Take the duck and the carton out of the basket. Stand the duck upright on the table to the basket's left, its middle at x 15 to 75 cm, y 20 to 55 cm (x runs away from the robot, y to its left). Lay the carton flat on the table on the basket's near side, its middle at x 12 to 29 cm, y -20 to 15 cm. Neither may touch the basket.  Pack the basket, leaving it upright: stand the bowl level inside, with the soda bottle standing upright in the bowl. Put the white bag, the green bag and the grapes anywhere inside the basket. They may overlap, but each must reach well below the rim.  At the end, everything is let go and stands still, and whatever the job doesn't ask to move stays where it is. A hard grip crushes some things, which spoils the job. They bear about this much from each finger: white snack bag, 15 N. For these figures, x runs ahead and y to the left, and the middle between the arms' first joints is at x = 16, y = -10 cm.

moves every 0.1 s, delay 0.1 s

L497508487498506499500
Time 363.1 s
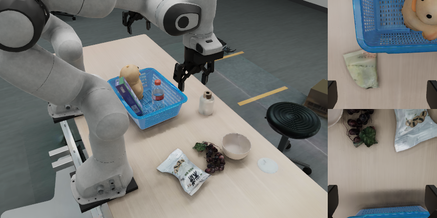C539 R522632437499600499411498454085e418548383 L469629549503600500412503453085e361548495

L494515474496513499500
L493518469496515499500
L491519468494519499500
L491517472492523498500
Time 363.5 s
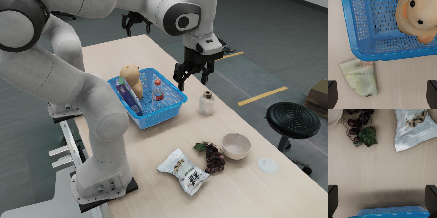C539 R522632437499600499411498454085e418548383 L468632543502600497407501464085e359548496

L492514477490525498500
L492511481490527499500
L493509483489527500500
L493508483489528501500
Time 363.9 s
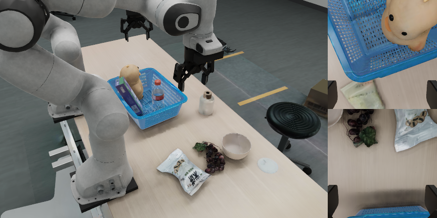C539 R522632437499600499411498454085e418548383 L467635538501599490401500489085e357549500

L494509483489528502500
L495509484489528502500
L497508484489528502500
L497506485489528503500
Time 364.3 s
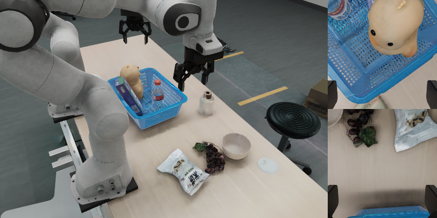C539 R522632437499600499411498454085e418548383 L465638534496598482401499516085e357548505

L497507482489528503500
L496509479489528503500
L496511477491523503500
L496511478492518503500
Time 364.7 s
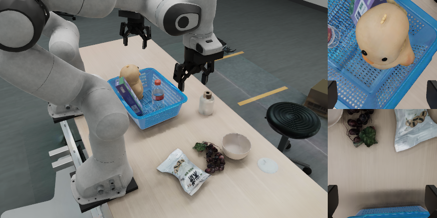C539 R522632437499600499411498454085e418548383 L464641529489597476409500542085e360546510

L496509481494513503500
L495508484495510503500
L495507486495508503500
L494507487495506502500
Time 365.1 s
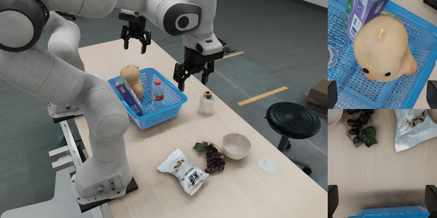C539 R522632437499600499411498454085e418548383 L464643525484596475414499552085e362545512

L494507487495506502500
L494507487496506502500
L494506487496505502500
L495505490496504502500
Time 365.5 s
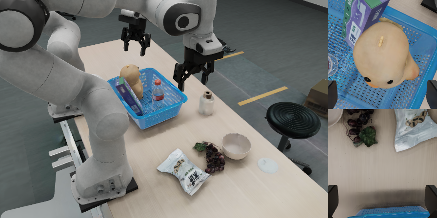C539 R522632437499600499411498454085e418548383 L463644523482595475417499556085e363545513

L496504492497503502500
L496503494497502502500
L496502495497502502500
L496502495497501501500
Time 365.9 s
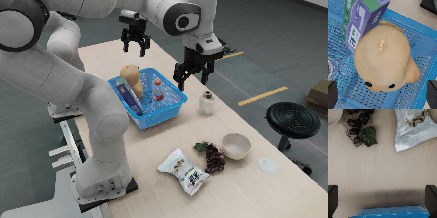C539 R522632437499600499411498454085e418548383 L463645522482595475418499557085e363545513

L496502495497501501500
L497502496
L498502497
L499501499
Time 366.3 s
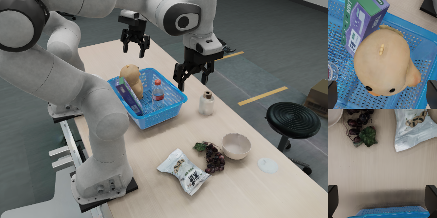C539 R522632437499600499411498454085e418548383 L462645521481594473418500557085e364545513

hold
hold
hold
hold
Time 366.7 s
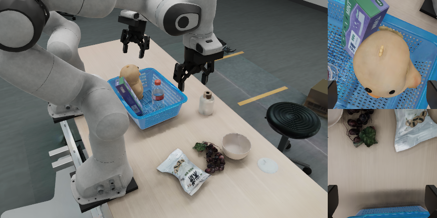C539 R522632437499600499411498454085e418548383 L462645521480594472418500558085e364545513

hold
L497512496
L494525492
L492537490500501500500
L493542489
L496533492
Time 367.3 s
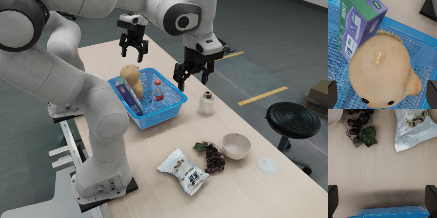C539 R522632437499600499411498454085e418548383 L459653518479594472419499558085e365544514

L498529494
L500525495
L500524496
L501519497
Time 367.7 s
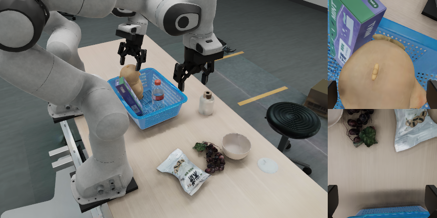C539 R522632437499600499411498454085e418548383 L457660516478593472419499558085e367543514

L501517497
L502515498
L502514498
L502514498
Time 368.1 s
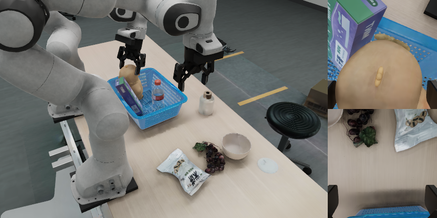C539 R522632437499600499411498454085e418548383 L456664515478593471419499558085e369543515

L502513498
L502513498
L502512498
L503510499
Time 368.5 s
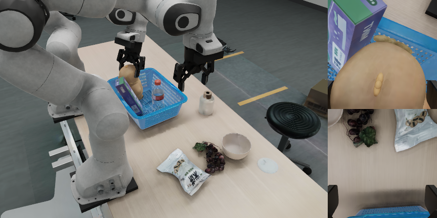C539 R522632437499600499411498454085e418548383 L456667514478593471419499558085e370543515

L504507500
L504505501
L505504501
L505503501
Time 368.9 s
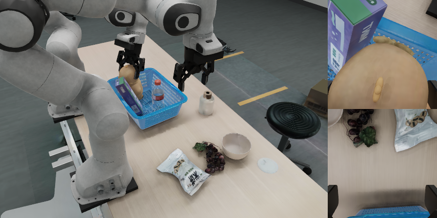C539 R522632437499600499411498454085e418548383 L455668513478593471419499558085e371542515

L505503501
L503503501
L502502501
hold
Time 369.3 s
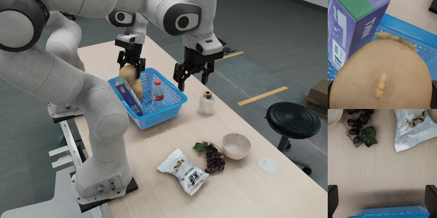C539 R522632437499600499411498454085e418548383 L457669514480594472419500558085e371542515

hold
hold
hold
hold
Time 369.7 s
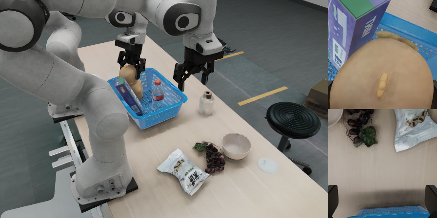C539 R522632437499600499411498454085e418548383 L457669514480594472419500558085e371542515

hold
hold
L500500500500500500460
L500500500500500500460
L500500500500500500460
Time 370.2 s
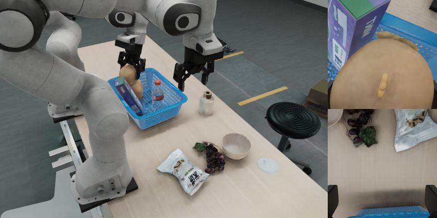C539 R522632437499600499411498454085e418548383 L457669514480594472419500559077e371542515

L500500501500500500460
L499500501500500500460
L499500501500500500460
L499500500500500500460
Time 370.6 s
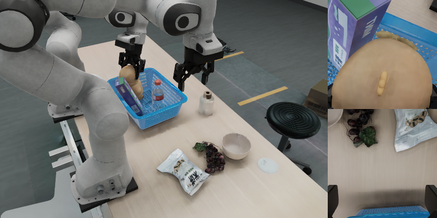C539 R522632437499600499411498454085e418548383 L457669514480594472419500559066e371542515

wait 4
L499481500
L499462500
L500443503
L501430506
L501423513
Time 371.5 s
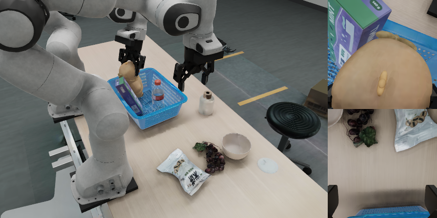C539 R522632437499600499411498454085e418548383 L458659513479593471420501560066e366544514

L501421520503497500490
L491432531503497501490
L483444541504498502490
L472464546503498503490
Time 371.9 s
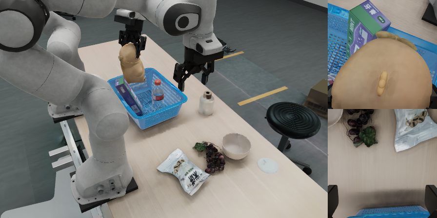C539 R522632437499600499411498454085e418548383 L459641517482594471420503560066e358547512

L465479547502498503490
L461489546
L469493533
L468497532
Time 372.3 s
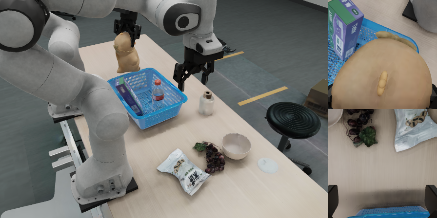C539 R522632437499600499411498454085e418548383 L452635529481594471418501558066e353549510

L466501533
L463504536
L460511536
L459516535
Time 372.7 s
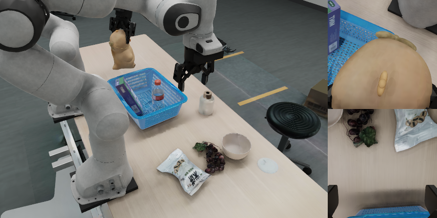C539 R522632437499600499411498454085e418548383 L445637540481594471418501558066e351551509

L460519531
L463525528
L466529527
L468534526
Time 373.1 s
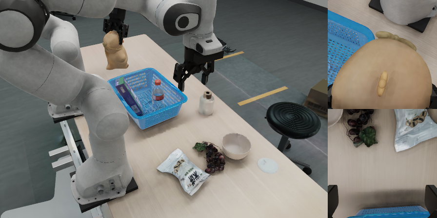C539 R522632437499600499411498454085e418548383 L435643548480593471418500558066e349552507

L476525520
L477527519
L476530521
L475533523
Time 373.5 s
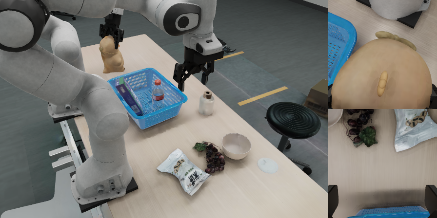C539 R522632437499600499411498454085e418548383 L429651553481594471418501558066e349552506

L478528520
L482526515
L487524512
L490523510
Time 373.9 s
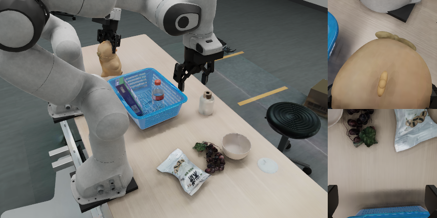C539 R522632437499600499411498454085e418548383 L425659556481594471418502558066e351551507

L490521509
L490519508
L491514508
L492512507e500500507
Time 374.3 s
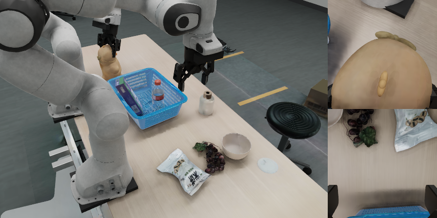C539 R522632437499600499411498454085e418548383 L425665557481594471418502558066e354549508

L492511507e499500507
L493511506
L495512505
L496509505
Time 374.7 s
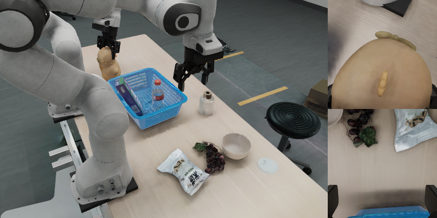C539 R522632437499600499411498454085e418548383 L424668557481594471418502557066e355549510

L496507505
L496504506
L496503506
L496502506
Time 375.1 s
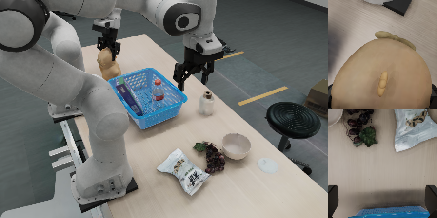C539 R522632437499600499411498454085e418548383 L424669557481594471418501557066e356548510

L495502506
L496502505
L497501504501500501519
L498500503501500500519
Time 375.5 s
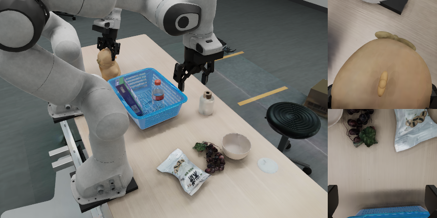C539 R522632437499600499411498454085e418548383 L423669558480594472419501559066e356548511

L499500501501500500519
L500500500500499500512
hold
L501499498
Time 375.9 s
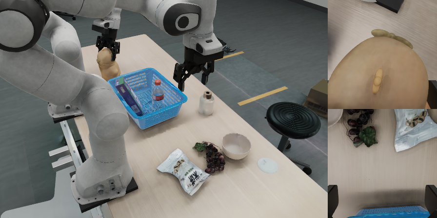C539 R522632437499600499411498454085e418548383 L423670559480594472419500559085e355548511

L501499498
L501499499
L501499499
L501499499
L501499498
L501499498
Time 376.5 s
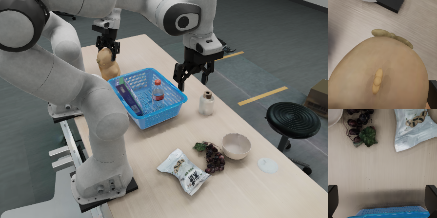C539 R522632437499600499411498454085e418548383 L423670559480594472419500558085e355548511

L501499498
L501499499
L501499498
L501499498
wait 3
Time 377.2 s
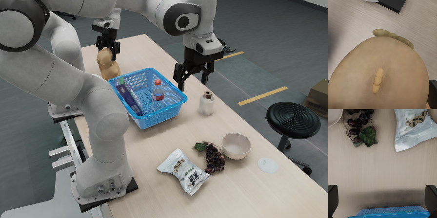C539 R522632437499600499411498454085e418548383 L423669559480594472418500558085e355549511

hold
R510502492 L502486504
R520504483 L505472508
R528505478 L507462511
R535507472 L508454514
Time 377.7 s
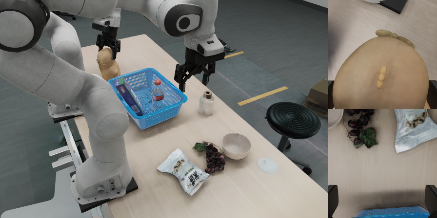C539 R525633435498600500411498454085e419547383 L424665560481594472418501558085e354549510

R538507471 L508451513500502501500
R537507472499499499500 L507453511
R540508471 L509455501498506503500
R541508470 L511457492496510504500
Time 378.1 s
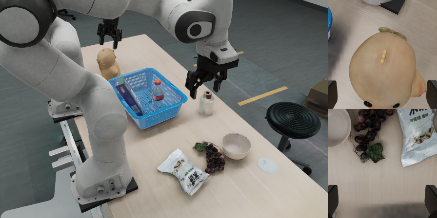C539 R534635427499600500411499455085e424545386 L427651562480594472419500559085e352550510

R537507473 L510464489496511505500
R526505481 L514478480495513505500
R517503489 L517490472495515506500
R510501495 L520498465494516506500
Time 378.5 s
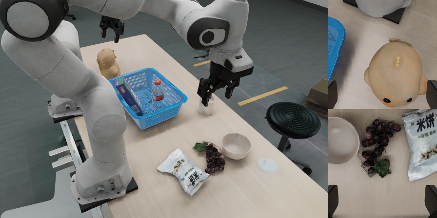C539 R541636421498600500411499455085e430543388 L431643556474592471425500566085e352550512

R506500496 L514501475495513506500
R505500496 L514504474496513506500
R505500496 L515506472495513507500
R504500497 L519506466495514507500
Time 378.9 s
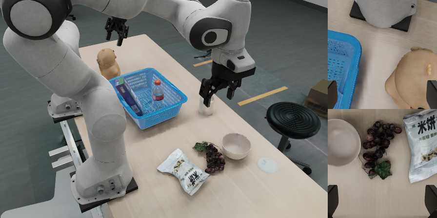C539 R542636421499600500411499454085e431542388 L437643546467590472434499575085e356548516

R503500497 L514505474496512506500
R502501498 L515507474496513507500
R501501498 L517507473495513507500
L521508468495515508500
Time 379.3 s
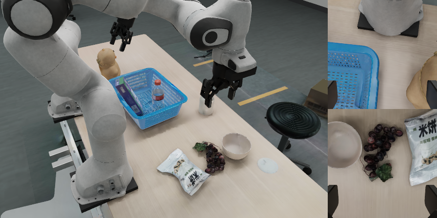C539 R543636420499600499411499454085e431542388 L441644537461588473442499581085e361546518

L517506478496512506500
L520507478497513507500
L522509476497514507500
L526510471497515508500
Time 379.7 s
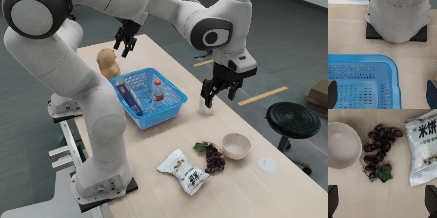C539 R543637420499600499411499454085e431542388 L446646526452584475452499588085e371543520

L522509479498513507500
L524512478498513507500
L526514476497514507500
L529515471496515508500
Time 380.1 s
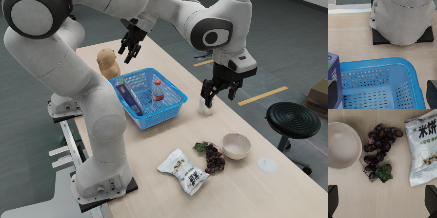C539 R543637420499600499411499454085e431542388 L451648517444581480463497593085e382541520

L524513479497512506500
L526515478498513507500
L527516476497514507500
L528517473497515507500
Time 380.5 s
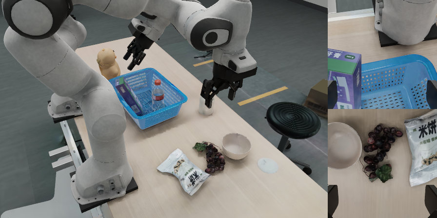C539 R543637420499600499411499454085e431542388 L456651508438577486474497596085e394539517

L524515478497513507500
L523514480498512507500
L520512484498510507500
L518510486497509506500
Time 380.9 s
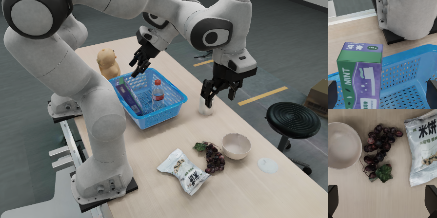C539 R543637420499600499411499454085e431542388 L462655500433574492484496599085e405540513

L516508488497508506500
L514507491497507505500
L512505493498506505500
L510505494498506505500
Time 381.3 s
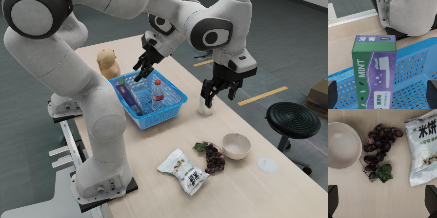C539 R543637420499600499411499454085e431542388 L465656496431572495490497599085e412541509

L509505494498506504500
L509505494497506504500
L509505494497505504500
L508504497498504504500
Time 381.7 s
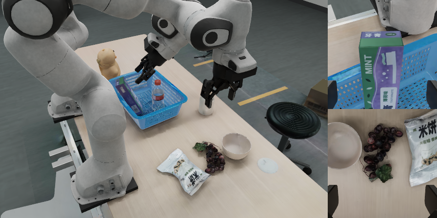C539 R543637420499600499411499454085e431542388 L466657494430571498494497600085e415542508

L506504499498503503500
L505503501498503503500
L504503501498503503500
L503502502498502503500
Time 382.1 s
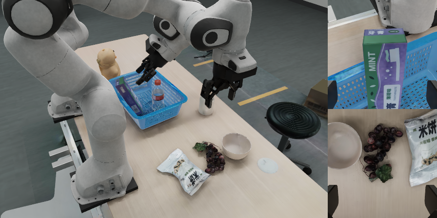C539 R543637420499600499411499454085e431542388 L467657493429570498494497600085e417543507

L503503502498502503500
L503503502498502502500
L503503501
L502501501
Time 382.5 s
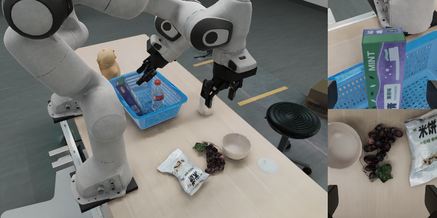C539 R543637420499600499411499454085e431542388 L468658493428569499496498600085e418543506

hold
hold
L499498501
hold
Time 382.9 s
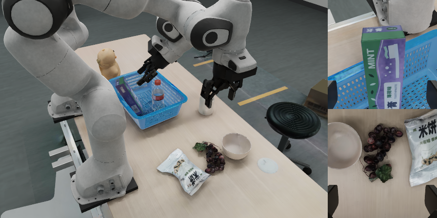C539 R543637420499600499411499454085e431542388 L468658493427568499497499600085e420543506

hold
hold
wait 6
L498501500
L498501500
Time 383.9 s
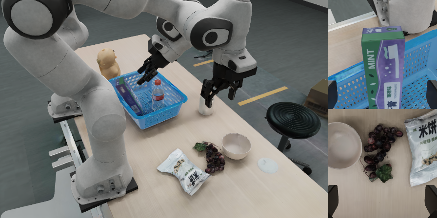C539 R543636420499600499411499454085e431542388 L468658493427569498497499600085e419543506

L499502500
L499501500
hold
hold
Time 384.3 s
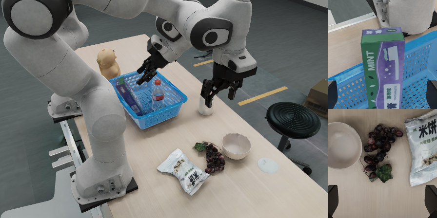C539 R543636420499600499411499454085e431542388 L468658494427569498497499600085e419543506

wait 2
L498505503498492501500
L495510506496485503500
L487518507496483504500
L481525506497484503500
L477528501499490502500
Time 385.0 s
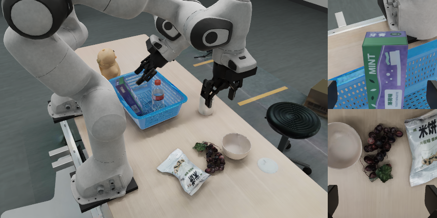C539 R543636420499600499411499454085e431542388 L464660495426566485483503599085e419543508

L477526496500495501500
L481522493
L486517493
L490513494
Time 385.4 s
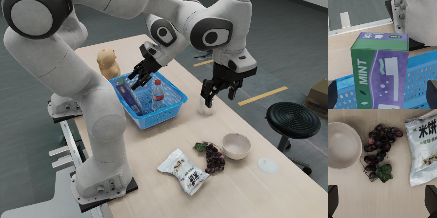C539 R543636420499600499411499454085e431542388 L458667495425564481479503598085e419543509

L492511495
L493509495
L494508495
L494508495
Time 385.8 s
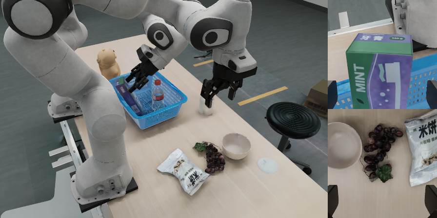C539 R543636420499600499411499454085e431542388 L455670494425564482478503598085e419543508

L494508496
L496507496
L498506497
L500504497
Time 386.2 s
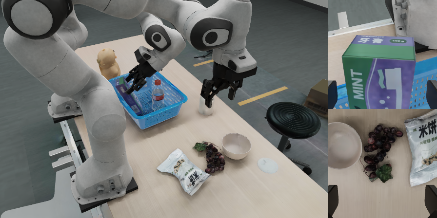C539 R543636420499600499411499454085e431542388 L453671493425564482478503598085e418543508

L501503497
L502502497
L502502497
L502502497
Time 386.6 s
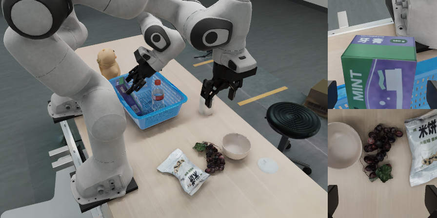C539 R543636420499600499411499454085e431542388 L453671493426564482479503598085e418543508

L501502498
hold
hold
hold
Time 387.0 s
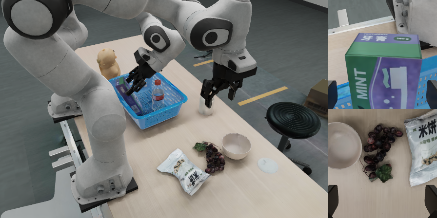C539 R543637420499600499411499454085e431542388 L453672492426565482479503598085e418543508

hold
L500500501500499500460
L500500501500499500460
L500500501500499500460
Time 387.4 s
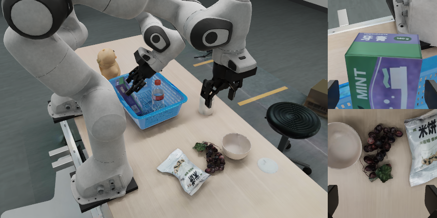C539 R543637420499600499411499454085e431542388 L453672492426565482479503598076e418543508

L500500501500500500460
L500499501500500500460
L500499501500500500460
L500500501500500500460
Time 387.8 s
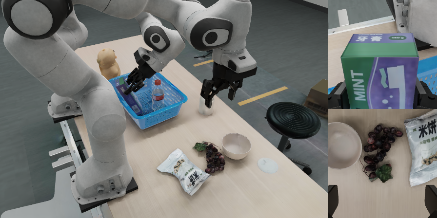C539 R543637420499600499411499454085e431542388 L453672492426565482479503598051e418543508

L500500501500500500460
L500500501500500500460
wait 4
L497481501
L493462500
L492445497501499499490
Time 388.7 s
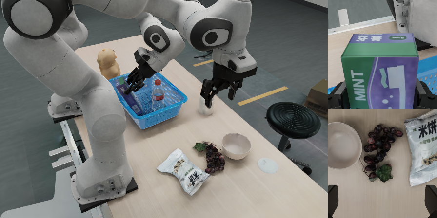C539 R543636420499600499411499454085e431542388 L453670492426565481478503598051e415542509

L492433495501499498490
L497430492504497491490
L502431489506494484490
L501442481509492480490
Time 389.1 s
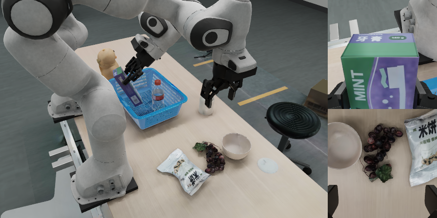C539 R543636420499600499411499454085e431542388 L454653489432570478473504596051e400540514

L495452474510491478490
L483474468511492480490
L475494463511492481490
L473505465509493484490
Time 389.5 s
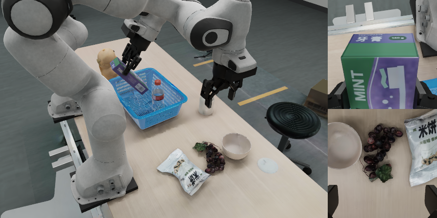C539 R543636420499600499411499454085e431542388 L453641481450585481465501594051e379541519

L471513464508493486490
L471516465507493486490
L471518464507493486490
L477513473505495489490
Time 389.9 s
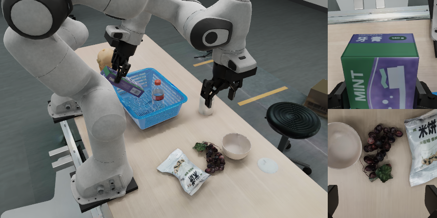C539 R543636420499600499411499454085e431542388 L446646470463592485458498591051e365545522

L477512472505495489490
L477512470506494488490
L474514465507493486490e467519509
L478511472505496489490e473516507
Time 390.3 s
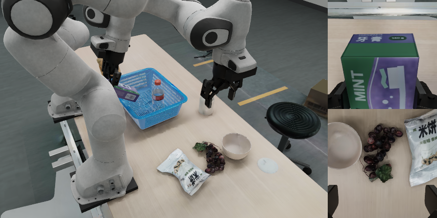C539 R543636420499600499411499454085e431542388 L440650463473596488453497588051e357549524

L477511472505496489490
L478512470505495488490
L475514465507494487490
L478510471505496490490
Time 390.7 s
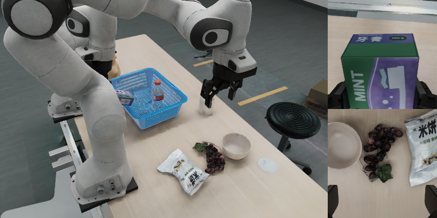C539 R543636420499600499411499454085e431542388 L433655454486599494446498584051e350553525

L477514472506496489490
L478518471506495487490
L478520472507495487490
L478529476508494487490
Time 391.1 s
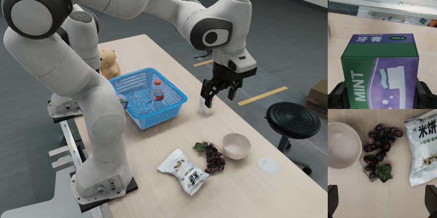C539 R543636420499600499411499454085e431542388 L428660447500600500441500581051e348554524

L479537480510494488490
L483535484508495491490e506492472
L487539492508496493490e509489465
L492542498508495494490
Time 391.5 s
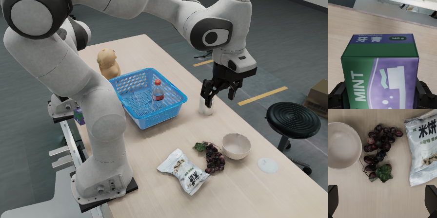C539 R543636420499600499411499454085e431542388 L424668444512599509436501577051e347555520

L495545502509495494490
L495548504509495494490
L494550504509495495490
L494547503509496495490
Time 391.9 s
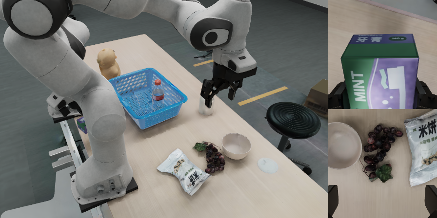C539 R543636420499600499411499454085e431542388 L425682448522595520430502571051e348553508

L492536499507498498490
L490531494504500501490
L489526489501501503490
L488525487500502503490e524495469
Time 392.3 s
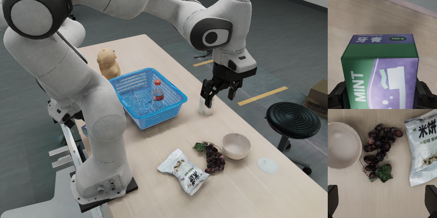C539 R543636420499600499411499454085e431542388 L426692451526593526427501568051e353552495

L488522486499502504490e522496472
L488519486499502504490
L487514485499502504490
L487512485498502504490
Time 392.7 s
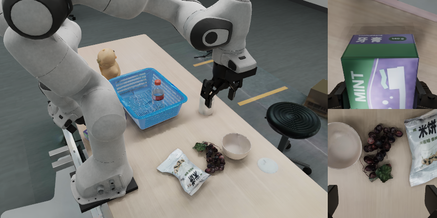C539 R543636420499600499411499454085e431542388 L427697452527592527427501569051e356552488

L486512484498502504490
L486512485498502504490
L486512485498501504490
L486509484498501504490
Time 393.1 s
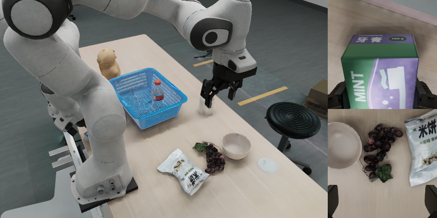C539 R543636420499600499411499454085e431542388 L427701452527592528428500569051e358552484

L486506484498501504490
L486504484498501504490
L486503484497502504490
L486503484497502504490
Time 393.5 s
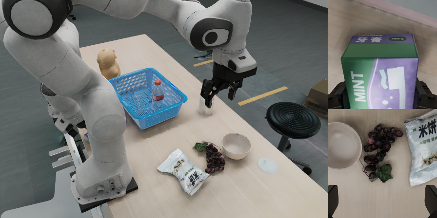C539 R543636420499600499411499454085e431542388 L427702452527592528427500569051e358553482

L486502484497502504490e504498500
L486502484497502504490e504498500
L487502484498502504533
L487502484498503503533
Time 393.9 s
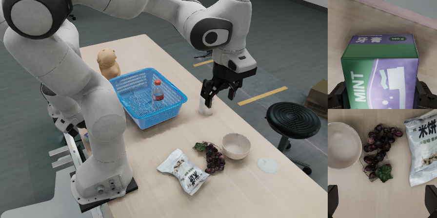C539 R543636420499600499411499454085e431542388 L427702452526593528426500567051e358553482

L487502484498504503533
L488502484498504503526
L490501487499503503517
L493501492499502503508
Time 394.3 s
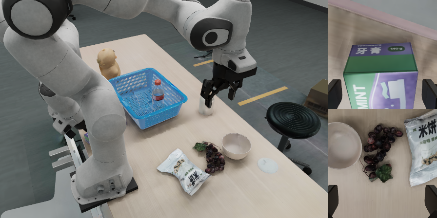C539 R543636420499600499411499454085e431542388 L424702449526593526428501569084e358553482

L496500497
L498501501
L499500502
L499500502
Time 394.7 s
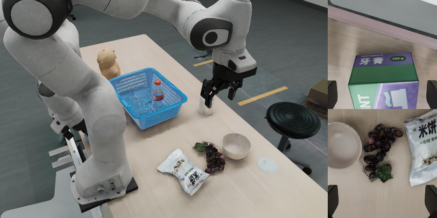C539 R543636420499600499411499454085e431542388 L424702448524594525428500570085e359553482

hold
hold
L501500502
L501500502
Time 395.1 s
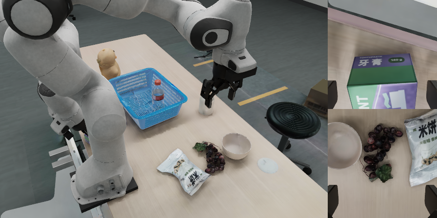C539 R543636420499600499411499454085e431542388 L423702448524594525428499570085e359552483

L501500502
L501500502
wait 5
R510510505 L498486498
R520520509499500501500 L497473497
R530530513499500502500 L494462496
R529529513 L495469497501503498500
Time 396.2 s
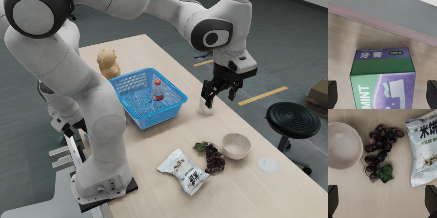C539 R545639420500600499411499454085e435541390 L422697447520595525426498568085e358551488

R534532515499500504460 L500466503500499497500
R539532517499500504460 L507462510500495497500
R544533519498500504460 L511455514499491497500
R538527518499499503463 L510463510498493497500
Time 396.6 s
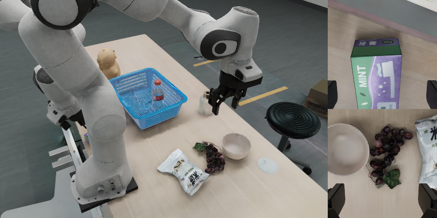C539 R550647422497600498411496454068e444540394 L421689448518595526424497565085e354550498

R539529519498499503472 L510462512497492496500
R540531519499499504482 L511460516497491497500e457529540
R543534520498499504491 L512455520497489498500e455534540
R538530518499499503500 L512462516497491497500
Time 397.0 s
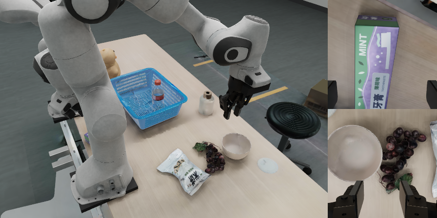C539 R559655426493600496411492455036e459540400 L424678453513595527417496556085e346555509

R540532518498499503500 L512460516496491497500
R541534519499499503500 L511459518496490497500
R544536520499498503500 L511455521496488498500
R539532517499498503500 L511462518497491497500
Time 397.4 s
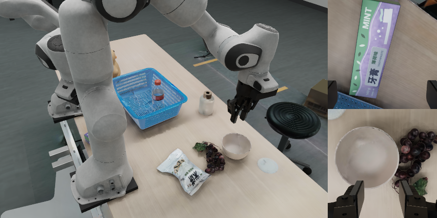C539 R567663429490599494411489456036e471542405 L427667457509597524411497545085e338561516

R540534518499498503500 L512461521498491496500
R542536518499498503500 L512459524499490497500
R544539520499497503500 L514455527499488497500
R538533517499497502500 L513463522499490497500e477528497
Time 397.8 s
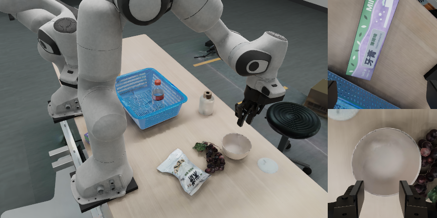C539 R575670433487599493411486456036e482546410 L429657463505597522407497536085e332567519

R528525513499497502500 L512463524499489497500e477529493
R520517509 L511463529499488497500
R514510507 L512460534499486498500
R510506506 L511461539498486497500
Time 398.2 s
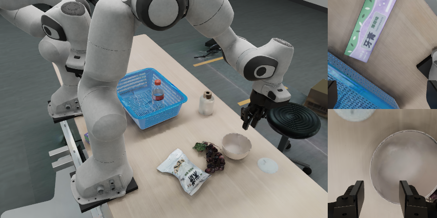C539 R580676434486599492412484456036e490550413 L432648469502598519403497524085e328573518

R508505505 L510463542498485497500
R507505505 L508466544499485497500
R506506504 L506471547499485496500
R505506502 L505474550499486496500
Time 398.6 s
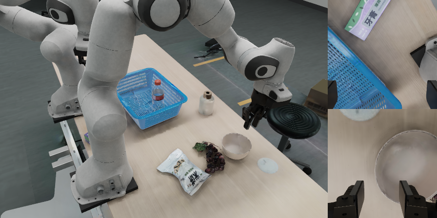C539 R581676436486599493412485454036e491551414 L434640481499599516400497510085e324579515

R503504500 L503477552499486496500
R501501499 L502484541499489496500e486528480
L501487541499489496500e487527478
R499498499 L500489545500488496500
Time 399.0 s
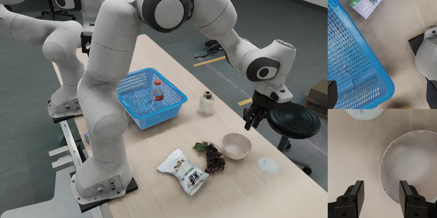C539 R583677436486599492413484454036e492552415 L435634492498599512400498498085e321583510

R499498499 L500489552500487497500
R498498499 L499491544500489497500
R498498500 L499491544499489497500
R498498500 L498491546500488497500
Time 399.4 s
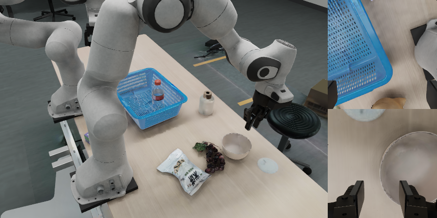C539 R583677436486599492413483454036e492552415 L436632504498600509401499486085e320586504

R498498500 L498489551500487498500
R498498500 L498491543500489498500
R498498500 L497492544500488498500
R498498500 L498492546500487498500
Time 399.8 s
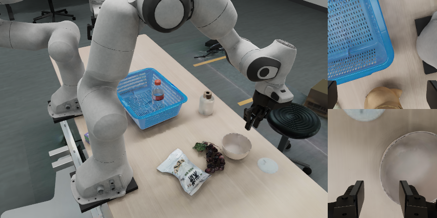C539 R583677436486599492413483454036e492552415 L436630516498600505403499475085e321586497

R498499500 L498491551499486498500
R498499500 L500492541500489499500
R498500500 L501495543500490499500
R498501500 L501499546501490499500
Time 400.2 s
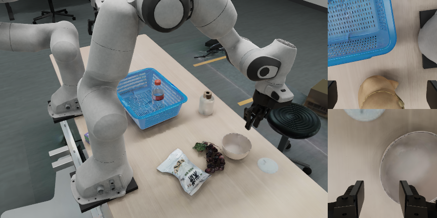C539 R583677436486599492413484454036e492552415 L435630526498600502406499465085e322585492

R498501499 L501501552501490499500
R498501499 L499506554501492500500
L497509555501494500500
L496512555502495500500
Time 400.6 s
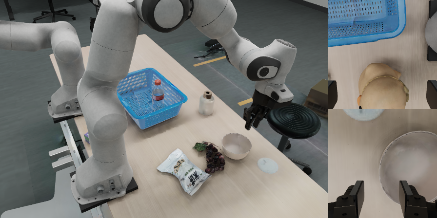C539 R582677436485599492413483454036e492552415 L434632538499600500410499457085e326580489

L497508541502497500500
L496511539503498500500
L496515541503498500500
L494519546503498500500
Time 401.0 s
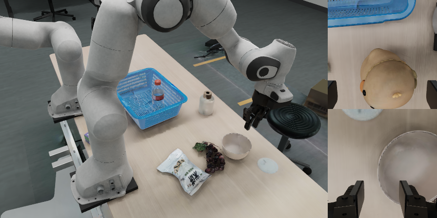C539 R582677436485599492413483454036e492552415 L432636550499600499411499455085e331573488

L495518539503498500500
L494521539503498501500e516478508
L493523541503498501500e517477511
L493525545503498500500
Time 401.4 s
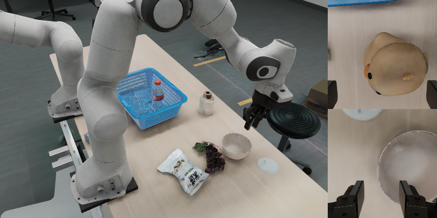C539 R582677436485599492413483454036e492552415 L431642561499600499412499453085e335568489

L494521538503498500500
L493521539503498500500
L492521542503498501500
L491522546503498501500
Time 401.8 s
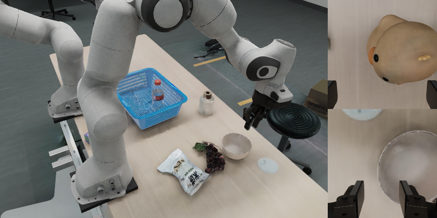C539 R582677436485599492413483454036e492552415 L429650569500600498413499451085e340562493

L492518541503499501500
L493516539503499501500
L494514536503499502500
L495512534503499501500
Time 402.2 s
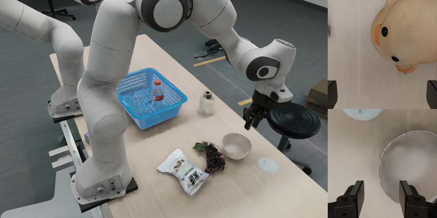C539 R582677436486599492413484454036e492552415 L427655577500600498413499450085e345556498

L496510530503499501500
L497507527504500501500
L499505523504500501500
L500503521504501501500e507494515
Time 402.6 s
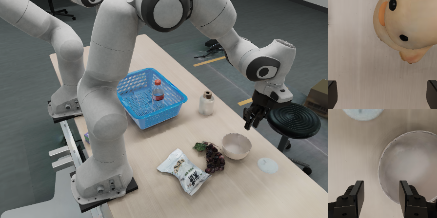C539 R582677436486599492413484454036e492552415 L425659583500600497414499449085e350552502

L501503520503501501500e505495515
L501502519503501500500
L502502519504501500500
L502500517504501500500
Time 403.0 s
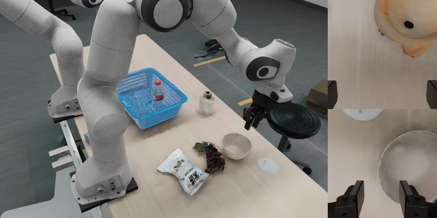C539 R582677436486599492413484454036e492552415 L424662586500600497414498449085e352550505

L503499514504501500500
L503498512504501500500
L504497511504501500500
L504497510504501500500
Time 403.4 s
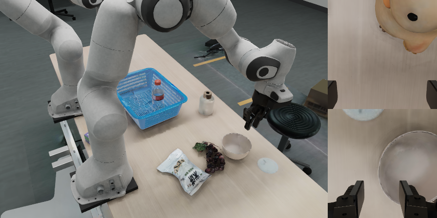C539 R582677436486599492413484454036e492552415 L424662587499600497414498448085e353550506

L504496510504501500500
L503497508
L502498505
L501499503
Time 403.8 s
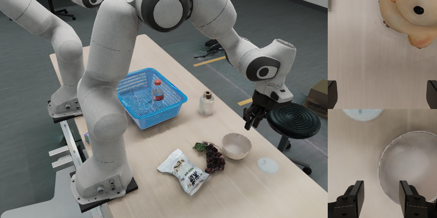C539 R582677436486599492413484454036e492552415 L425661589500600500413500450085e353550507

hold
hold
hold
hold
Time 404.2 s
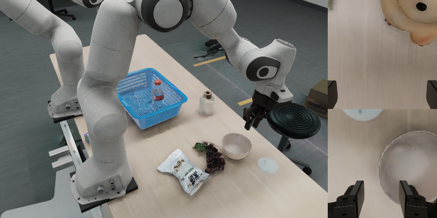C539 R582677436486599492413484454036e492552415 L425661590499600501414500450085e353550507

R499514500
R498525499
R498526499
R498530499
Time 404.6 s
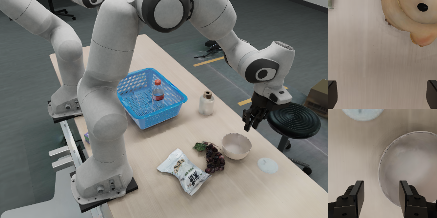C539 R581681435486599492413484454036e493553415 L425661590499600501414500449085e353550507

R499528499
R500525500
R500519500
R501516501
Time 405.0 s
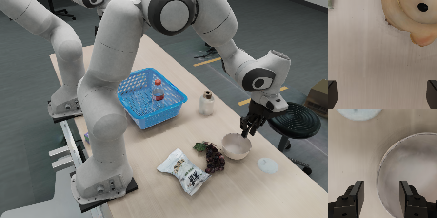C539 R581688434486599491413484454036e496555416 L425661590499600501414500449085e353550507

R501513501
R501512501
R500512501
R500513501
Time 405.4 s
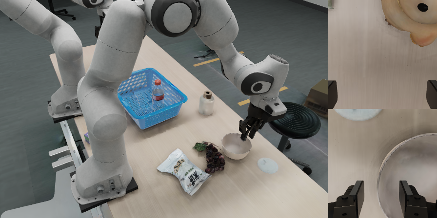C539 R581691434486599491413484454036e497556417 L425661590499600501414500449085e353550507

R500513501
R501511501
R501508501
R502505501
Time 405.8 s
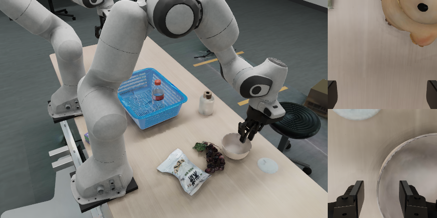C539 R580694434486599491413484454036e498557417 L425661590499600501414500449085e353550507

R502503501
R502502502
R502502502
R502502502
R502502501
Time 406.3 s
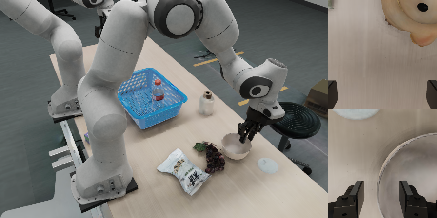C539 R580694434486599492413484454036e499557417 L425661590499600501414500449085e353550507

R502502500
R502501500
R502500500
R502499501
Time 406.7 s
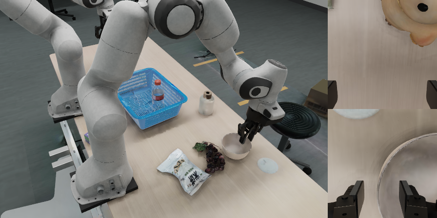C539 R580695434486599492413484454036e499558417 L425661590499600501414500449085e353550507

R502499501
hold
hold
hold
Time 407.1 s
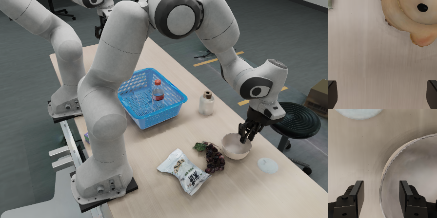C539 R581694435486599492413484454036e499558417 L425661590499600501414500449085e353550507

hold
hold
R499500500500500500464
R499500500500500500464
R499500500500500500467
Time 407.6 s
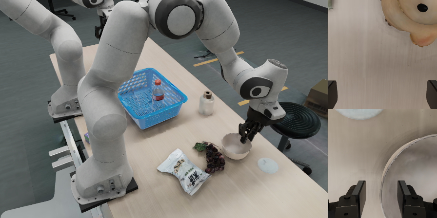C539 R581694435486599492413484454024e499558418 L425661590499600501414500449085e353550507

R499500500500500500476
R499500500500500500485
R499500500500500500494
hold
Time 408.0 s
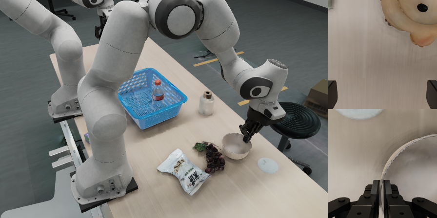C539 R581694435486599492413484454004e499557417 L425661590499600501414500449085e353550507

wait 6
R491480503
R483460507
R471453513
R461452517
R453457520
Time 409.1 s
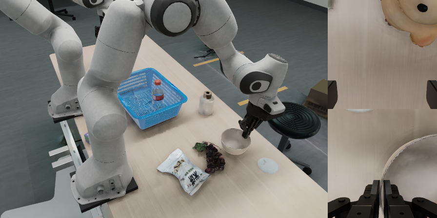C539 R578686438486599493413484453004e494554416 L425661590499600501414500449085e353550507

R460470514
R459476513
R458480512497502499496
R455480514497502499496
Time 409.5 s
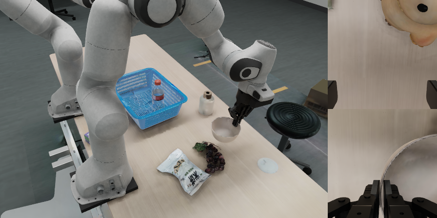C539 R567680445485599494413484453004e485548415 L425661590499600501414500449085e353550507

R461481511497501499496
R460479511497501499496
R459478512497501499496
R456477513497501498496
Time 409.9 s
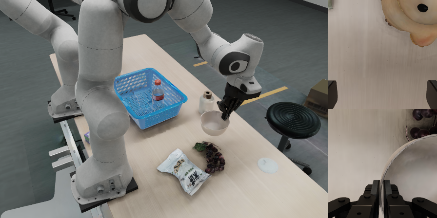C539 R558677451485599494413484453004e479546414 L425661590499600501414500449085e353550507

R463480510497501498496
R461479511498501498496
R460478511498501498496
R457478513498502498496
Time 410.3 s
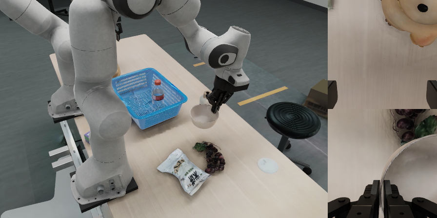C539 R547672457485599494414484452004e471543412 L425661590499600501414500449085e353550507

R463480511498502498496
R462480512498502498496
R460480513
R457479516
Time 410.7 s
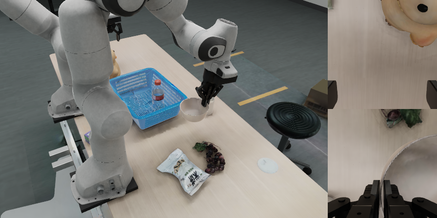C539 R539668462486599493414484452004e465541410 L425661590499600501414500449085e353550507

R463481512
R462480513
R460480514
R457479516
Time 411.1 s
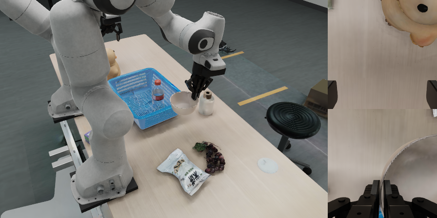C539 R528664469486599492414484452004e458540407 L425661590499600501414500449085e353550507

R463482513
R462482513
R461481513
R458480515
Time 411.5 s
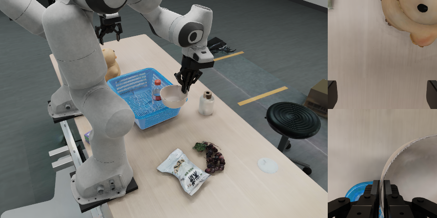C539 R517660475486599492414484452004e453539405 L425661590499600501414500449085e353550507

R465482512
R464482512
R462482513
R459481515
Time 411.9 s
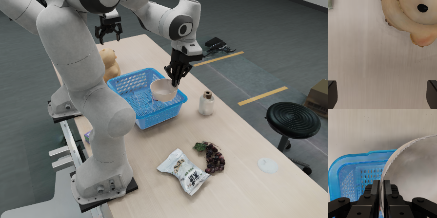C539 R507656481486599492414484452004e448539403 L425661590499600501414500449085e353550507

R465483512
R465483513
R464484516
R461484519
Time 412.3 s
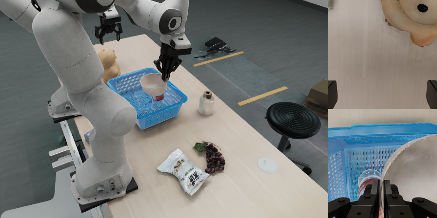C539 R497652487486599492414484452004e445539401 L425661590499600501414500449085e353550507

R460489524
R461493528
R467496527
R472504530
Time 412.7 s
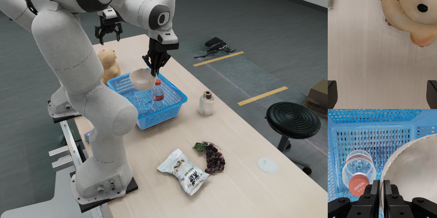C539 R485651494487599492414485452004e444539402 L425661590499600501414500449085e353550507

R476513534
R479518536
R482525538
R485530539
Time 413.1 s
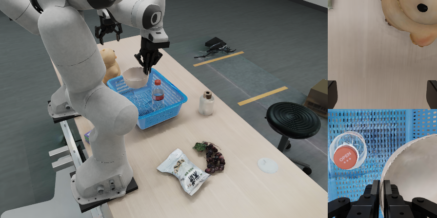C539 R478655502487599492414484452004e447540407 L425661590499600501414500449085e353550507

R488533540
R493526532
R495528532
R496529533
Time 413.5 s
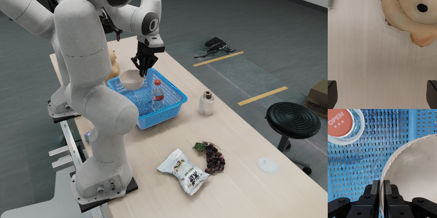C539 R473664511484598492414482453004e454541417 L425661590499600501414500449085e353550507

R495533535
R496527529
R496532526
R498535524
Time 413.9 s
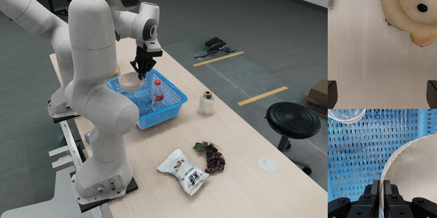C539 R471673518484598492413482453004e460544426 L425661590499600501414500449085e353550507

R499534521
R500534517
R502531513
R504527510
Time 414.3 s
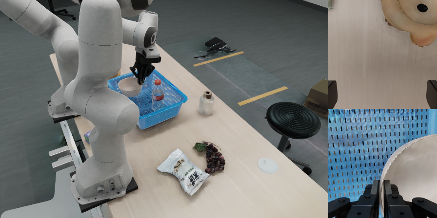C539 R470683521484598492413482453004e465548433 L425661590499600501414500449085e353550507

R505523508500501497496
R506518507500501497496
R505513507500501497496
R505511507500501496496
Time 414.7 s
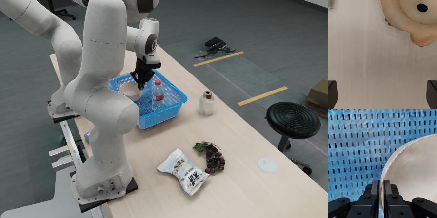C539 R470688521483598492414481454004e468550437 L425661590499600501414500449085e353550507

R505510507500500496496
R505510507501500496496
R505511506501501496496
R505510506500501496496
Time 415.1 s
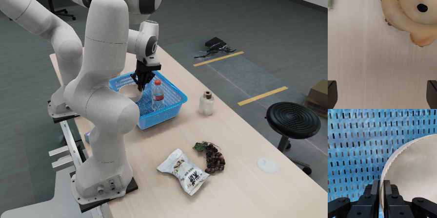C539 R470691522483598492414481453004e469551439 L425661590499600501414500449085e353550507

R505508505500501496496
R505505505500500496496
R505503506500500496496
R505501506500500496496
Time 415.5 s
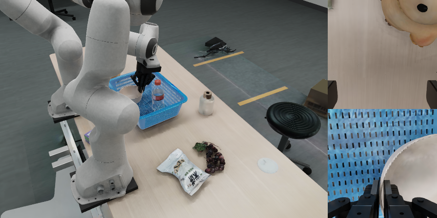C539 R470693522483598492413481453004e469552440 L425661590499600501414500449085e353550507

R505501506500501496496
R505501505500501496496
R504501504500501497526
R502501503500500498526
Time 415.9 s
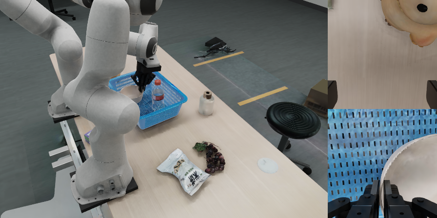C539 R471693523486599492413483454007e469552440 L425661590499600501414500449085e353550507

R501501502500500499523
R501501501500500500515
R500501500500500500506
hold
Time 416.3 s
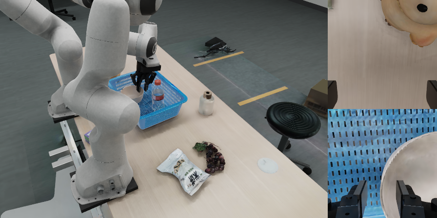C539 R471693523487599492413484454030e469552440 L425661590499600501414500449085e353550507

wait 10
R501481498
R502462498
R501443492501500499500
R498429485502500498500
R496425475502500497500
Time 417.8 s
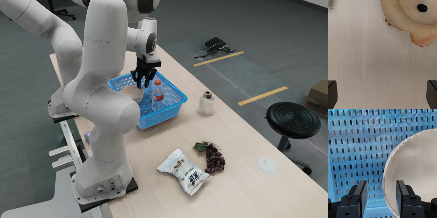C539 R472684525489599493412487454030e465549435 L425661590499600501414500449085e353550507

R496426465502500496500
R505436455502500496526
R515444449502500497526
R526457448502499497523
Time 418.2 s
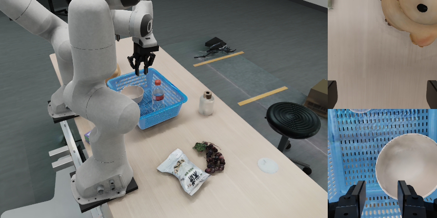C539 R473664519494600496411493454042e455542421 L425661590499600501414500449085e353550507

R531468450501499498514
R530476455501499499506
R519485465
R515489470501499501500
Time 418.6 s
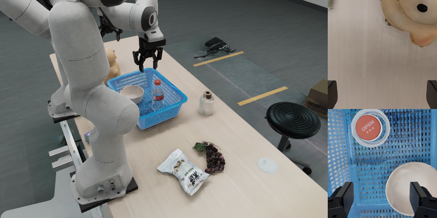C539 R482656510499600498411498454056e449540410 L425661590499600501414500449085e353550507

R511492474
R510492476
R509493478500500502500
R508493480
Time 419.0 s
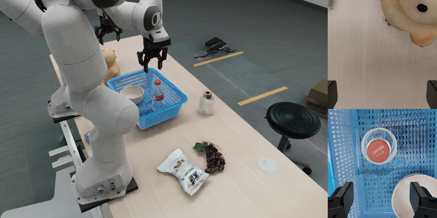C539 R487654506500600499411499454056e447539406 L425661590499600501414500449085e353550507

R506493481500499502500
R504494482
R504494482500499501500
R504494482
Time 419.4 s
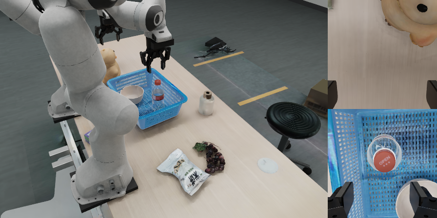C539 R490653503501600499411500454056e446539404 L425661590499600501414500449085e353550507

R503495483
R502496484
R500497486
R499497487
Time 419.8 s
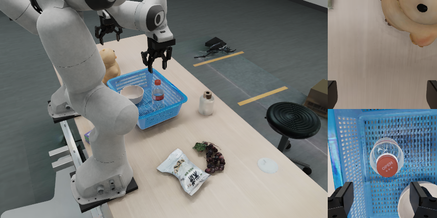C539 R491652502501600499411501455056e445539403 L425661590499600501414500449085e353550507

R498497487
R498497487
R498497489
R497498493
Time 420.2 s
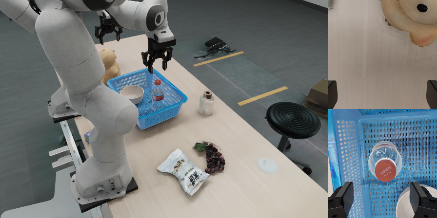C539 R491652500501600499411500454056e444539402 L425661590499600501414500449085e353550507

R497499497
R498500500
R498501501
R499501502
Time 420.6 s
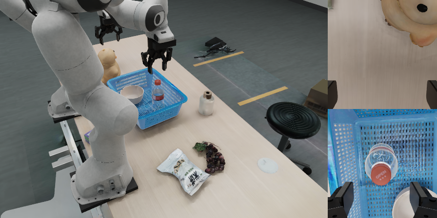C539 R491651499500600499411499454056e443539401 L425661590499600501414500449085e353550507

R500501502
R501501502
R501501502
R501501502
R500501502
R500501502
R500501502
R500501502
R500501502
R501501502
R501500502
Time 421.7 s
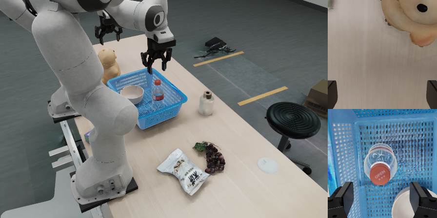C539 R491651499500600499411499453056e443539401 L425661590499600501414500449085e353550507

R501499502
R501499502
R501499502
R501499502
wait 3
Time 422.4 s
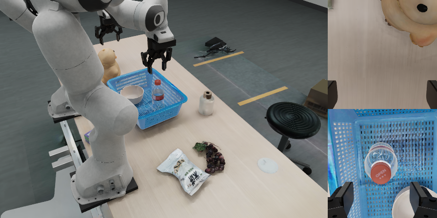C539 R491651499500600499412499453056e444539402 L425661590499600501414500449085e353550507

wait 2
R501512500
R501522500
R501523500
R501526498
R501525497
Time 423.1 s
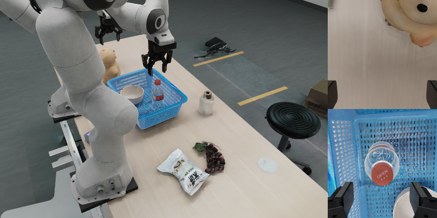C539 R491656500498600499411498454056e446539404 L425661590499600501414500449085e353550507

R501523497
R501518496
R501515496
R501513496
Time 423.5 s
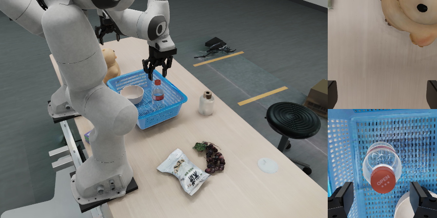C539 R491661500497600499411497454056e448539407 L425661590499600501414500449085e353550507

R501513496
R501513495
R501514495
R501512495
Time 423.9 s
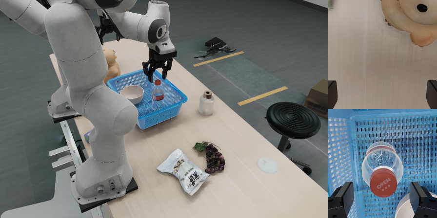C539 R491664500497600499411497454056e449539409 L425661590499600501414500449085e353550507

R501509495501500497500
R502506495501500497500
R501503495500500497500
R501502494
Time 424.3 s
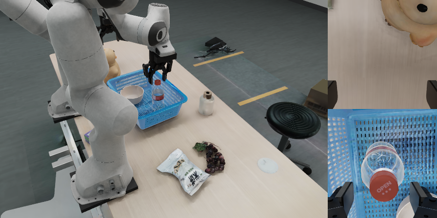C539 R491666500497600500411497454056e450540410 L425661590499600501414500449085e353550507

R501502495
R501502495
R501501496
R501499497
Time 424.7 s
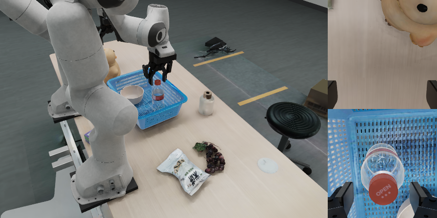C539 R491667500498600499411498454056e450540410 L425661590499600501414500449085e353550507

R501498498
R501497498
R500497499
R500498499
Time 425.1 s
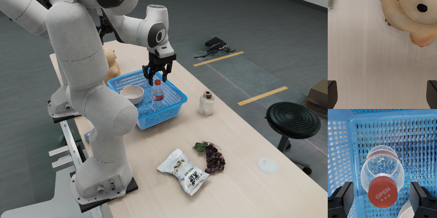C539 R491667499499600499411499454056e450540409 L425661590499600501414500449085e353550507

hold
hold
hold
hold
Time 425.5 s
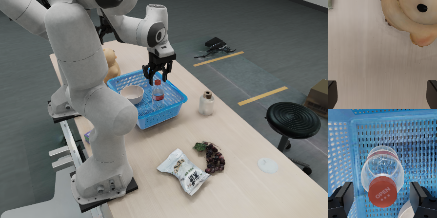C539 R491666499500600500411500454056e449540409 L425661590499600501414500449085e353550507

R499501500500500500460
R499501500500500500460
R500500500500500500460
R500500500500500500460
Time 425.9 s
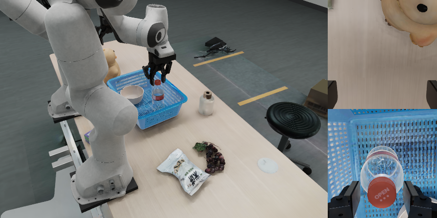C539 R491666499500600499411499454035e449540409 L425661590499600501414500449085e353550507

R500500501500500500465
R500500501500500500473
R500500501500500500473
R500500501500500500473
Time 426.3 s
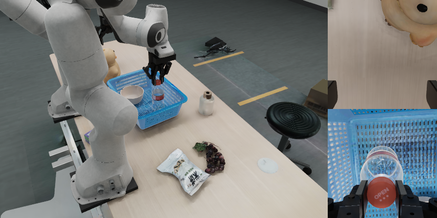C539 R491666499500600500411500454027e449539408 L425661590499600501414500449085e353550507

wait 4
R496482503
R492463505
R481447512
R470437518
R458434524
R449436528
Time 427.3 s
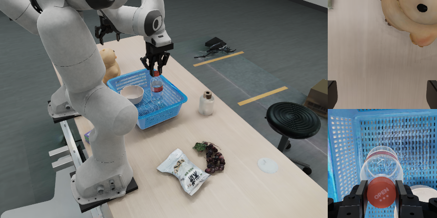C539 R487651503503600499411502454027e444539403 L425661590499600501414500449085e353550507

R445439529501500504490
R444441530500500505490
R446461527500500505490
R447479525500500505490
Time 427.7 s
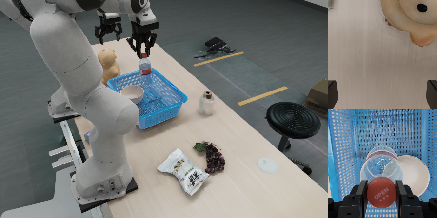C539 R475636511504600500412504453027e439540399 L425661590499600501414500449085e353550507

R455495519499500505490
R465516512498500506490
R474532508498500506490
R481543507499501506490
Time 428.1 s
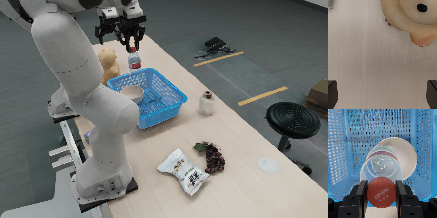C539 R463635515505600500412504453027e439540401 L425661590499600501414500449085e353550507

R485551506500501506490
R487552504500500505490
R489546503500500504490
R491539504500500503490
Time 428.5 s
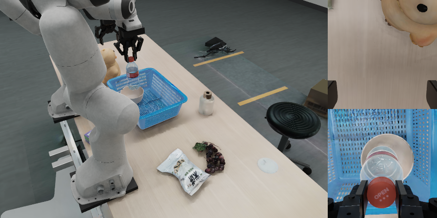C539 R460650516502600499411501454027e442540406 L425661590499600501414500449085e353550507

R494531504
R496526504
R497522504
R497519503
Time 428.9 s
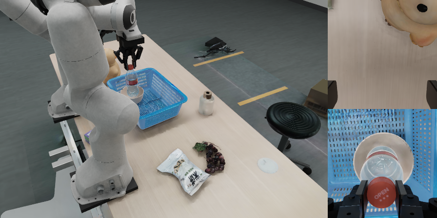C539 R460658516501600499411500454027e445540411 L425661590499600501414500449085e353550507

R497515503
R497513503
R498512503
R498513503
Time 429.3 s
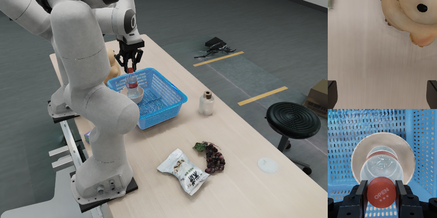C539 R459661516501600499411500454027e447540413 L425661590499600501414500449085e353550507

R498513502
R498512502
R498509502
R498506503
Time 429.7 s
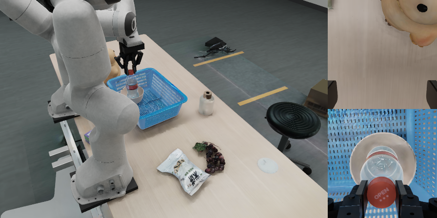C539 R459663516500600499411500454027e447540414 L425661590499600501414500449085e353550507

R498504503
R498504503
R498503502
R499503502
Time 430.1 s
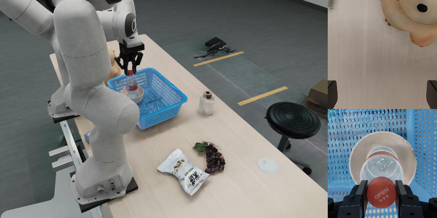C539 R459664516500600500411500454027e448540415 L425661590499600501414500449085e353550507

R499501501500500501529
R499500501500500500529
R500500501500500500529
R500500501500500500521
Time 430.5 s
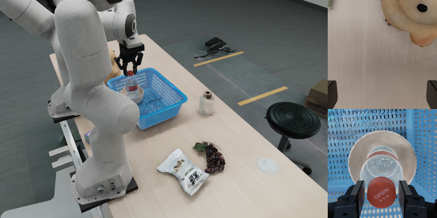C539 R459665516500600500411500454043e448541415 L425661590499600501414500449085e353550507

R500500501500500500513
R500499500
R500499500
hold
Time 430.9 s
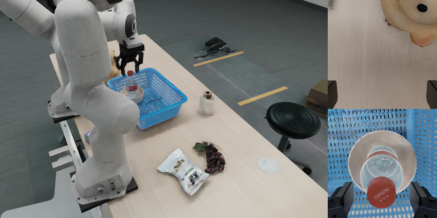C539 R459665517500600500411500454056e448540415 L425661590499600501414500449085e354549508

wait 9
R501487498 L512509500500498500500
R502474496500501500500 L524518501500496500500
R502462493 L536527501500495500500
R501465492500502501500 L533527500499495501500
R507473480500506502529 L535531501499494501500
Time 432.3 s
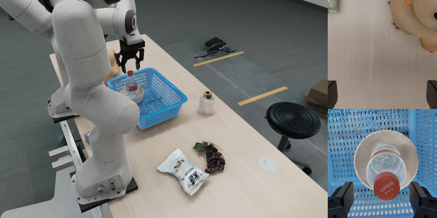C539 R461658517501600500410501456056e446540412 L431665589500600501414501449085e358547511

R514483468499510502529 L537533503499492501500
R521491458499513502526 L540534506499491501500
R517496462499511502517 L531527508500492502500
R519498459500512502509 L531528508501489502500
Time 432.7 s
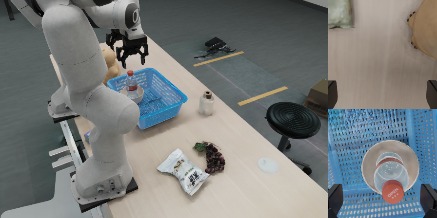C539 R466653511501600500406501465084e442540405 L441673588501600499416500445085e371543520

R521499456500514501500 L534529508501486502500
R525499452500517501500 L538531507501484501500
R521499459500514501500 L530527507501487502500
R521499458500514501500 L531528507502486503500
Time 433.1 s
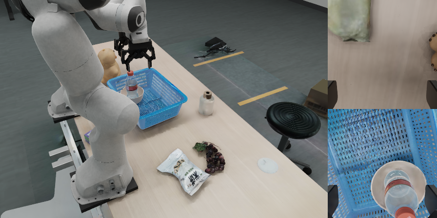C539 R472653503501600500403501476085e439540399 L449678587502600498422500438085e384541525

R522499457500515501500 L533529507503484503500
R525499453500517502500 L537532506503482503500
R519500460500514502500 L529527507504485503500
R520500460500515501500 L518520510504491504500
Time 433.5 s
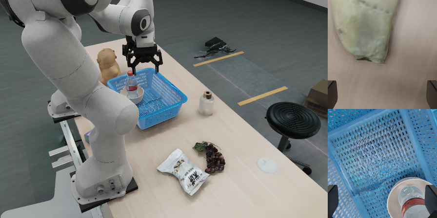C539 R481653491500600499400500491085e435541393 L460686585502600496433499426085e402541527

R521501459500516501500 L508512511504495503500
R524502456500517501500 L504506511503497502500
R519502463501514501500 L503502510503498500500
R520502462501510501500 L503501508503498500500
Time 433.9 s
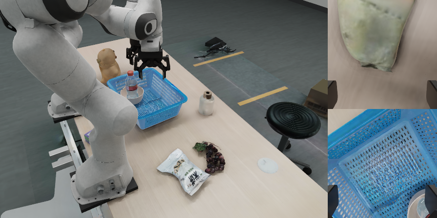C539 R487653483501600499400501504085e432542389 L461689586499600498435498424085e411542526

R521503461501507501500 L503502507502498500500
R525504457501505501500 L502502506
R521503463 L501502504
R524504462 L501502502
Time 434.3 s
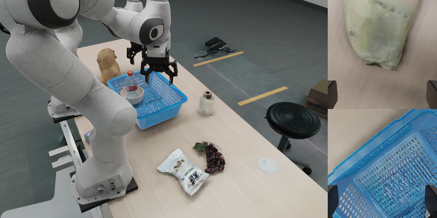C539 R495654473499600500401499513085e429543386 L462689588499600499436499423085e412543526

R526505461
R530506458499499500500
R525506464
R526506464
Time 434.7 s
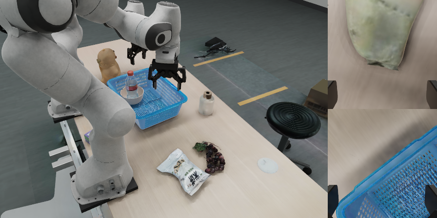C539 R503655464499600500401499515085e427544385 L462689588498600500436499423085e414543526

R527507464
R531508460
R525508467
R526509467
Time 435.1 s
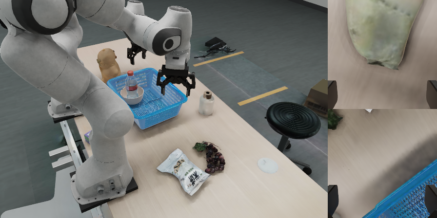C539 R510656456498600500401499515085e428543386 L462689588498600500436499423085e414543526

R528510466500499499500
R530511465
R526511469
R523511472
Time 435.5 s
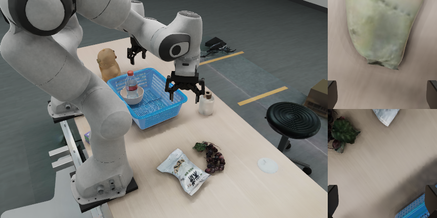C539 R518657448499600500401499516085e428543387 L462689588498600500436499423085e414543526

R520510476
R519509478
R517507481
R515506483
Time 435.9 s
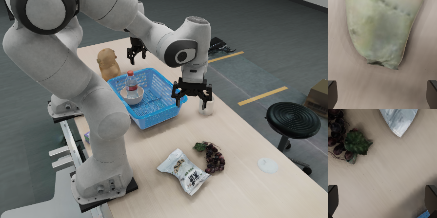C539 R523659441499600500401499516085e431542389 L462689588498600500436499423085e414543526

R514505486
R513504488
R512503488
R512503488
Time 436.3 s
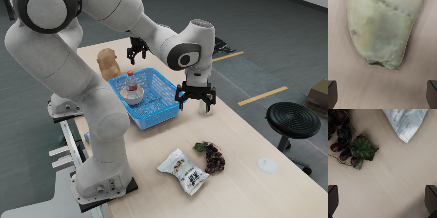C539 R526660438499600500401499516085e432542390 L462689588499600500436499423085e413543526

R512503488
R510503490
R508503492
R507503494
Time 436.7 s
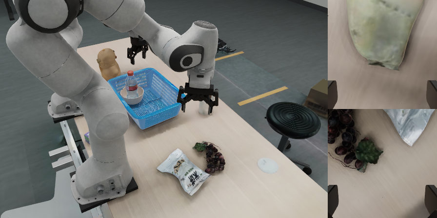C539 R528660437499600500401499516085e433541390 L462689588499600500436499423085e413543526

R506502494
R504502495
R503501497
hold
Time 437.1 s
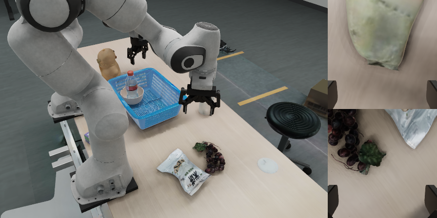C539 R529661435499600500401499514085e434541391 L462689588499600500436499423085e413543526

hold
hold
hold
hold
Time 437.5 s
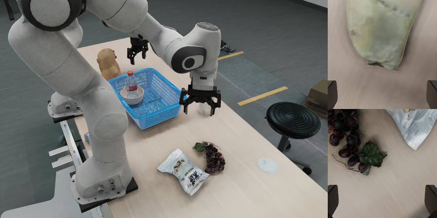C539 R529661435499600499401499514085e435541391 L462689588499600500436499423085e413543526

hold
hold
L501515500
L503530500500501500500
L501531502
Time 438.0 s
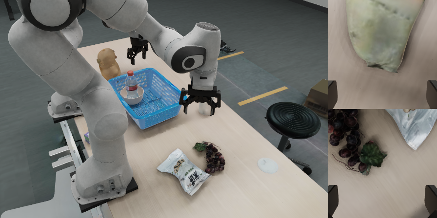C539 R529661435499600499401499514085e435541392 L463690586502600497437499422085e416544525

L499538506503504503500
L500539509504504503500
L502532511504504502500
L505528510503504502500
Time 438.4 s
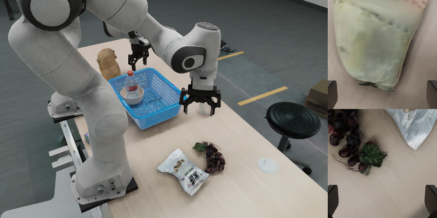C539 R529661435499600499401499514085e435541392 L464699584501600498437499422085e425547526

L507524508503503502500
L507518508503503502500
L508515505503503502500
L509512504502503501500
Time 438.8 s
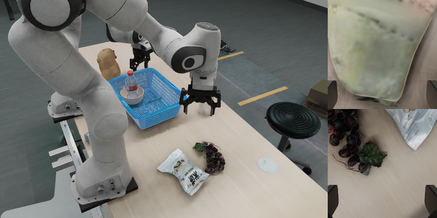C539 R529661435499600499401499514085e435541392 L465704583500600498436498423085e431550526

L509511503502502501500
L507509505502502501500
L506508505502502501500
L506508504503502501500
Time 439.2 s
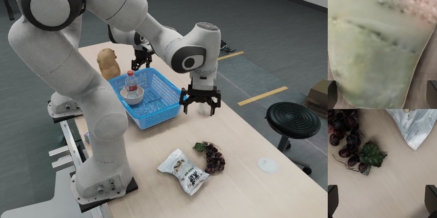C539 R529661435499600499401499514085e435541392 L468705582500600498436498424085e433551526

L507508502
L509508501
L507508502
L505508504
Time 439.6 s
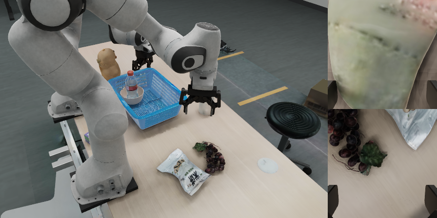C539 R529661435499600499401499514085e435541392 L469705581500600498435499424085e433551526

L504507505
L503507506
L503507506
L503507506
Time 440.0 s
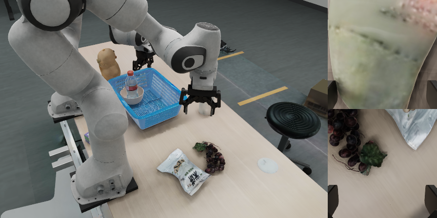C539 R529661435499600499401499514085e434541392 L469705581500600498434499425085e434551525

L502507505
L501506504
L501504502
hold
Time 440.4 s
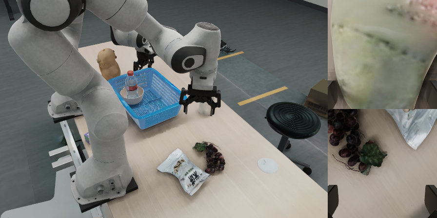C539 R529661435499600500401499514085e434541392 L470707582499600501434500425085e436552525

hold
L500498500
L500497499
L499498499
L499498499
L499498499
L499498499
L499498499
L499498499
L499498499
L499498499
L499498499
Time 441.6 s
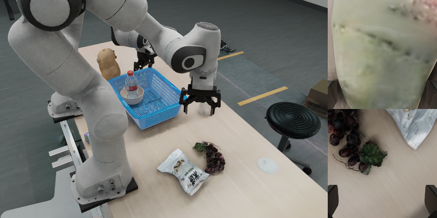C539 R529661435499600500401500514085e434541391 L470707582499600501434500425085e437553525

L498499499
L498499499
hold
hold
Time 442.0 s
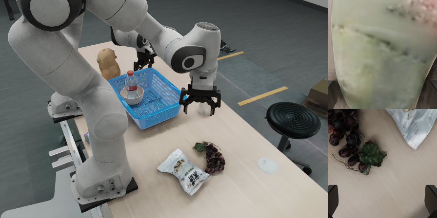C539 R529661435499600500401499514085e434541391 L470707582499600501435500424085e436552525

hold
hold
hold
L500500501500500500460
L500500501500500500460
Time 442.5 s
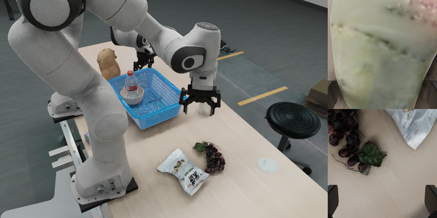C539 R529661435499600500401499514085e434541391 L470707582499600501435500424081e436552525

L500500501500500500460
L499502500499500500460
L499502500499500501460
L500502500499500501460
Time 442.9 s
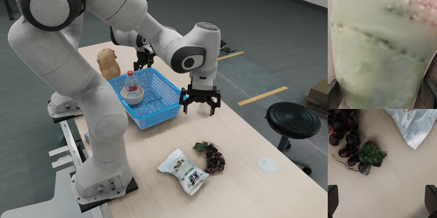C539 R529661435499600500401499514085e434541391 L470706582500600501435500424074e435552525

L501502499
L501502499
L501502499
hold
L500482503500501500490
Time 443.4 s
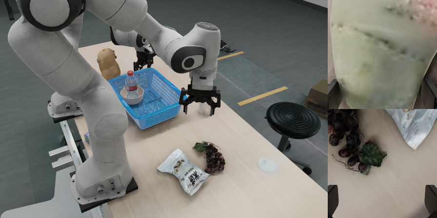C539 R529661435499600500401499514085e434541391 L470706582499600500435500424074e434551525

L500461507500502500490
L499441514500505500490
L500426516499507498490
L501423512498508496490
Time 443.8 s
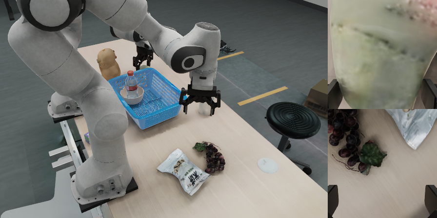C539 R529661435499600500401499514085e434541391 L469698586495600502431498427074e428549524

L501426507498508495490
L504438491498507495490
L507448477498507495490
L512465461498505496490
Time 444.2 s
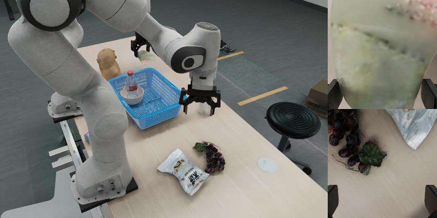C539 R529661435499600500401499514085e434541391 L468676590496600502425498434074e404541526

L513478451498504496490
L512489448498503497490
L511495446499502497490
L510497447499502498490
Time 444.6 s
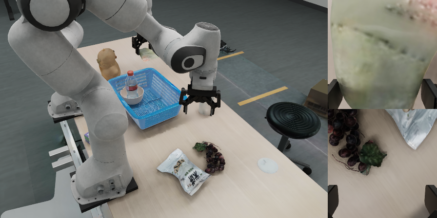C539 R529661435499600500401499514085e434541391 L472671580497600501422498437074e393540526

L510497446
L507497458
L508497458500501497490
L508497456500502497490
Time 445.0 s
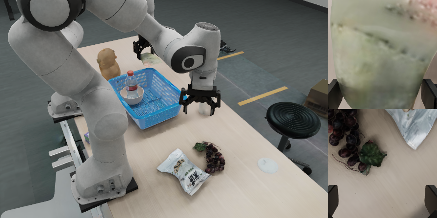C539 R529661435499600500401499514085e434541391 L474671567497600501421498439074e389540525

L510497450500502497490
L509497458500502497490
L509497456500501497490
L510497455500501497490
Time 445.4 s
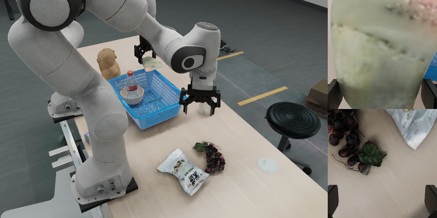C539 R529661435499600500401499514085e434541391 L477671554497600501420498440074e387540523

L511497450499502497490
L509497459499501497490
L509498457499501497490
L510498455499501498490
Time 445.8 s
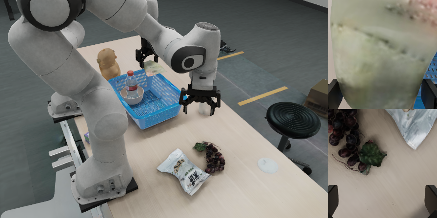C539 R529661435499600500401499514085e434541391 L480671543497600502419499442074e387540522

L511498448498501497490
L509498456498500497490
L509498454497500497490
L510499453497500497490
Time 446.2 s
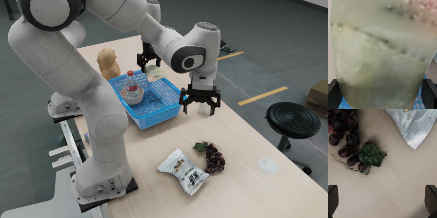C539 R529661435499600500401499514085e434541391 L482671532497600503417499444074e388540521

L511499448497501497490
L509499457498500498490
L510500456498500498490
L511501455498500498490
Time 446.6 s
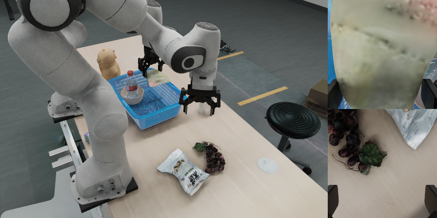C539 R529661435499600500401499514085e434541391 L484670520498600502416500445074e389540520

L513502451
L513502460
L511510460499501498490
L510517460
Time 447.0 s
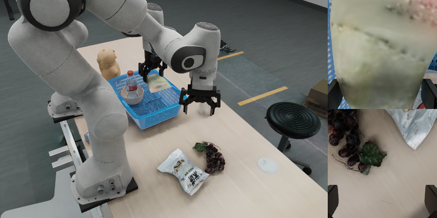C539 R529661435499600500401499514085e434541391 L486670508498600502415500447074e391539519

L508518466
L501528474
L496537483
L492541488
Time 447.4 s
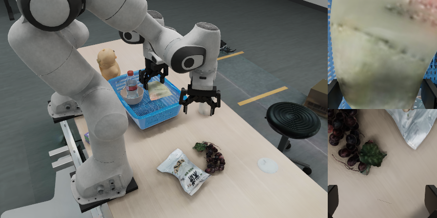C539 R529661435499600500401499514085e434541391 L486677501498600503415500448074e398539516

L489547491
L489548493
L491545494
L496541495
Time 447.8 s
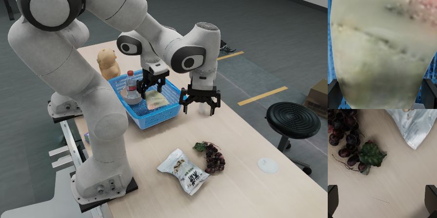C539 R529661435499600500401499514085e434541391 L482689500498600502416499446074e408540511

L500535496
L503529496
L504524497499502498490
L505519497499502498490
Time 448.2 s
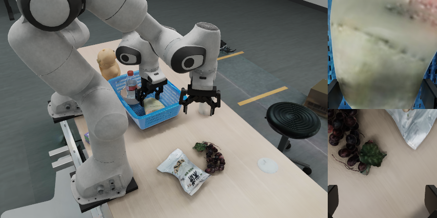C539 R529661435499600500401499514085e434541391 L480698500497600501416499445074e417543506

L506514497499502498490
L507512498499502497490
L508511499500502497490
L507511501500502497490
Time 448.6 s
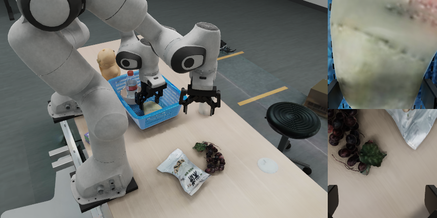C539 R529661435499600500401499514085e434541391 L480702499497600501416498446074e422544504

L507512501
L507510501
L507507501
L507504502
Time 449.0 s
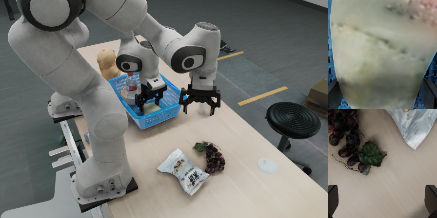C539 R529661435499600500401499514085e434541391 L480704499497600501416498446074e425546502

L507502501
L507501501
L505501501
L503501501
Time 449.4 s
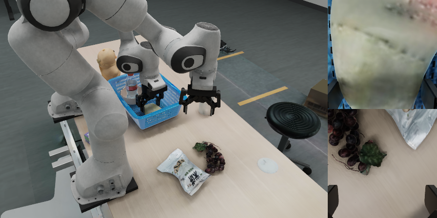C539 R529661435499600500401499514085e434541391 L481705499499600501415500447074e426546502

L501501500500500500514
L500501500500500500510
L500500500500500500510
L500500500500500500505
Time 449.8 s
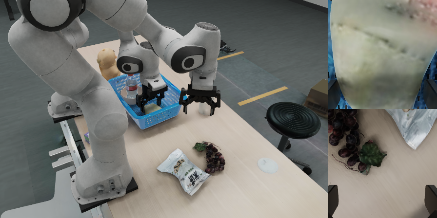C539 R529661435499600500401499514085e434541391 L482705499499600501415500447084e426546502

hold
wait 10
R508509491 L500486501
R516518482 L500473503
R523526473 L500460504
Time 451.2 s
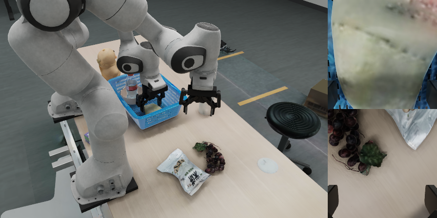C539 R530661434499600500401499514085e436541392 L482704500500600502415501448084e424546503

R522525477 L498463500
R525529474 L498459503
R528531472 L496458507
R532533468 L495455513
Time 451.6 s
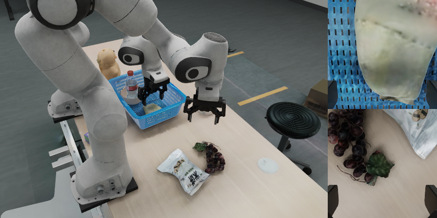C539 R534668428498600502401498515085e442540393 L485695502500600501414501448084e415542508

R527526473497500499500 L494464510
R529527472497500499500 L496463516
R533528472497499499500 L497462520
R536531468497499498500 L499458525
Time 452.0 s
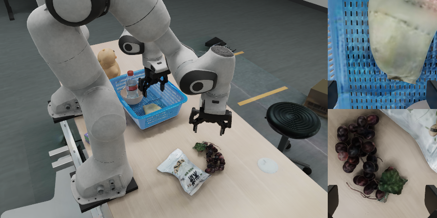C539 R539674421498600503401498516085e451539396 L485685506500600500414500448084e405540514

R530526474497499499500 L498466520
R523520482497499499500 L497467524
R517513491497499499500 L494468529
R513507496497499499500 L492467534
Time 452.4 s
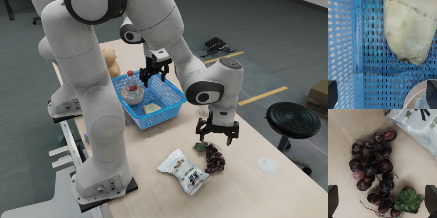C539 R544680415498600502401498516085e459539398 L487676513500600500416500446084e396539518

R511505496 L489468540
R510504497 L485471543
R509504497 L481474544
R506504497 L476480544
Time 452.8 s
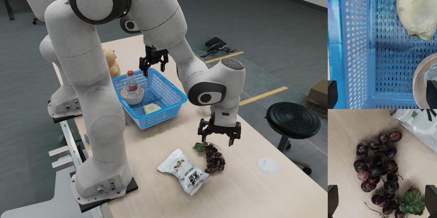C539 R546680415499600501401498515085e460540399 L486669523500600500416500446084e389540521

R503503497 L472484543
R501502498 L469487542
L466491540
L464493539
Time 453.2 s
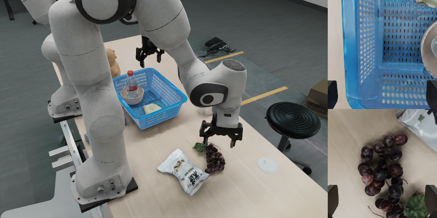C539 R547681414499600500401499514085e463540400 L481665537500600501416500446084e380541523

R499498501 L463494537
R499498501 L471495525
R499498501 L471495524
R499498500 L471496526
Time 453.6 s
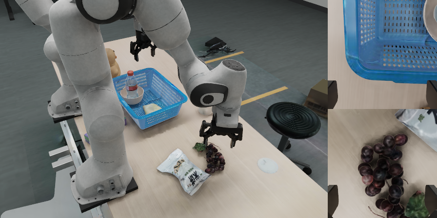C539 R547681414499600499401499515085e463540400 L473663550500600501416500446084e372543523

L469496530
L473497524
L475497521
L478497517
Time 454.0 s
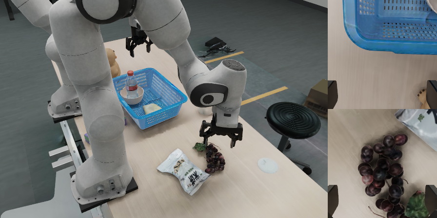C539 R547681414499600499401499515085e463540400 L467662558500600501416500446084e369544522

L480497515
L481498513
L483498511
R498500500 L485498509
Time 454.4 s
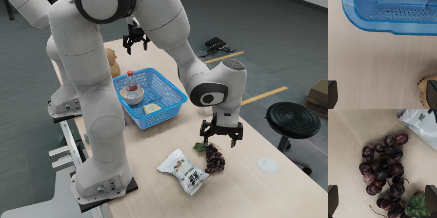C539 R547681414499600500401499515085e462540400 L463662564500600501416501446084e366545522

R498501500 L486498508
R497501500 L487498508
R497501500 L487497508
R497501500 L488497508
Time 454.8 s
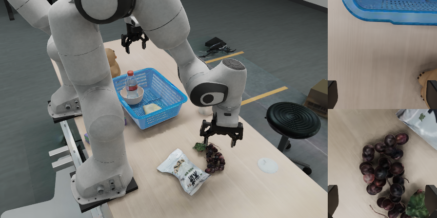C539 R547681414499600500401499515085e462540400 L461662566500600500416501446084e365545521

R498501500 L489497506
L491498504
L492498502
L492498501
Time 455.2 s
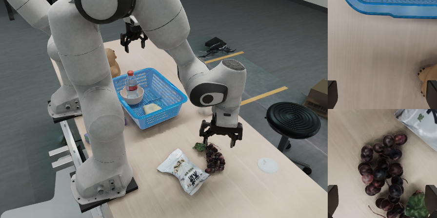C539 R547681414499600499401499515085e462540400 L461662568501600500416501446084e364545521

L492498501
L492498501
L494498500
L497498499
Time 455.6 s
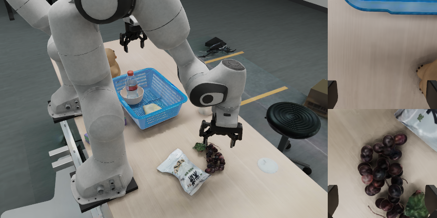C539 R547681414499600499401499515085e462540400 L459661569499600501415500447084e363546521

L499499498
L500501497
L501502497
L501503497
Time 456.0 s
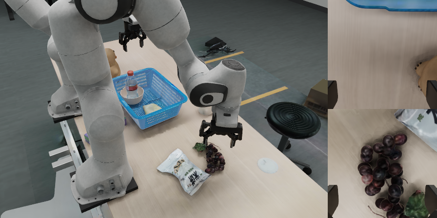C539 R547681414499600499401499515085e462540400 L458661569500600501415500447084e362546521

L501502497
L501502498
hold
hold
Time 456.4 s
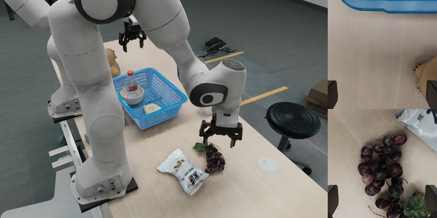C539 R547681414499600499401499515085e462540400 L458661568499600501415500448084e362546521

hold
hold
hold
hold
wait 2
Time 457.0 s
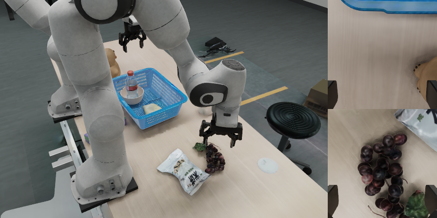C539 R547681414499600499401499515085e462540400 L458661568499600501415500447084e362546521

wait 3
R500515500
R500530500
R501530500
R503539500
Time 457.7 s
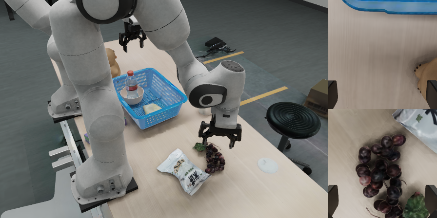C539 R546684414499600499401499515085e465540400 L459661568500600501415500447084e362546521

R505541501501499499500
R506535501
R506534501
R506531501
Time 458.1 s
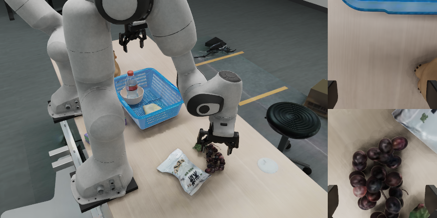C539 R545693414499600499401499515085e473542403 L459661568500600501415500447084e362546521

R507528502
R507524502
R508522503
R508519502
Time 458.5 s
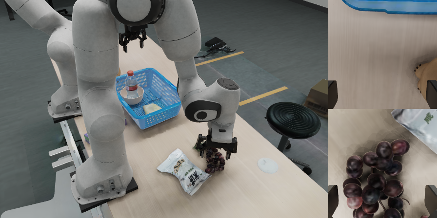C539 R545698414498600499401499514085e478544406 L459661568499600501415500447084e362546521

R509519502
R509518502
R510519501
R510518501
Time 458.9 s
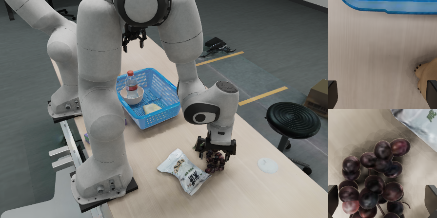C539 R545701414499600499401499514085e481545407 L459661568499600501415500447084e362546521

R510516500
R509513499
R509511499
R509509499
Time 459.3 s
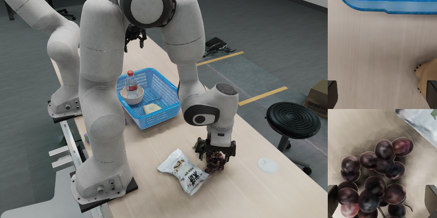C539 R545703414498600499401499514085e483546408 L459661568499600501415500447084e362546521

R509508499
R509508499
R507508499
R505507499
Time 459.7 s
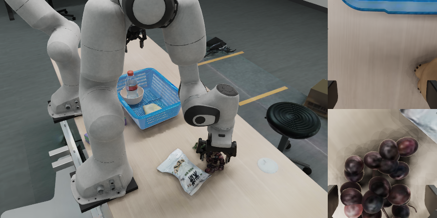C539 R546704414499600500401499514085e485547408 L459661568499600501415500447084e362546521

R503504499
R501501500
hold
R500498501
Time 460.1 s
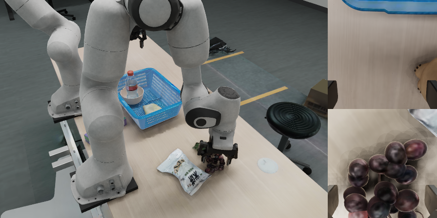C539 R547705414499600500401499514085e487548409 L459661568499600501415500447084e362546521

R499498501
R499498500
R499498500
R499498500
R499498500
R499498500
R499498500
R499498500
R499498500
R499498500
R498499500
R498499500
R497500500
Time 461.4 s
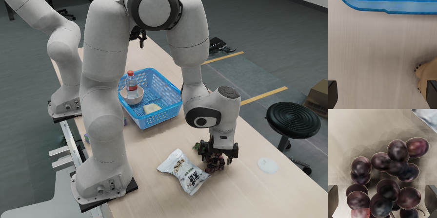C539 R548705414500600500401500514085e487548409 L459661568499600501415500447084e362546521

R497500499
R497500499500500501460
R498500500500500500460
R499499500500500500460
R500499500500500500460
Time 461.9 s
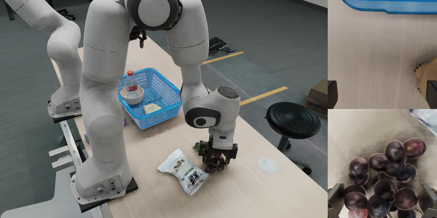C539 R547704414500600500401500514065e486548408 L459661568499600501415500447084e362546521

R499501500500500501460
R500502500500500501460
R500502500500500501460
hold
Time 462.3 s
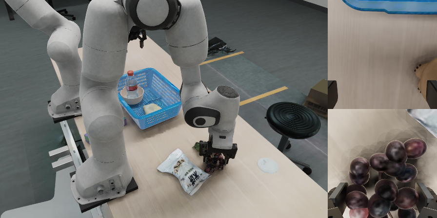C539 R547704414500600500401500514065e486548408 L459661568499600501415500447084e362546521

hold
hold
R501502500
R499484505500498500490
R496467510500497500490
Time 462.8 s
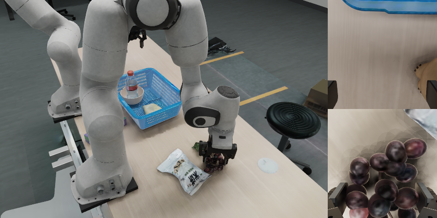C539 R546704414499600500401499514065e484547408 L459661568499600501415500447084e362546521

R490453525500489500490
R484443537500482499490
R476440548500478498490
R468442553500476497490
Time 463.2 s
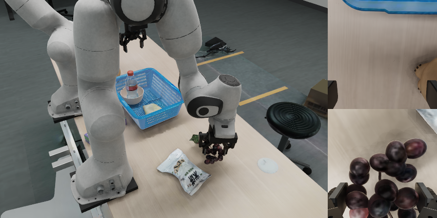C539 R545692423497600501400497499065e474543406 L459661568499600501415500447084e362546521

R463447554500475497490
R461451553499474497490
R464460546499476498490
R468467539499478498490
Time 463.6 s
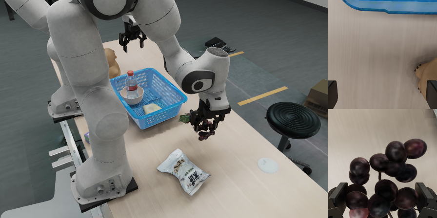C539 R537680439498600501403498477065e459540403 L459661568499600501415500447084e362546521

R472474533499480498490
R472479531499481498490
R471483533500482498490
R471484534500482498490
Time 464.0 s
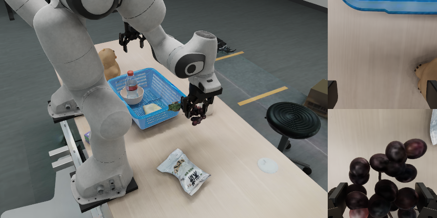C539 R528672452498600500411498455065e450539400 L459661568499600501415500447084e362546521

R470487536500483498490
R469488537500483499490
R469489538501483499490
R478491528501488500490
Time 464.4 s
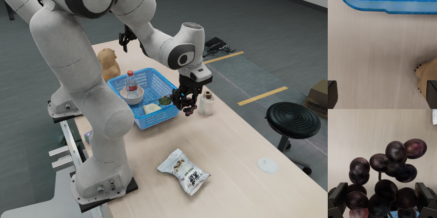C539 R519670463499600499420499440065e448539399 L459661568499600501415500447084e362546521

R479492529501488500490
R478492531501487500490
R474492537501485500490
R479493530500488500490
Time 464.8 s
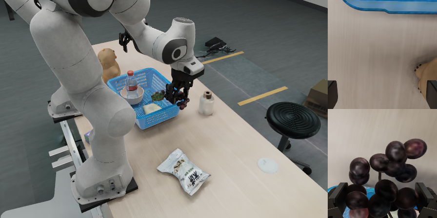C539 R512668472499600500429499430065e447539399 L459661568499600501415500447084e362546521

R478495532500487500490
R477498534500485500490
R477500535500484500490
R474506538500481500490
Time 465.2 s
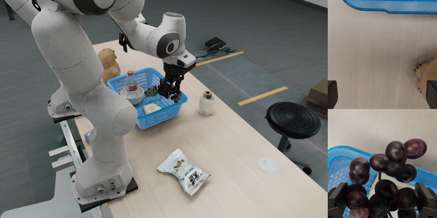C539 R505667481500600500440500420065e447539401 L459661568499600501415500447084e362546521

R473511540500479501490
R480511531500484501490
R483519529501483500490
R485525527501480500490
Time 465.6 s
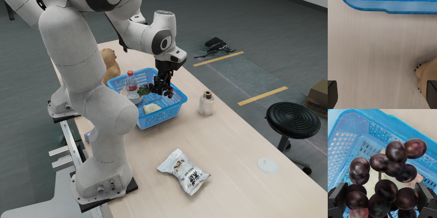C539 R497669489499600498456498410065e450539405 L459661568499600501415500447084e362546521

R485534525502476500490
R485540524501474500490
R489545521501479499490
R493546517501485499490
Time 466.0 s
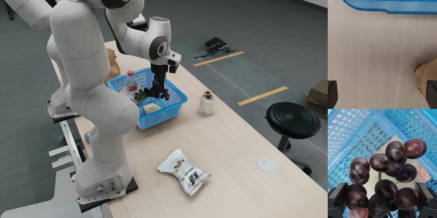C539 R492679493498600499478499402065e455540413 L459661568499600501415500447084e362546521

R498537514501490499490
R501532512501494499490
R503527511501496498490
R504524510501498498490
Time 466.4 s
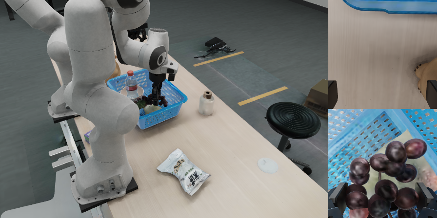C539 R490689495498600499485498401065e461543421 L459661568499600501415500447084e362546521

R504521509
R504519508
R504515508
R504513508501500497490
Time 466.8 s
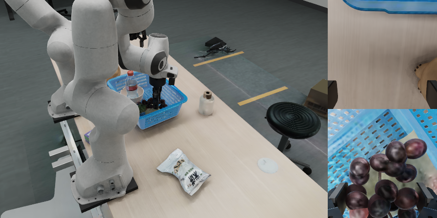C539 R490694495497600498487498401065e464545426 L459661568499600501415500447084e362546521

R504512508501500497490
R503512508502501497490
R503512508502501498490
R502510508
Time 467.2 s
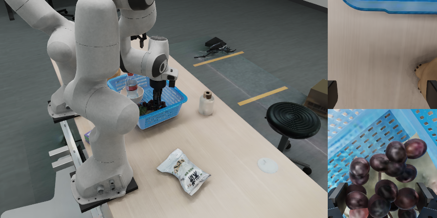C539 R490697495498600499487498401065e466546428 L459661568499600501415500447084e362546521

R502507507
R502505507
R502503507
R502503507501501497490
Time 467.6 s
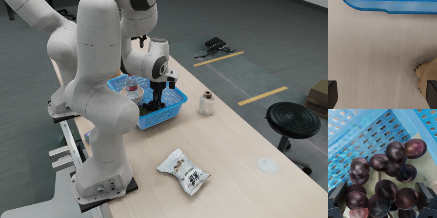C539 R490698495497600499487498401065e467546429 L459661568499600501415500447084e362546521

R502503507501501497490
R501503506
R500502504501500499515
R500501502500500500515
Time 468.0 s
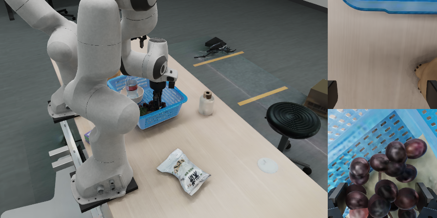C539 R491699497500600500486500401065e467547430 L459661568499600501415500447084e362546521

R501501501500500500515
R501500500500500500510
hold
hold
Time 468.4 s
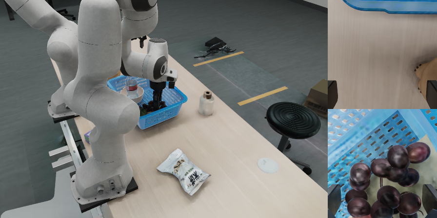C539 R491699497500600500486500401080e467547430 L459661568499600501415500447084e362546521

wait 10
R501479498
R502458496
R509440488499505500500
R515429479497511501500
R522429466496517501500
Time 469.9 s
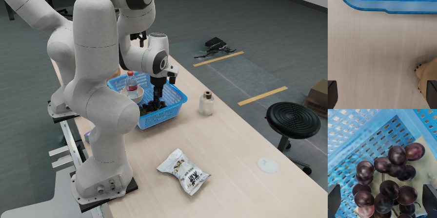C539 R493691497500600499484499401080e463544424 L459661568499600501415500447084e362546521

R525435457495521502500
R524450452495525504460
R520464451495527505460
R514481453496528507460
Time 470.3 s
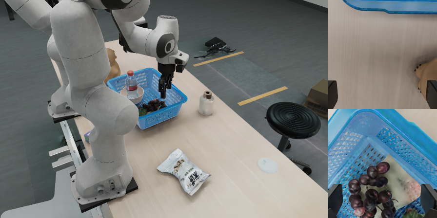C539 R503672486498600494461493408068e454540409 L459661568499600501415500447084e362546521

R509492455497528507462
R507499457497528508471
R506501458497528508480
R506500459497528508489
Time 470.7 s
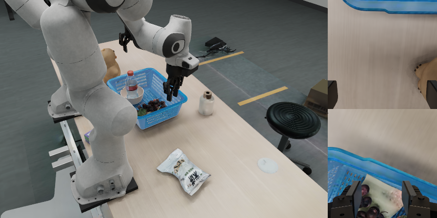C539 R508671473490599492439487422032e452539404 L459661568499600501415500447084e362546521

R506499460498528508500
R506498460498528508500
R505497461498528508500
R505497461498528508500
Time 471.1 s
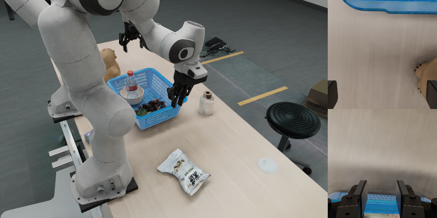C539 R512672463483598492423481439030e452539402 L459661568499600501415500447084e362546521

R505497462498528508500
R505497463499528508500
R505498464499529508500
R505498464499529508500
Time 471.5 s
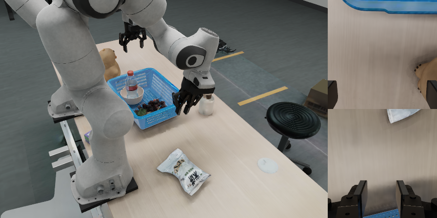C539 R516672450474596495410474465030e453539401 L459661568499600501415500447084e362546521

R505498465499528508500
R505498466499528509500
R505498467499528509500
R507500466499529509500
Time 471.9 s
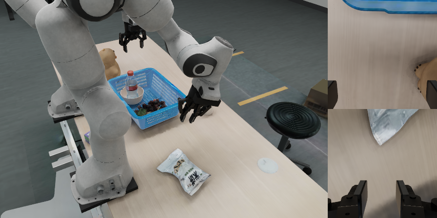C539 R520672438468595500406468491030e454539399 L459661568499600501415500447084e362546521

R509501465499529509500
R510503463499528509500
R512504461499527509500
R510503472500520507500
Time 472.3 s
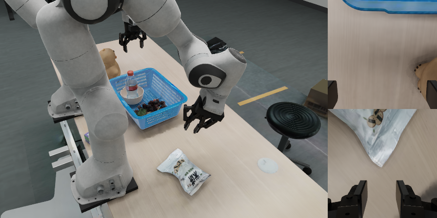C539 R523673427464593507408463515030e455539398 L459661568499600501415500447084e362546521

R511504472502519507500
R512504471503519507500
R512504472504518507500
R513505468504519507500
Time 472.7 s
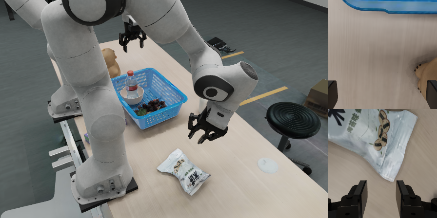C539 R526675416462592513414460531030e459539397 L459661568499600501415500447084e362546521

R515506466505519507500
R515507465505518506500
R516508462505518506500
R517509461506517506500
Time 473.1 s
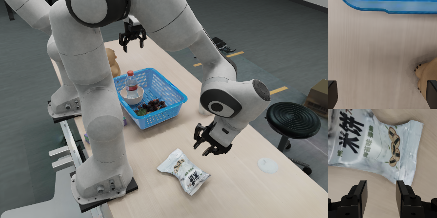C539 R530678403462590523425456548030e465540396 L459661568499600501415500447084e362546521

R516509463506516506500
R514507474506512505500
R513506479505510504500
R512504484505509503500
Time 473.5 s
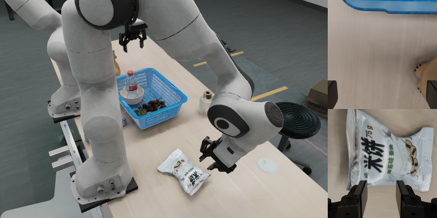C539 R533680392463588530433452557030e471542395 L459661568499600501415500447084e362546521

R511503486505508503500
R509502487505507502500
R508502489506506502500
R507501492506505502500
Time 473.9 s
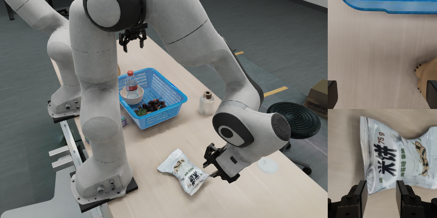C539 R535682386464587533439451563030e476543395 L459661568499600501415500447084e362546521

R507501494505505502500
R507501495505504501500
R507501495505504501500
R506500495505504501500
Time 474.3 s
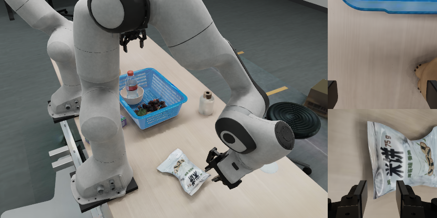C539 R536683383464586535443450565030e478544394 L459661568499600501415500447084e362546521

R505499497505503501500
R505499500505502501500
R504498503505501500500
R504498504505500500500
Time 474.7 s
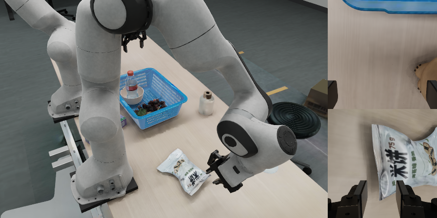C539 R536683382464586536444449566030e480545394 L459661568499600501415500447084e362546521

R504498504505500500500
R503498504505501500500
R503499503504501500500
R502500501
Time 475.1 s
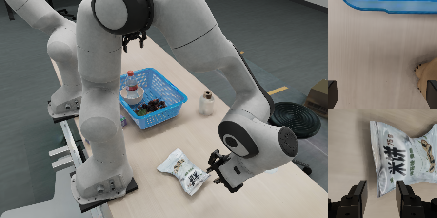C539 R537682382465585539445447564030e480545394 L459661568499600501415500447084e362546521

hold
hold
hold
hold
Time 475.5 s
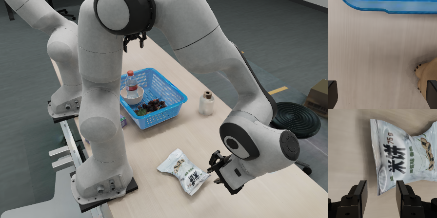C539 R537683382464584540445446564030e481545394 L459661568499600501415500447084e362546521

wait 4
R499501500502500501500
R498503499503500503500
R497509497508500507500
R496515494512499511500
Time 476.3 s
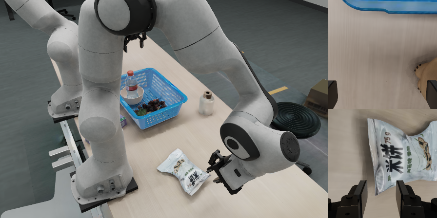C539 R537682383463583542446444563030e483546393 L459661568499600501415500447084e362546521

R496522492515499514500
R497527489517498517500
R497530489518498518500
R498530490518498518500
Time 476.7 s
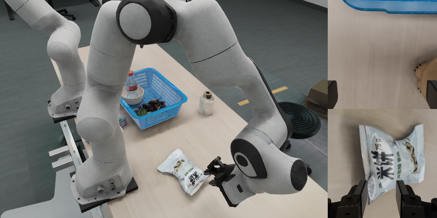C539 R534686382454570555454428552030e494553391 L459661568499600501415500447084e362546521

R498528493515498515500
R498525495512498513500
R497520500508498508500
R496516504504498504500
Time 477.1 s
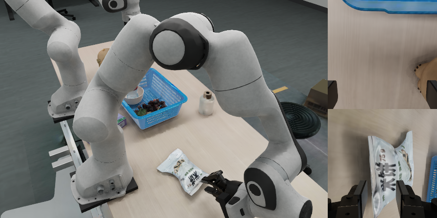C539 R531694381443551565466414538030e509566387 L459661568499600501415500447084e362546521

R495511507
R494507508
R494505506
R493505506
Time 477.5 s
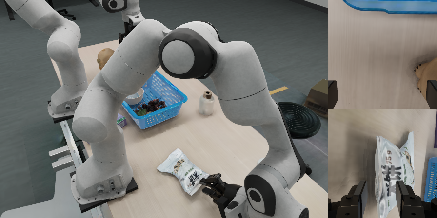C539 R530697383442548565467412536030e512569386 L459661568499600501415500447084e362546521

R491506506
R490507506
R490507505
R491507504
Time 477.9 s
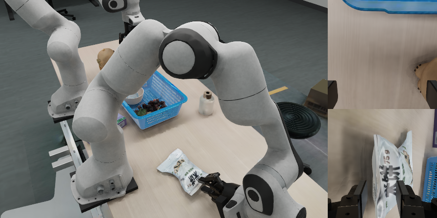C539 R529697385442547566468412535030e513569386 L459661568499600501415500447084e362546521

R492507504497500499500
R494506503497500499500
R495506502497500499500
R495505501497499499500
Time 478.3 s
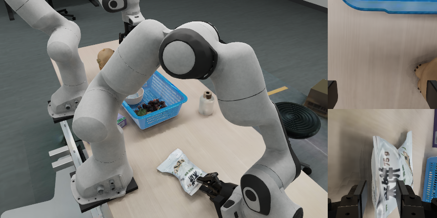C539 R528698385442547567468412535030e513569387 L459661568499600501415500447084e362546521

R495505501497499499500
R495505501497499499500
R495505501497499499500
R496504501497499499500
R497501501
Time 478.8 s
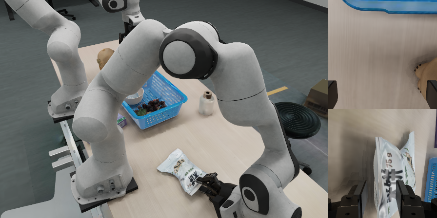C539 R528699386442548566468412535030e513569387 L459661568499600501415500447084e362546521

R498499500
R499497499
R500496498
R500496498
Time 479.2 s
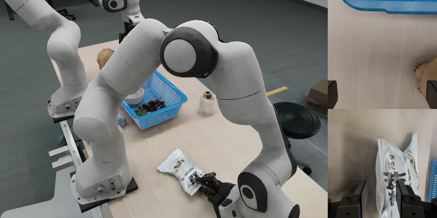C539 R527700386441549564467413537030e513569388 L459661568499600501415500447084e362546521

R500497499
hold
hold
hold
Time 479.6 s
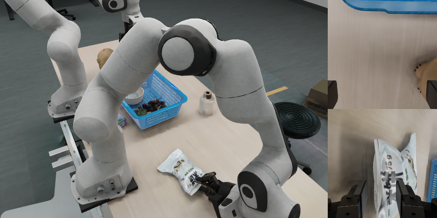C539 R527699386442550565467413537030e512568388 L459661568499600501415500447084e362546521

hold
hold
R500501500500500500477
R501501500500500500477
R501501500500500500480
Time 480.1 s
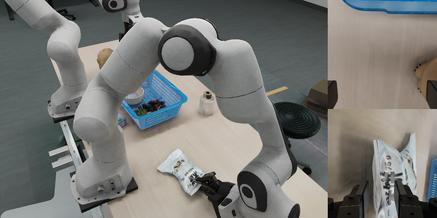C539 R527699386442549565467413537017e512568388 L459661568499600501415500447084e362546521

R501501500500500500489
hold
hold
hold
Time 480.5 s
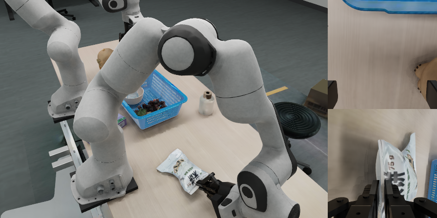C539 R527699386442550565467413537007e511567388 L459661568499600501415500447084e362546521

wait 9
R500497500
R499493501
R497482503
R496471504
R493459508
R490449512
R487441521
R484438529
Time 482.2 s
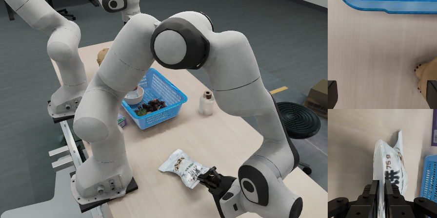C539 R528690388443550566466413536007e506562389 L459661568499600501415500447084e362546521

R483437537
R481438541
R482448535
R483459527
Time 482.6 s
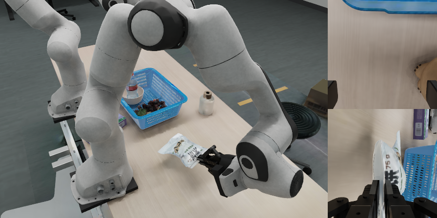C539 R527675399443550566466413536007e495553392 L459661568499600501415500447084e362546521

R484473515
R486483507
R487490502499499503500
R489493501499499503500
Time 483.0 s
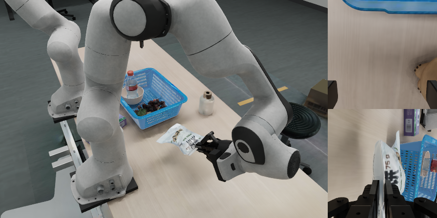C539 R526670403444550566465414537007e488548393 L459661568499600501415500447084e362546521

R490493500499499503500
R491493500
R492493500
R495494500
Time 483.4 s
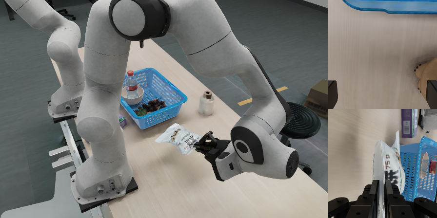C539 R524669403442549565467413537007e487548393 L459661568499600501415500447084e362546521

R497495500
R499497500
hold
hold
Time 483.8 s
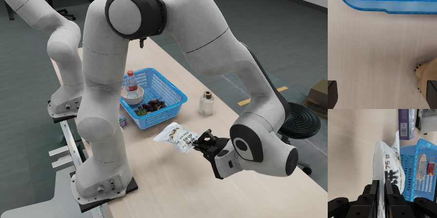C539 R523668403442550565467413537007e486547393 L459661568499600501415500447084e362546521

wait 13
R499497505500497500500
R498492511500495499500
R494479527500488499500
R491466541499482498500
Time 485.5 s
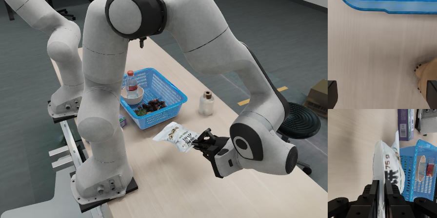C539 R523667405439549563467413536007e484547395 L459661568499600501415500447084e362546521

R488454553498476496500
R487447558497474495500
R486446560497473494500
R485448558497474494500
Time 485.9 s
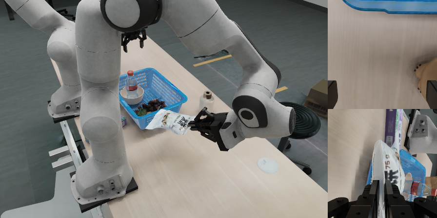C539 R519655423426550545457414526007e478544399 L459661568499600501415500447084e362546521

R486458551497477495500
R488467544497479496500
R489474539497481497500
R491480538498483497500
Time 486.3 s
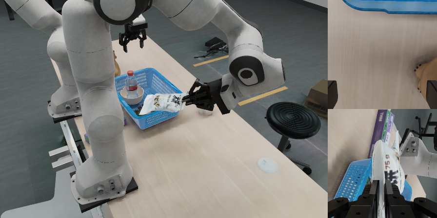C539 R515645438421554528449416517007e471542403 L459661568499600501415500447084e362546521

R491483539499485497500
R491485541499486497500
R490488543499486498500
R490491545500486498500
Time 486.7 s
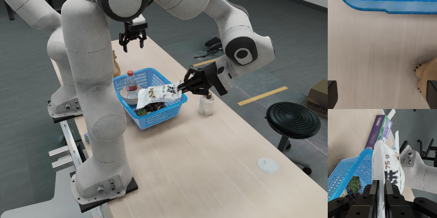C539 R511641451419557512443418508007e470542407 L459661568499600501415500447084e362546521

R491494547500487499500
R495496536500491500500
R496498538500491500500
R496499541500491500500
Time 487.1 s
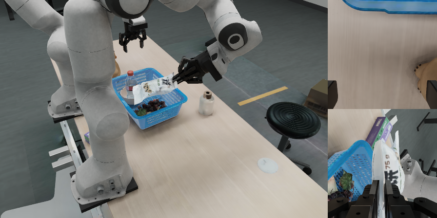C539 R507640462419559500441419500007e470542411 L459661568499600501415500447084e362546521

R494499547501490500500
R495499540500492500500
R494500543500491500500
R494500545501491500500
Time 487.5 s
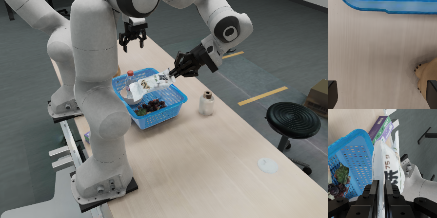C539 R504640473421560491440420494007e473544416 L459661568499600501415500447084e362546521

R494500549501490500500
R496500541501492500500
R496503542500490500500
R496505543500489499500
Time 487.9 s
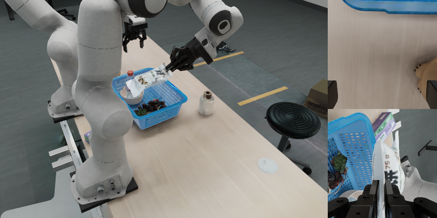C539 R501641485422561483441421487007e477547422 L459661568499600501415500447084e362546521

R497507543500488499500
R501519536500484499500
R507531527500482498500
R510534519500483499500
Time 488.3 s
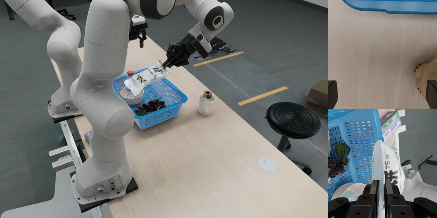C539 R499645494427563472441422479007e481551429 L459661568499600501415500447084e362546521

R512541512501485500500
R513545509503486500500
R512542506503489500500
R508538505503492500500
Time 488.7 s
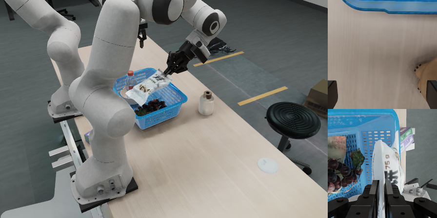C539 R501658495432562461444422472007e486557436 L459661568499600501415500447084e362546521

R504532505503495500500
R503527505503497500500
R502522505504498499500
R502518504504499499500
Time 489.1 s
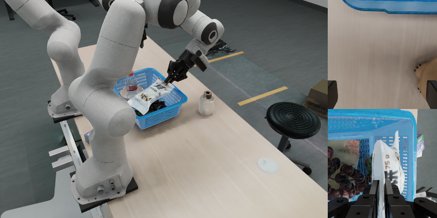C539 R501667495433562459446422470007e488560439 L459661568499600501415500447084e362546521

R501515503503499499500
R500513502503499499500
R500513502503498500500
R499513501503498500500
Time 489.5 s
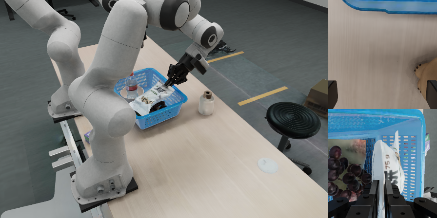C539 R501670496433562460445422470007e490562440 L459661568499600501415500447084e362546521

R500511501503499500500
R500510501503499499500
R500510502503499499500
R501507502503499499500
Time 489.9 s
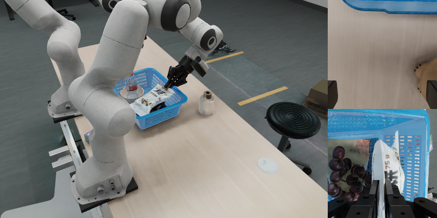C539 R501673496433562460446422470007e490563441 L459661568499600501415500447084e362546521

R500506501503499499500
R501504501503499499500
R501503501503499499500
R501503501503499500509
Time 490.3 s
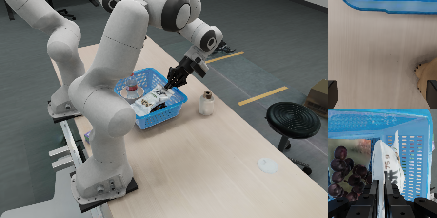C539 R501673496433562460445422470007e490563441 L459661568499600501415500447084e362546521

R501503501503499500509
R500502501502499500507
hold
hold
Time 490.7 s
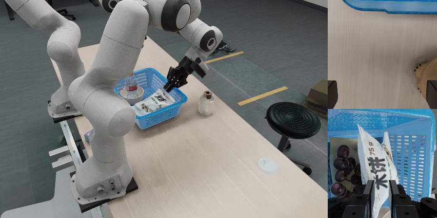C539 R501674496434563460446423468016e490563441 L459661568499600501415500447084e362546521

hold
hold
hold
hold
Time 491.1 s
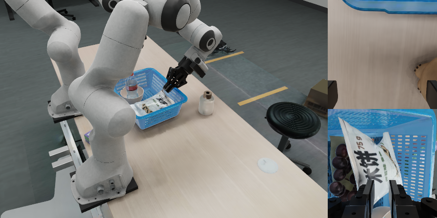C539 R501674496434563460446423467016e490563441 L459661568499600501415500447084e362546521

hold
hold
hold
hold
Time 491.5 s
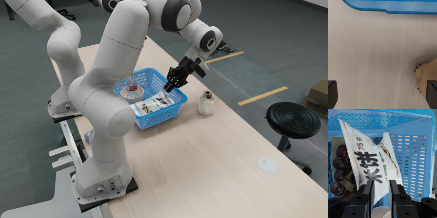C539 R501674496434563460446423467016e491563441 L459661568499600501415500447084e362546521

hold
R507493504
R514486508
R522472513500500500540
R527460516500500500540
R530449518499500500540
R531443519499500500540
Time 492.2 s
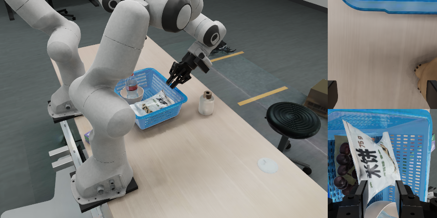C539 R506668499434565461445424466032e491563440 L459661568499600501415500447084e362546521

R522457515498500501540
R514474510497501501540
R506490506496501501531
R502498503496501501523
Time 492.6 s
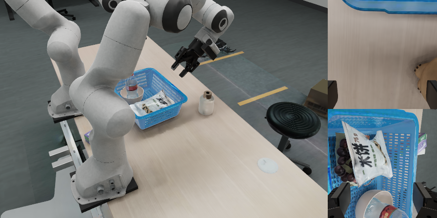C539 R512655502435566462445425464070e492563440 L459661568499600501415500447084e362546521

R501501503496501501515
R501500503496500501506
R502500503497500501500
R502499504
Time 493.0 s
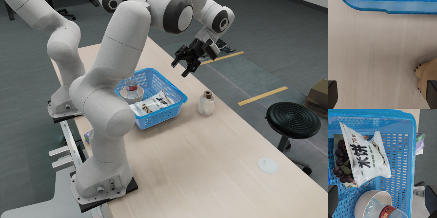C539 R512655502434564461446423467085e492564441 L459661568499600501415500447084e362546521

R501499503
R500499502
hold
hold
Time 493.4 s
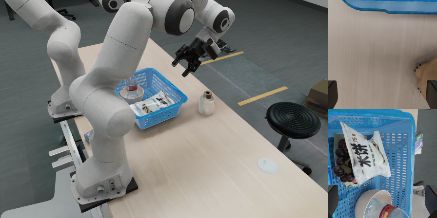C539 R513655503434563460446423467085e493566442 L459661568499600501415500447084e362546521

hold
hold
hold
hold
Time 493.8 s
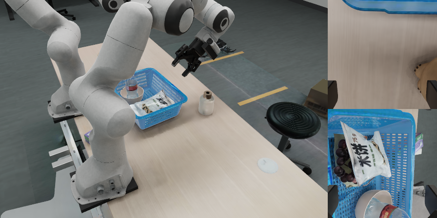C539 R513655503434563460446423468085e493565442 L459661568499600501415500447084e362546521

hold
hold
hold
hold
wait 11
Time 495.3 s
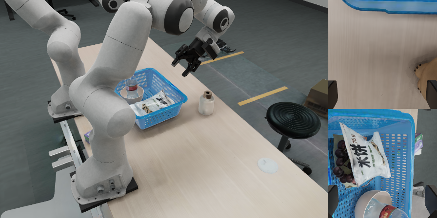C539 R513655503434563460446423467085e493565442 L459661568499600501415500447084e362546521

hold
hold
hold
hold
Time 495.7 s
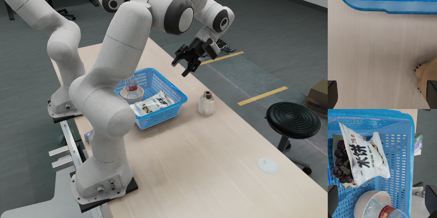C539 R513655503434563460446423467085e493565442 L459661568499600501415500447084e362546521

done
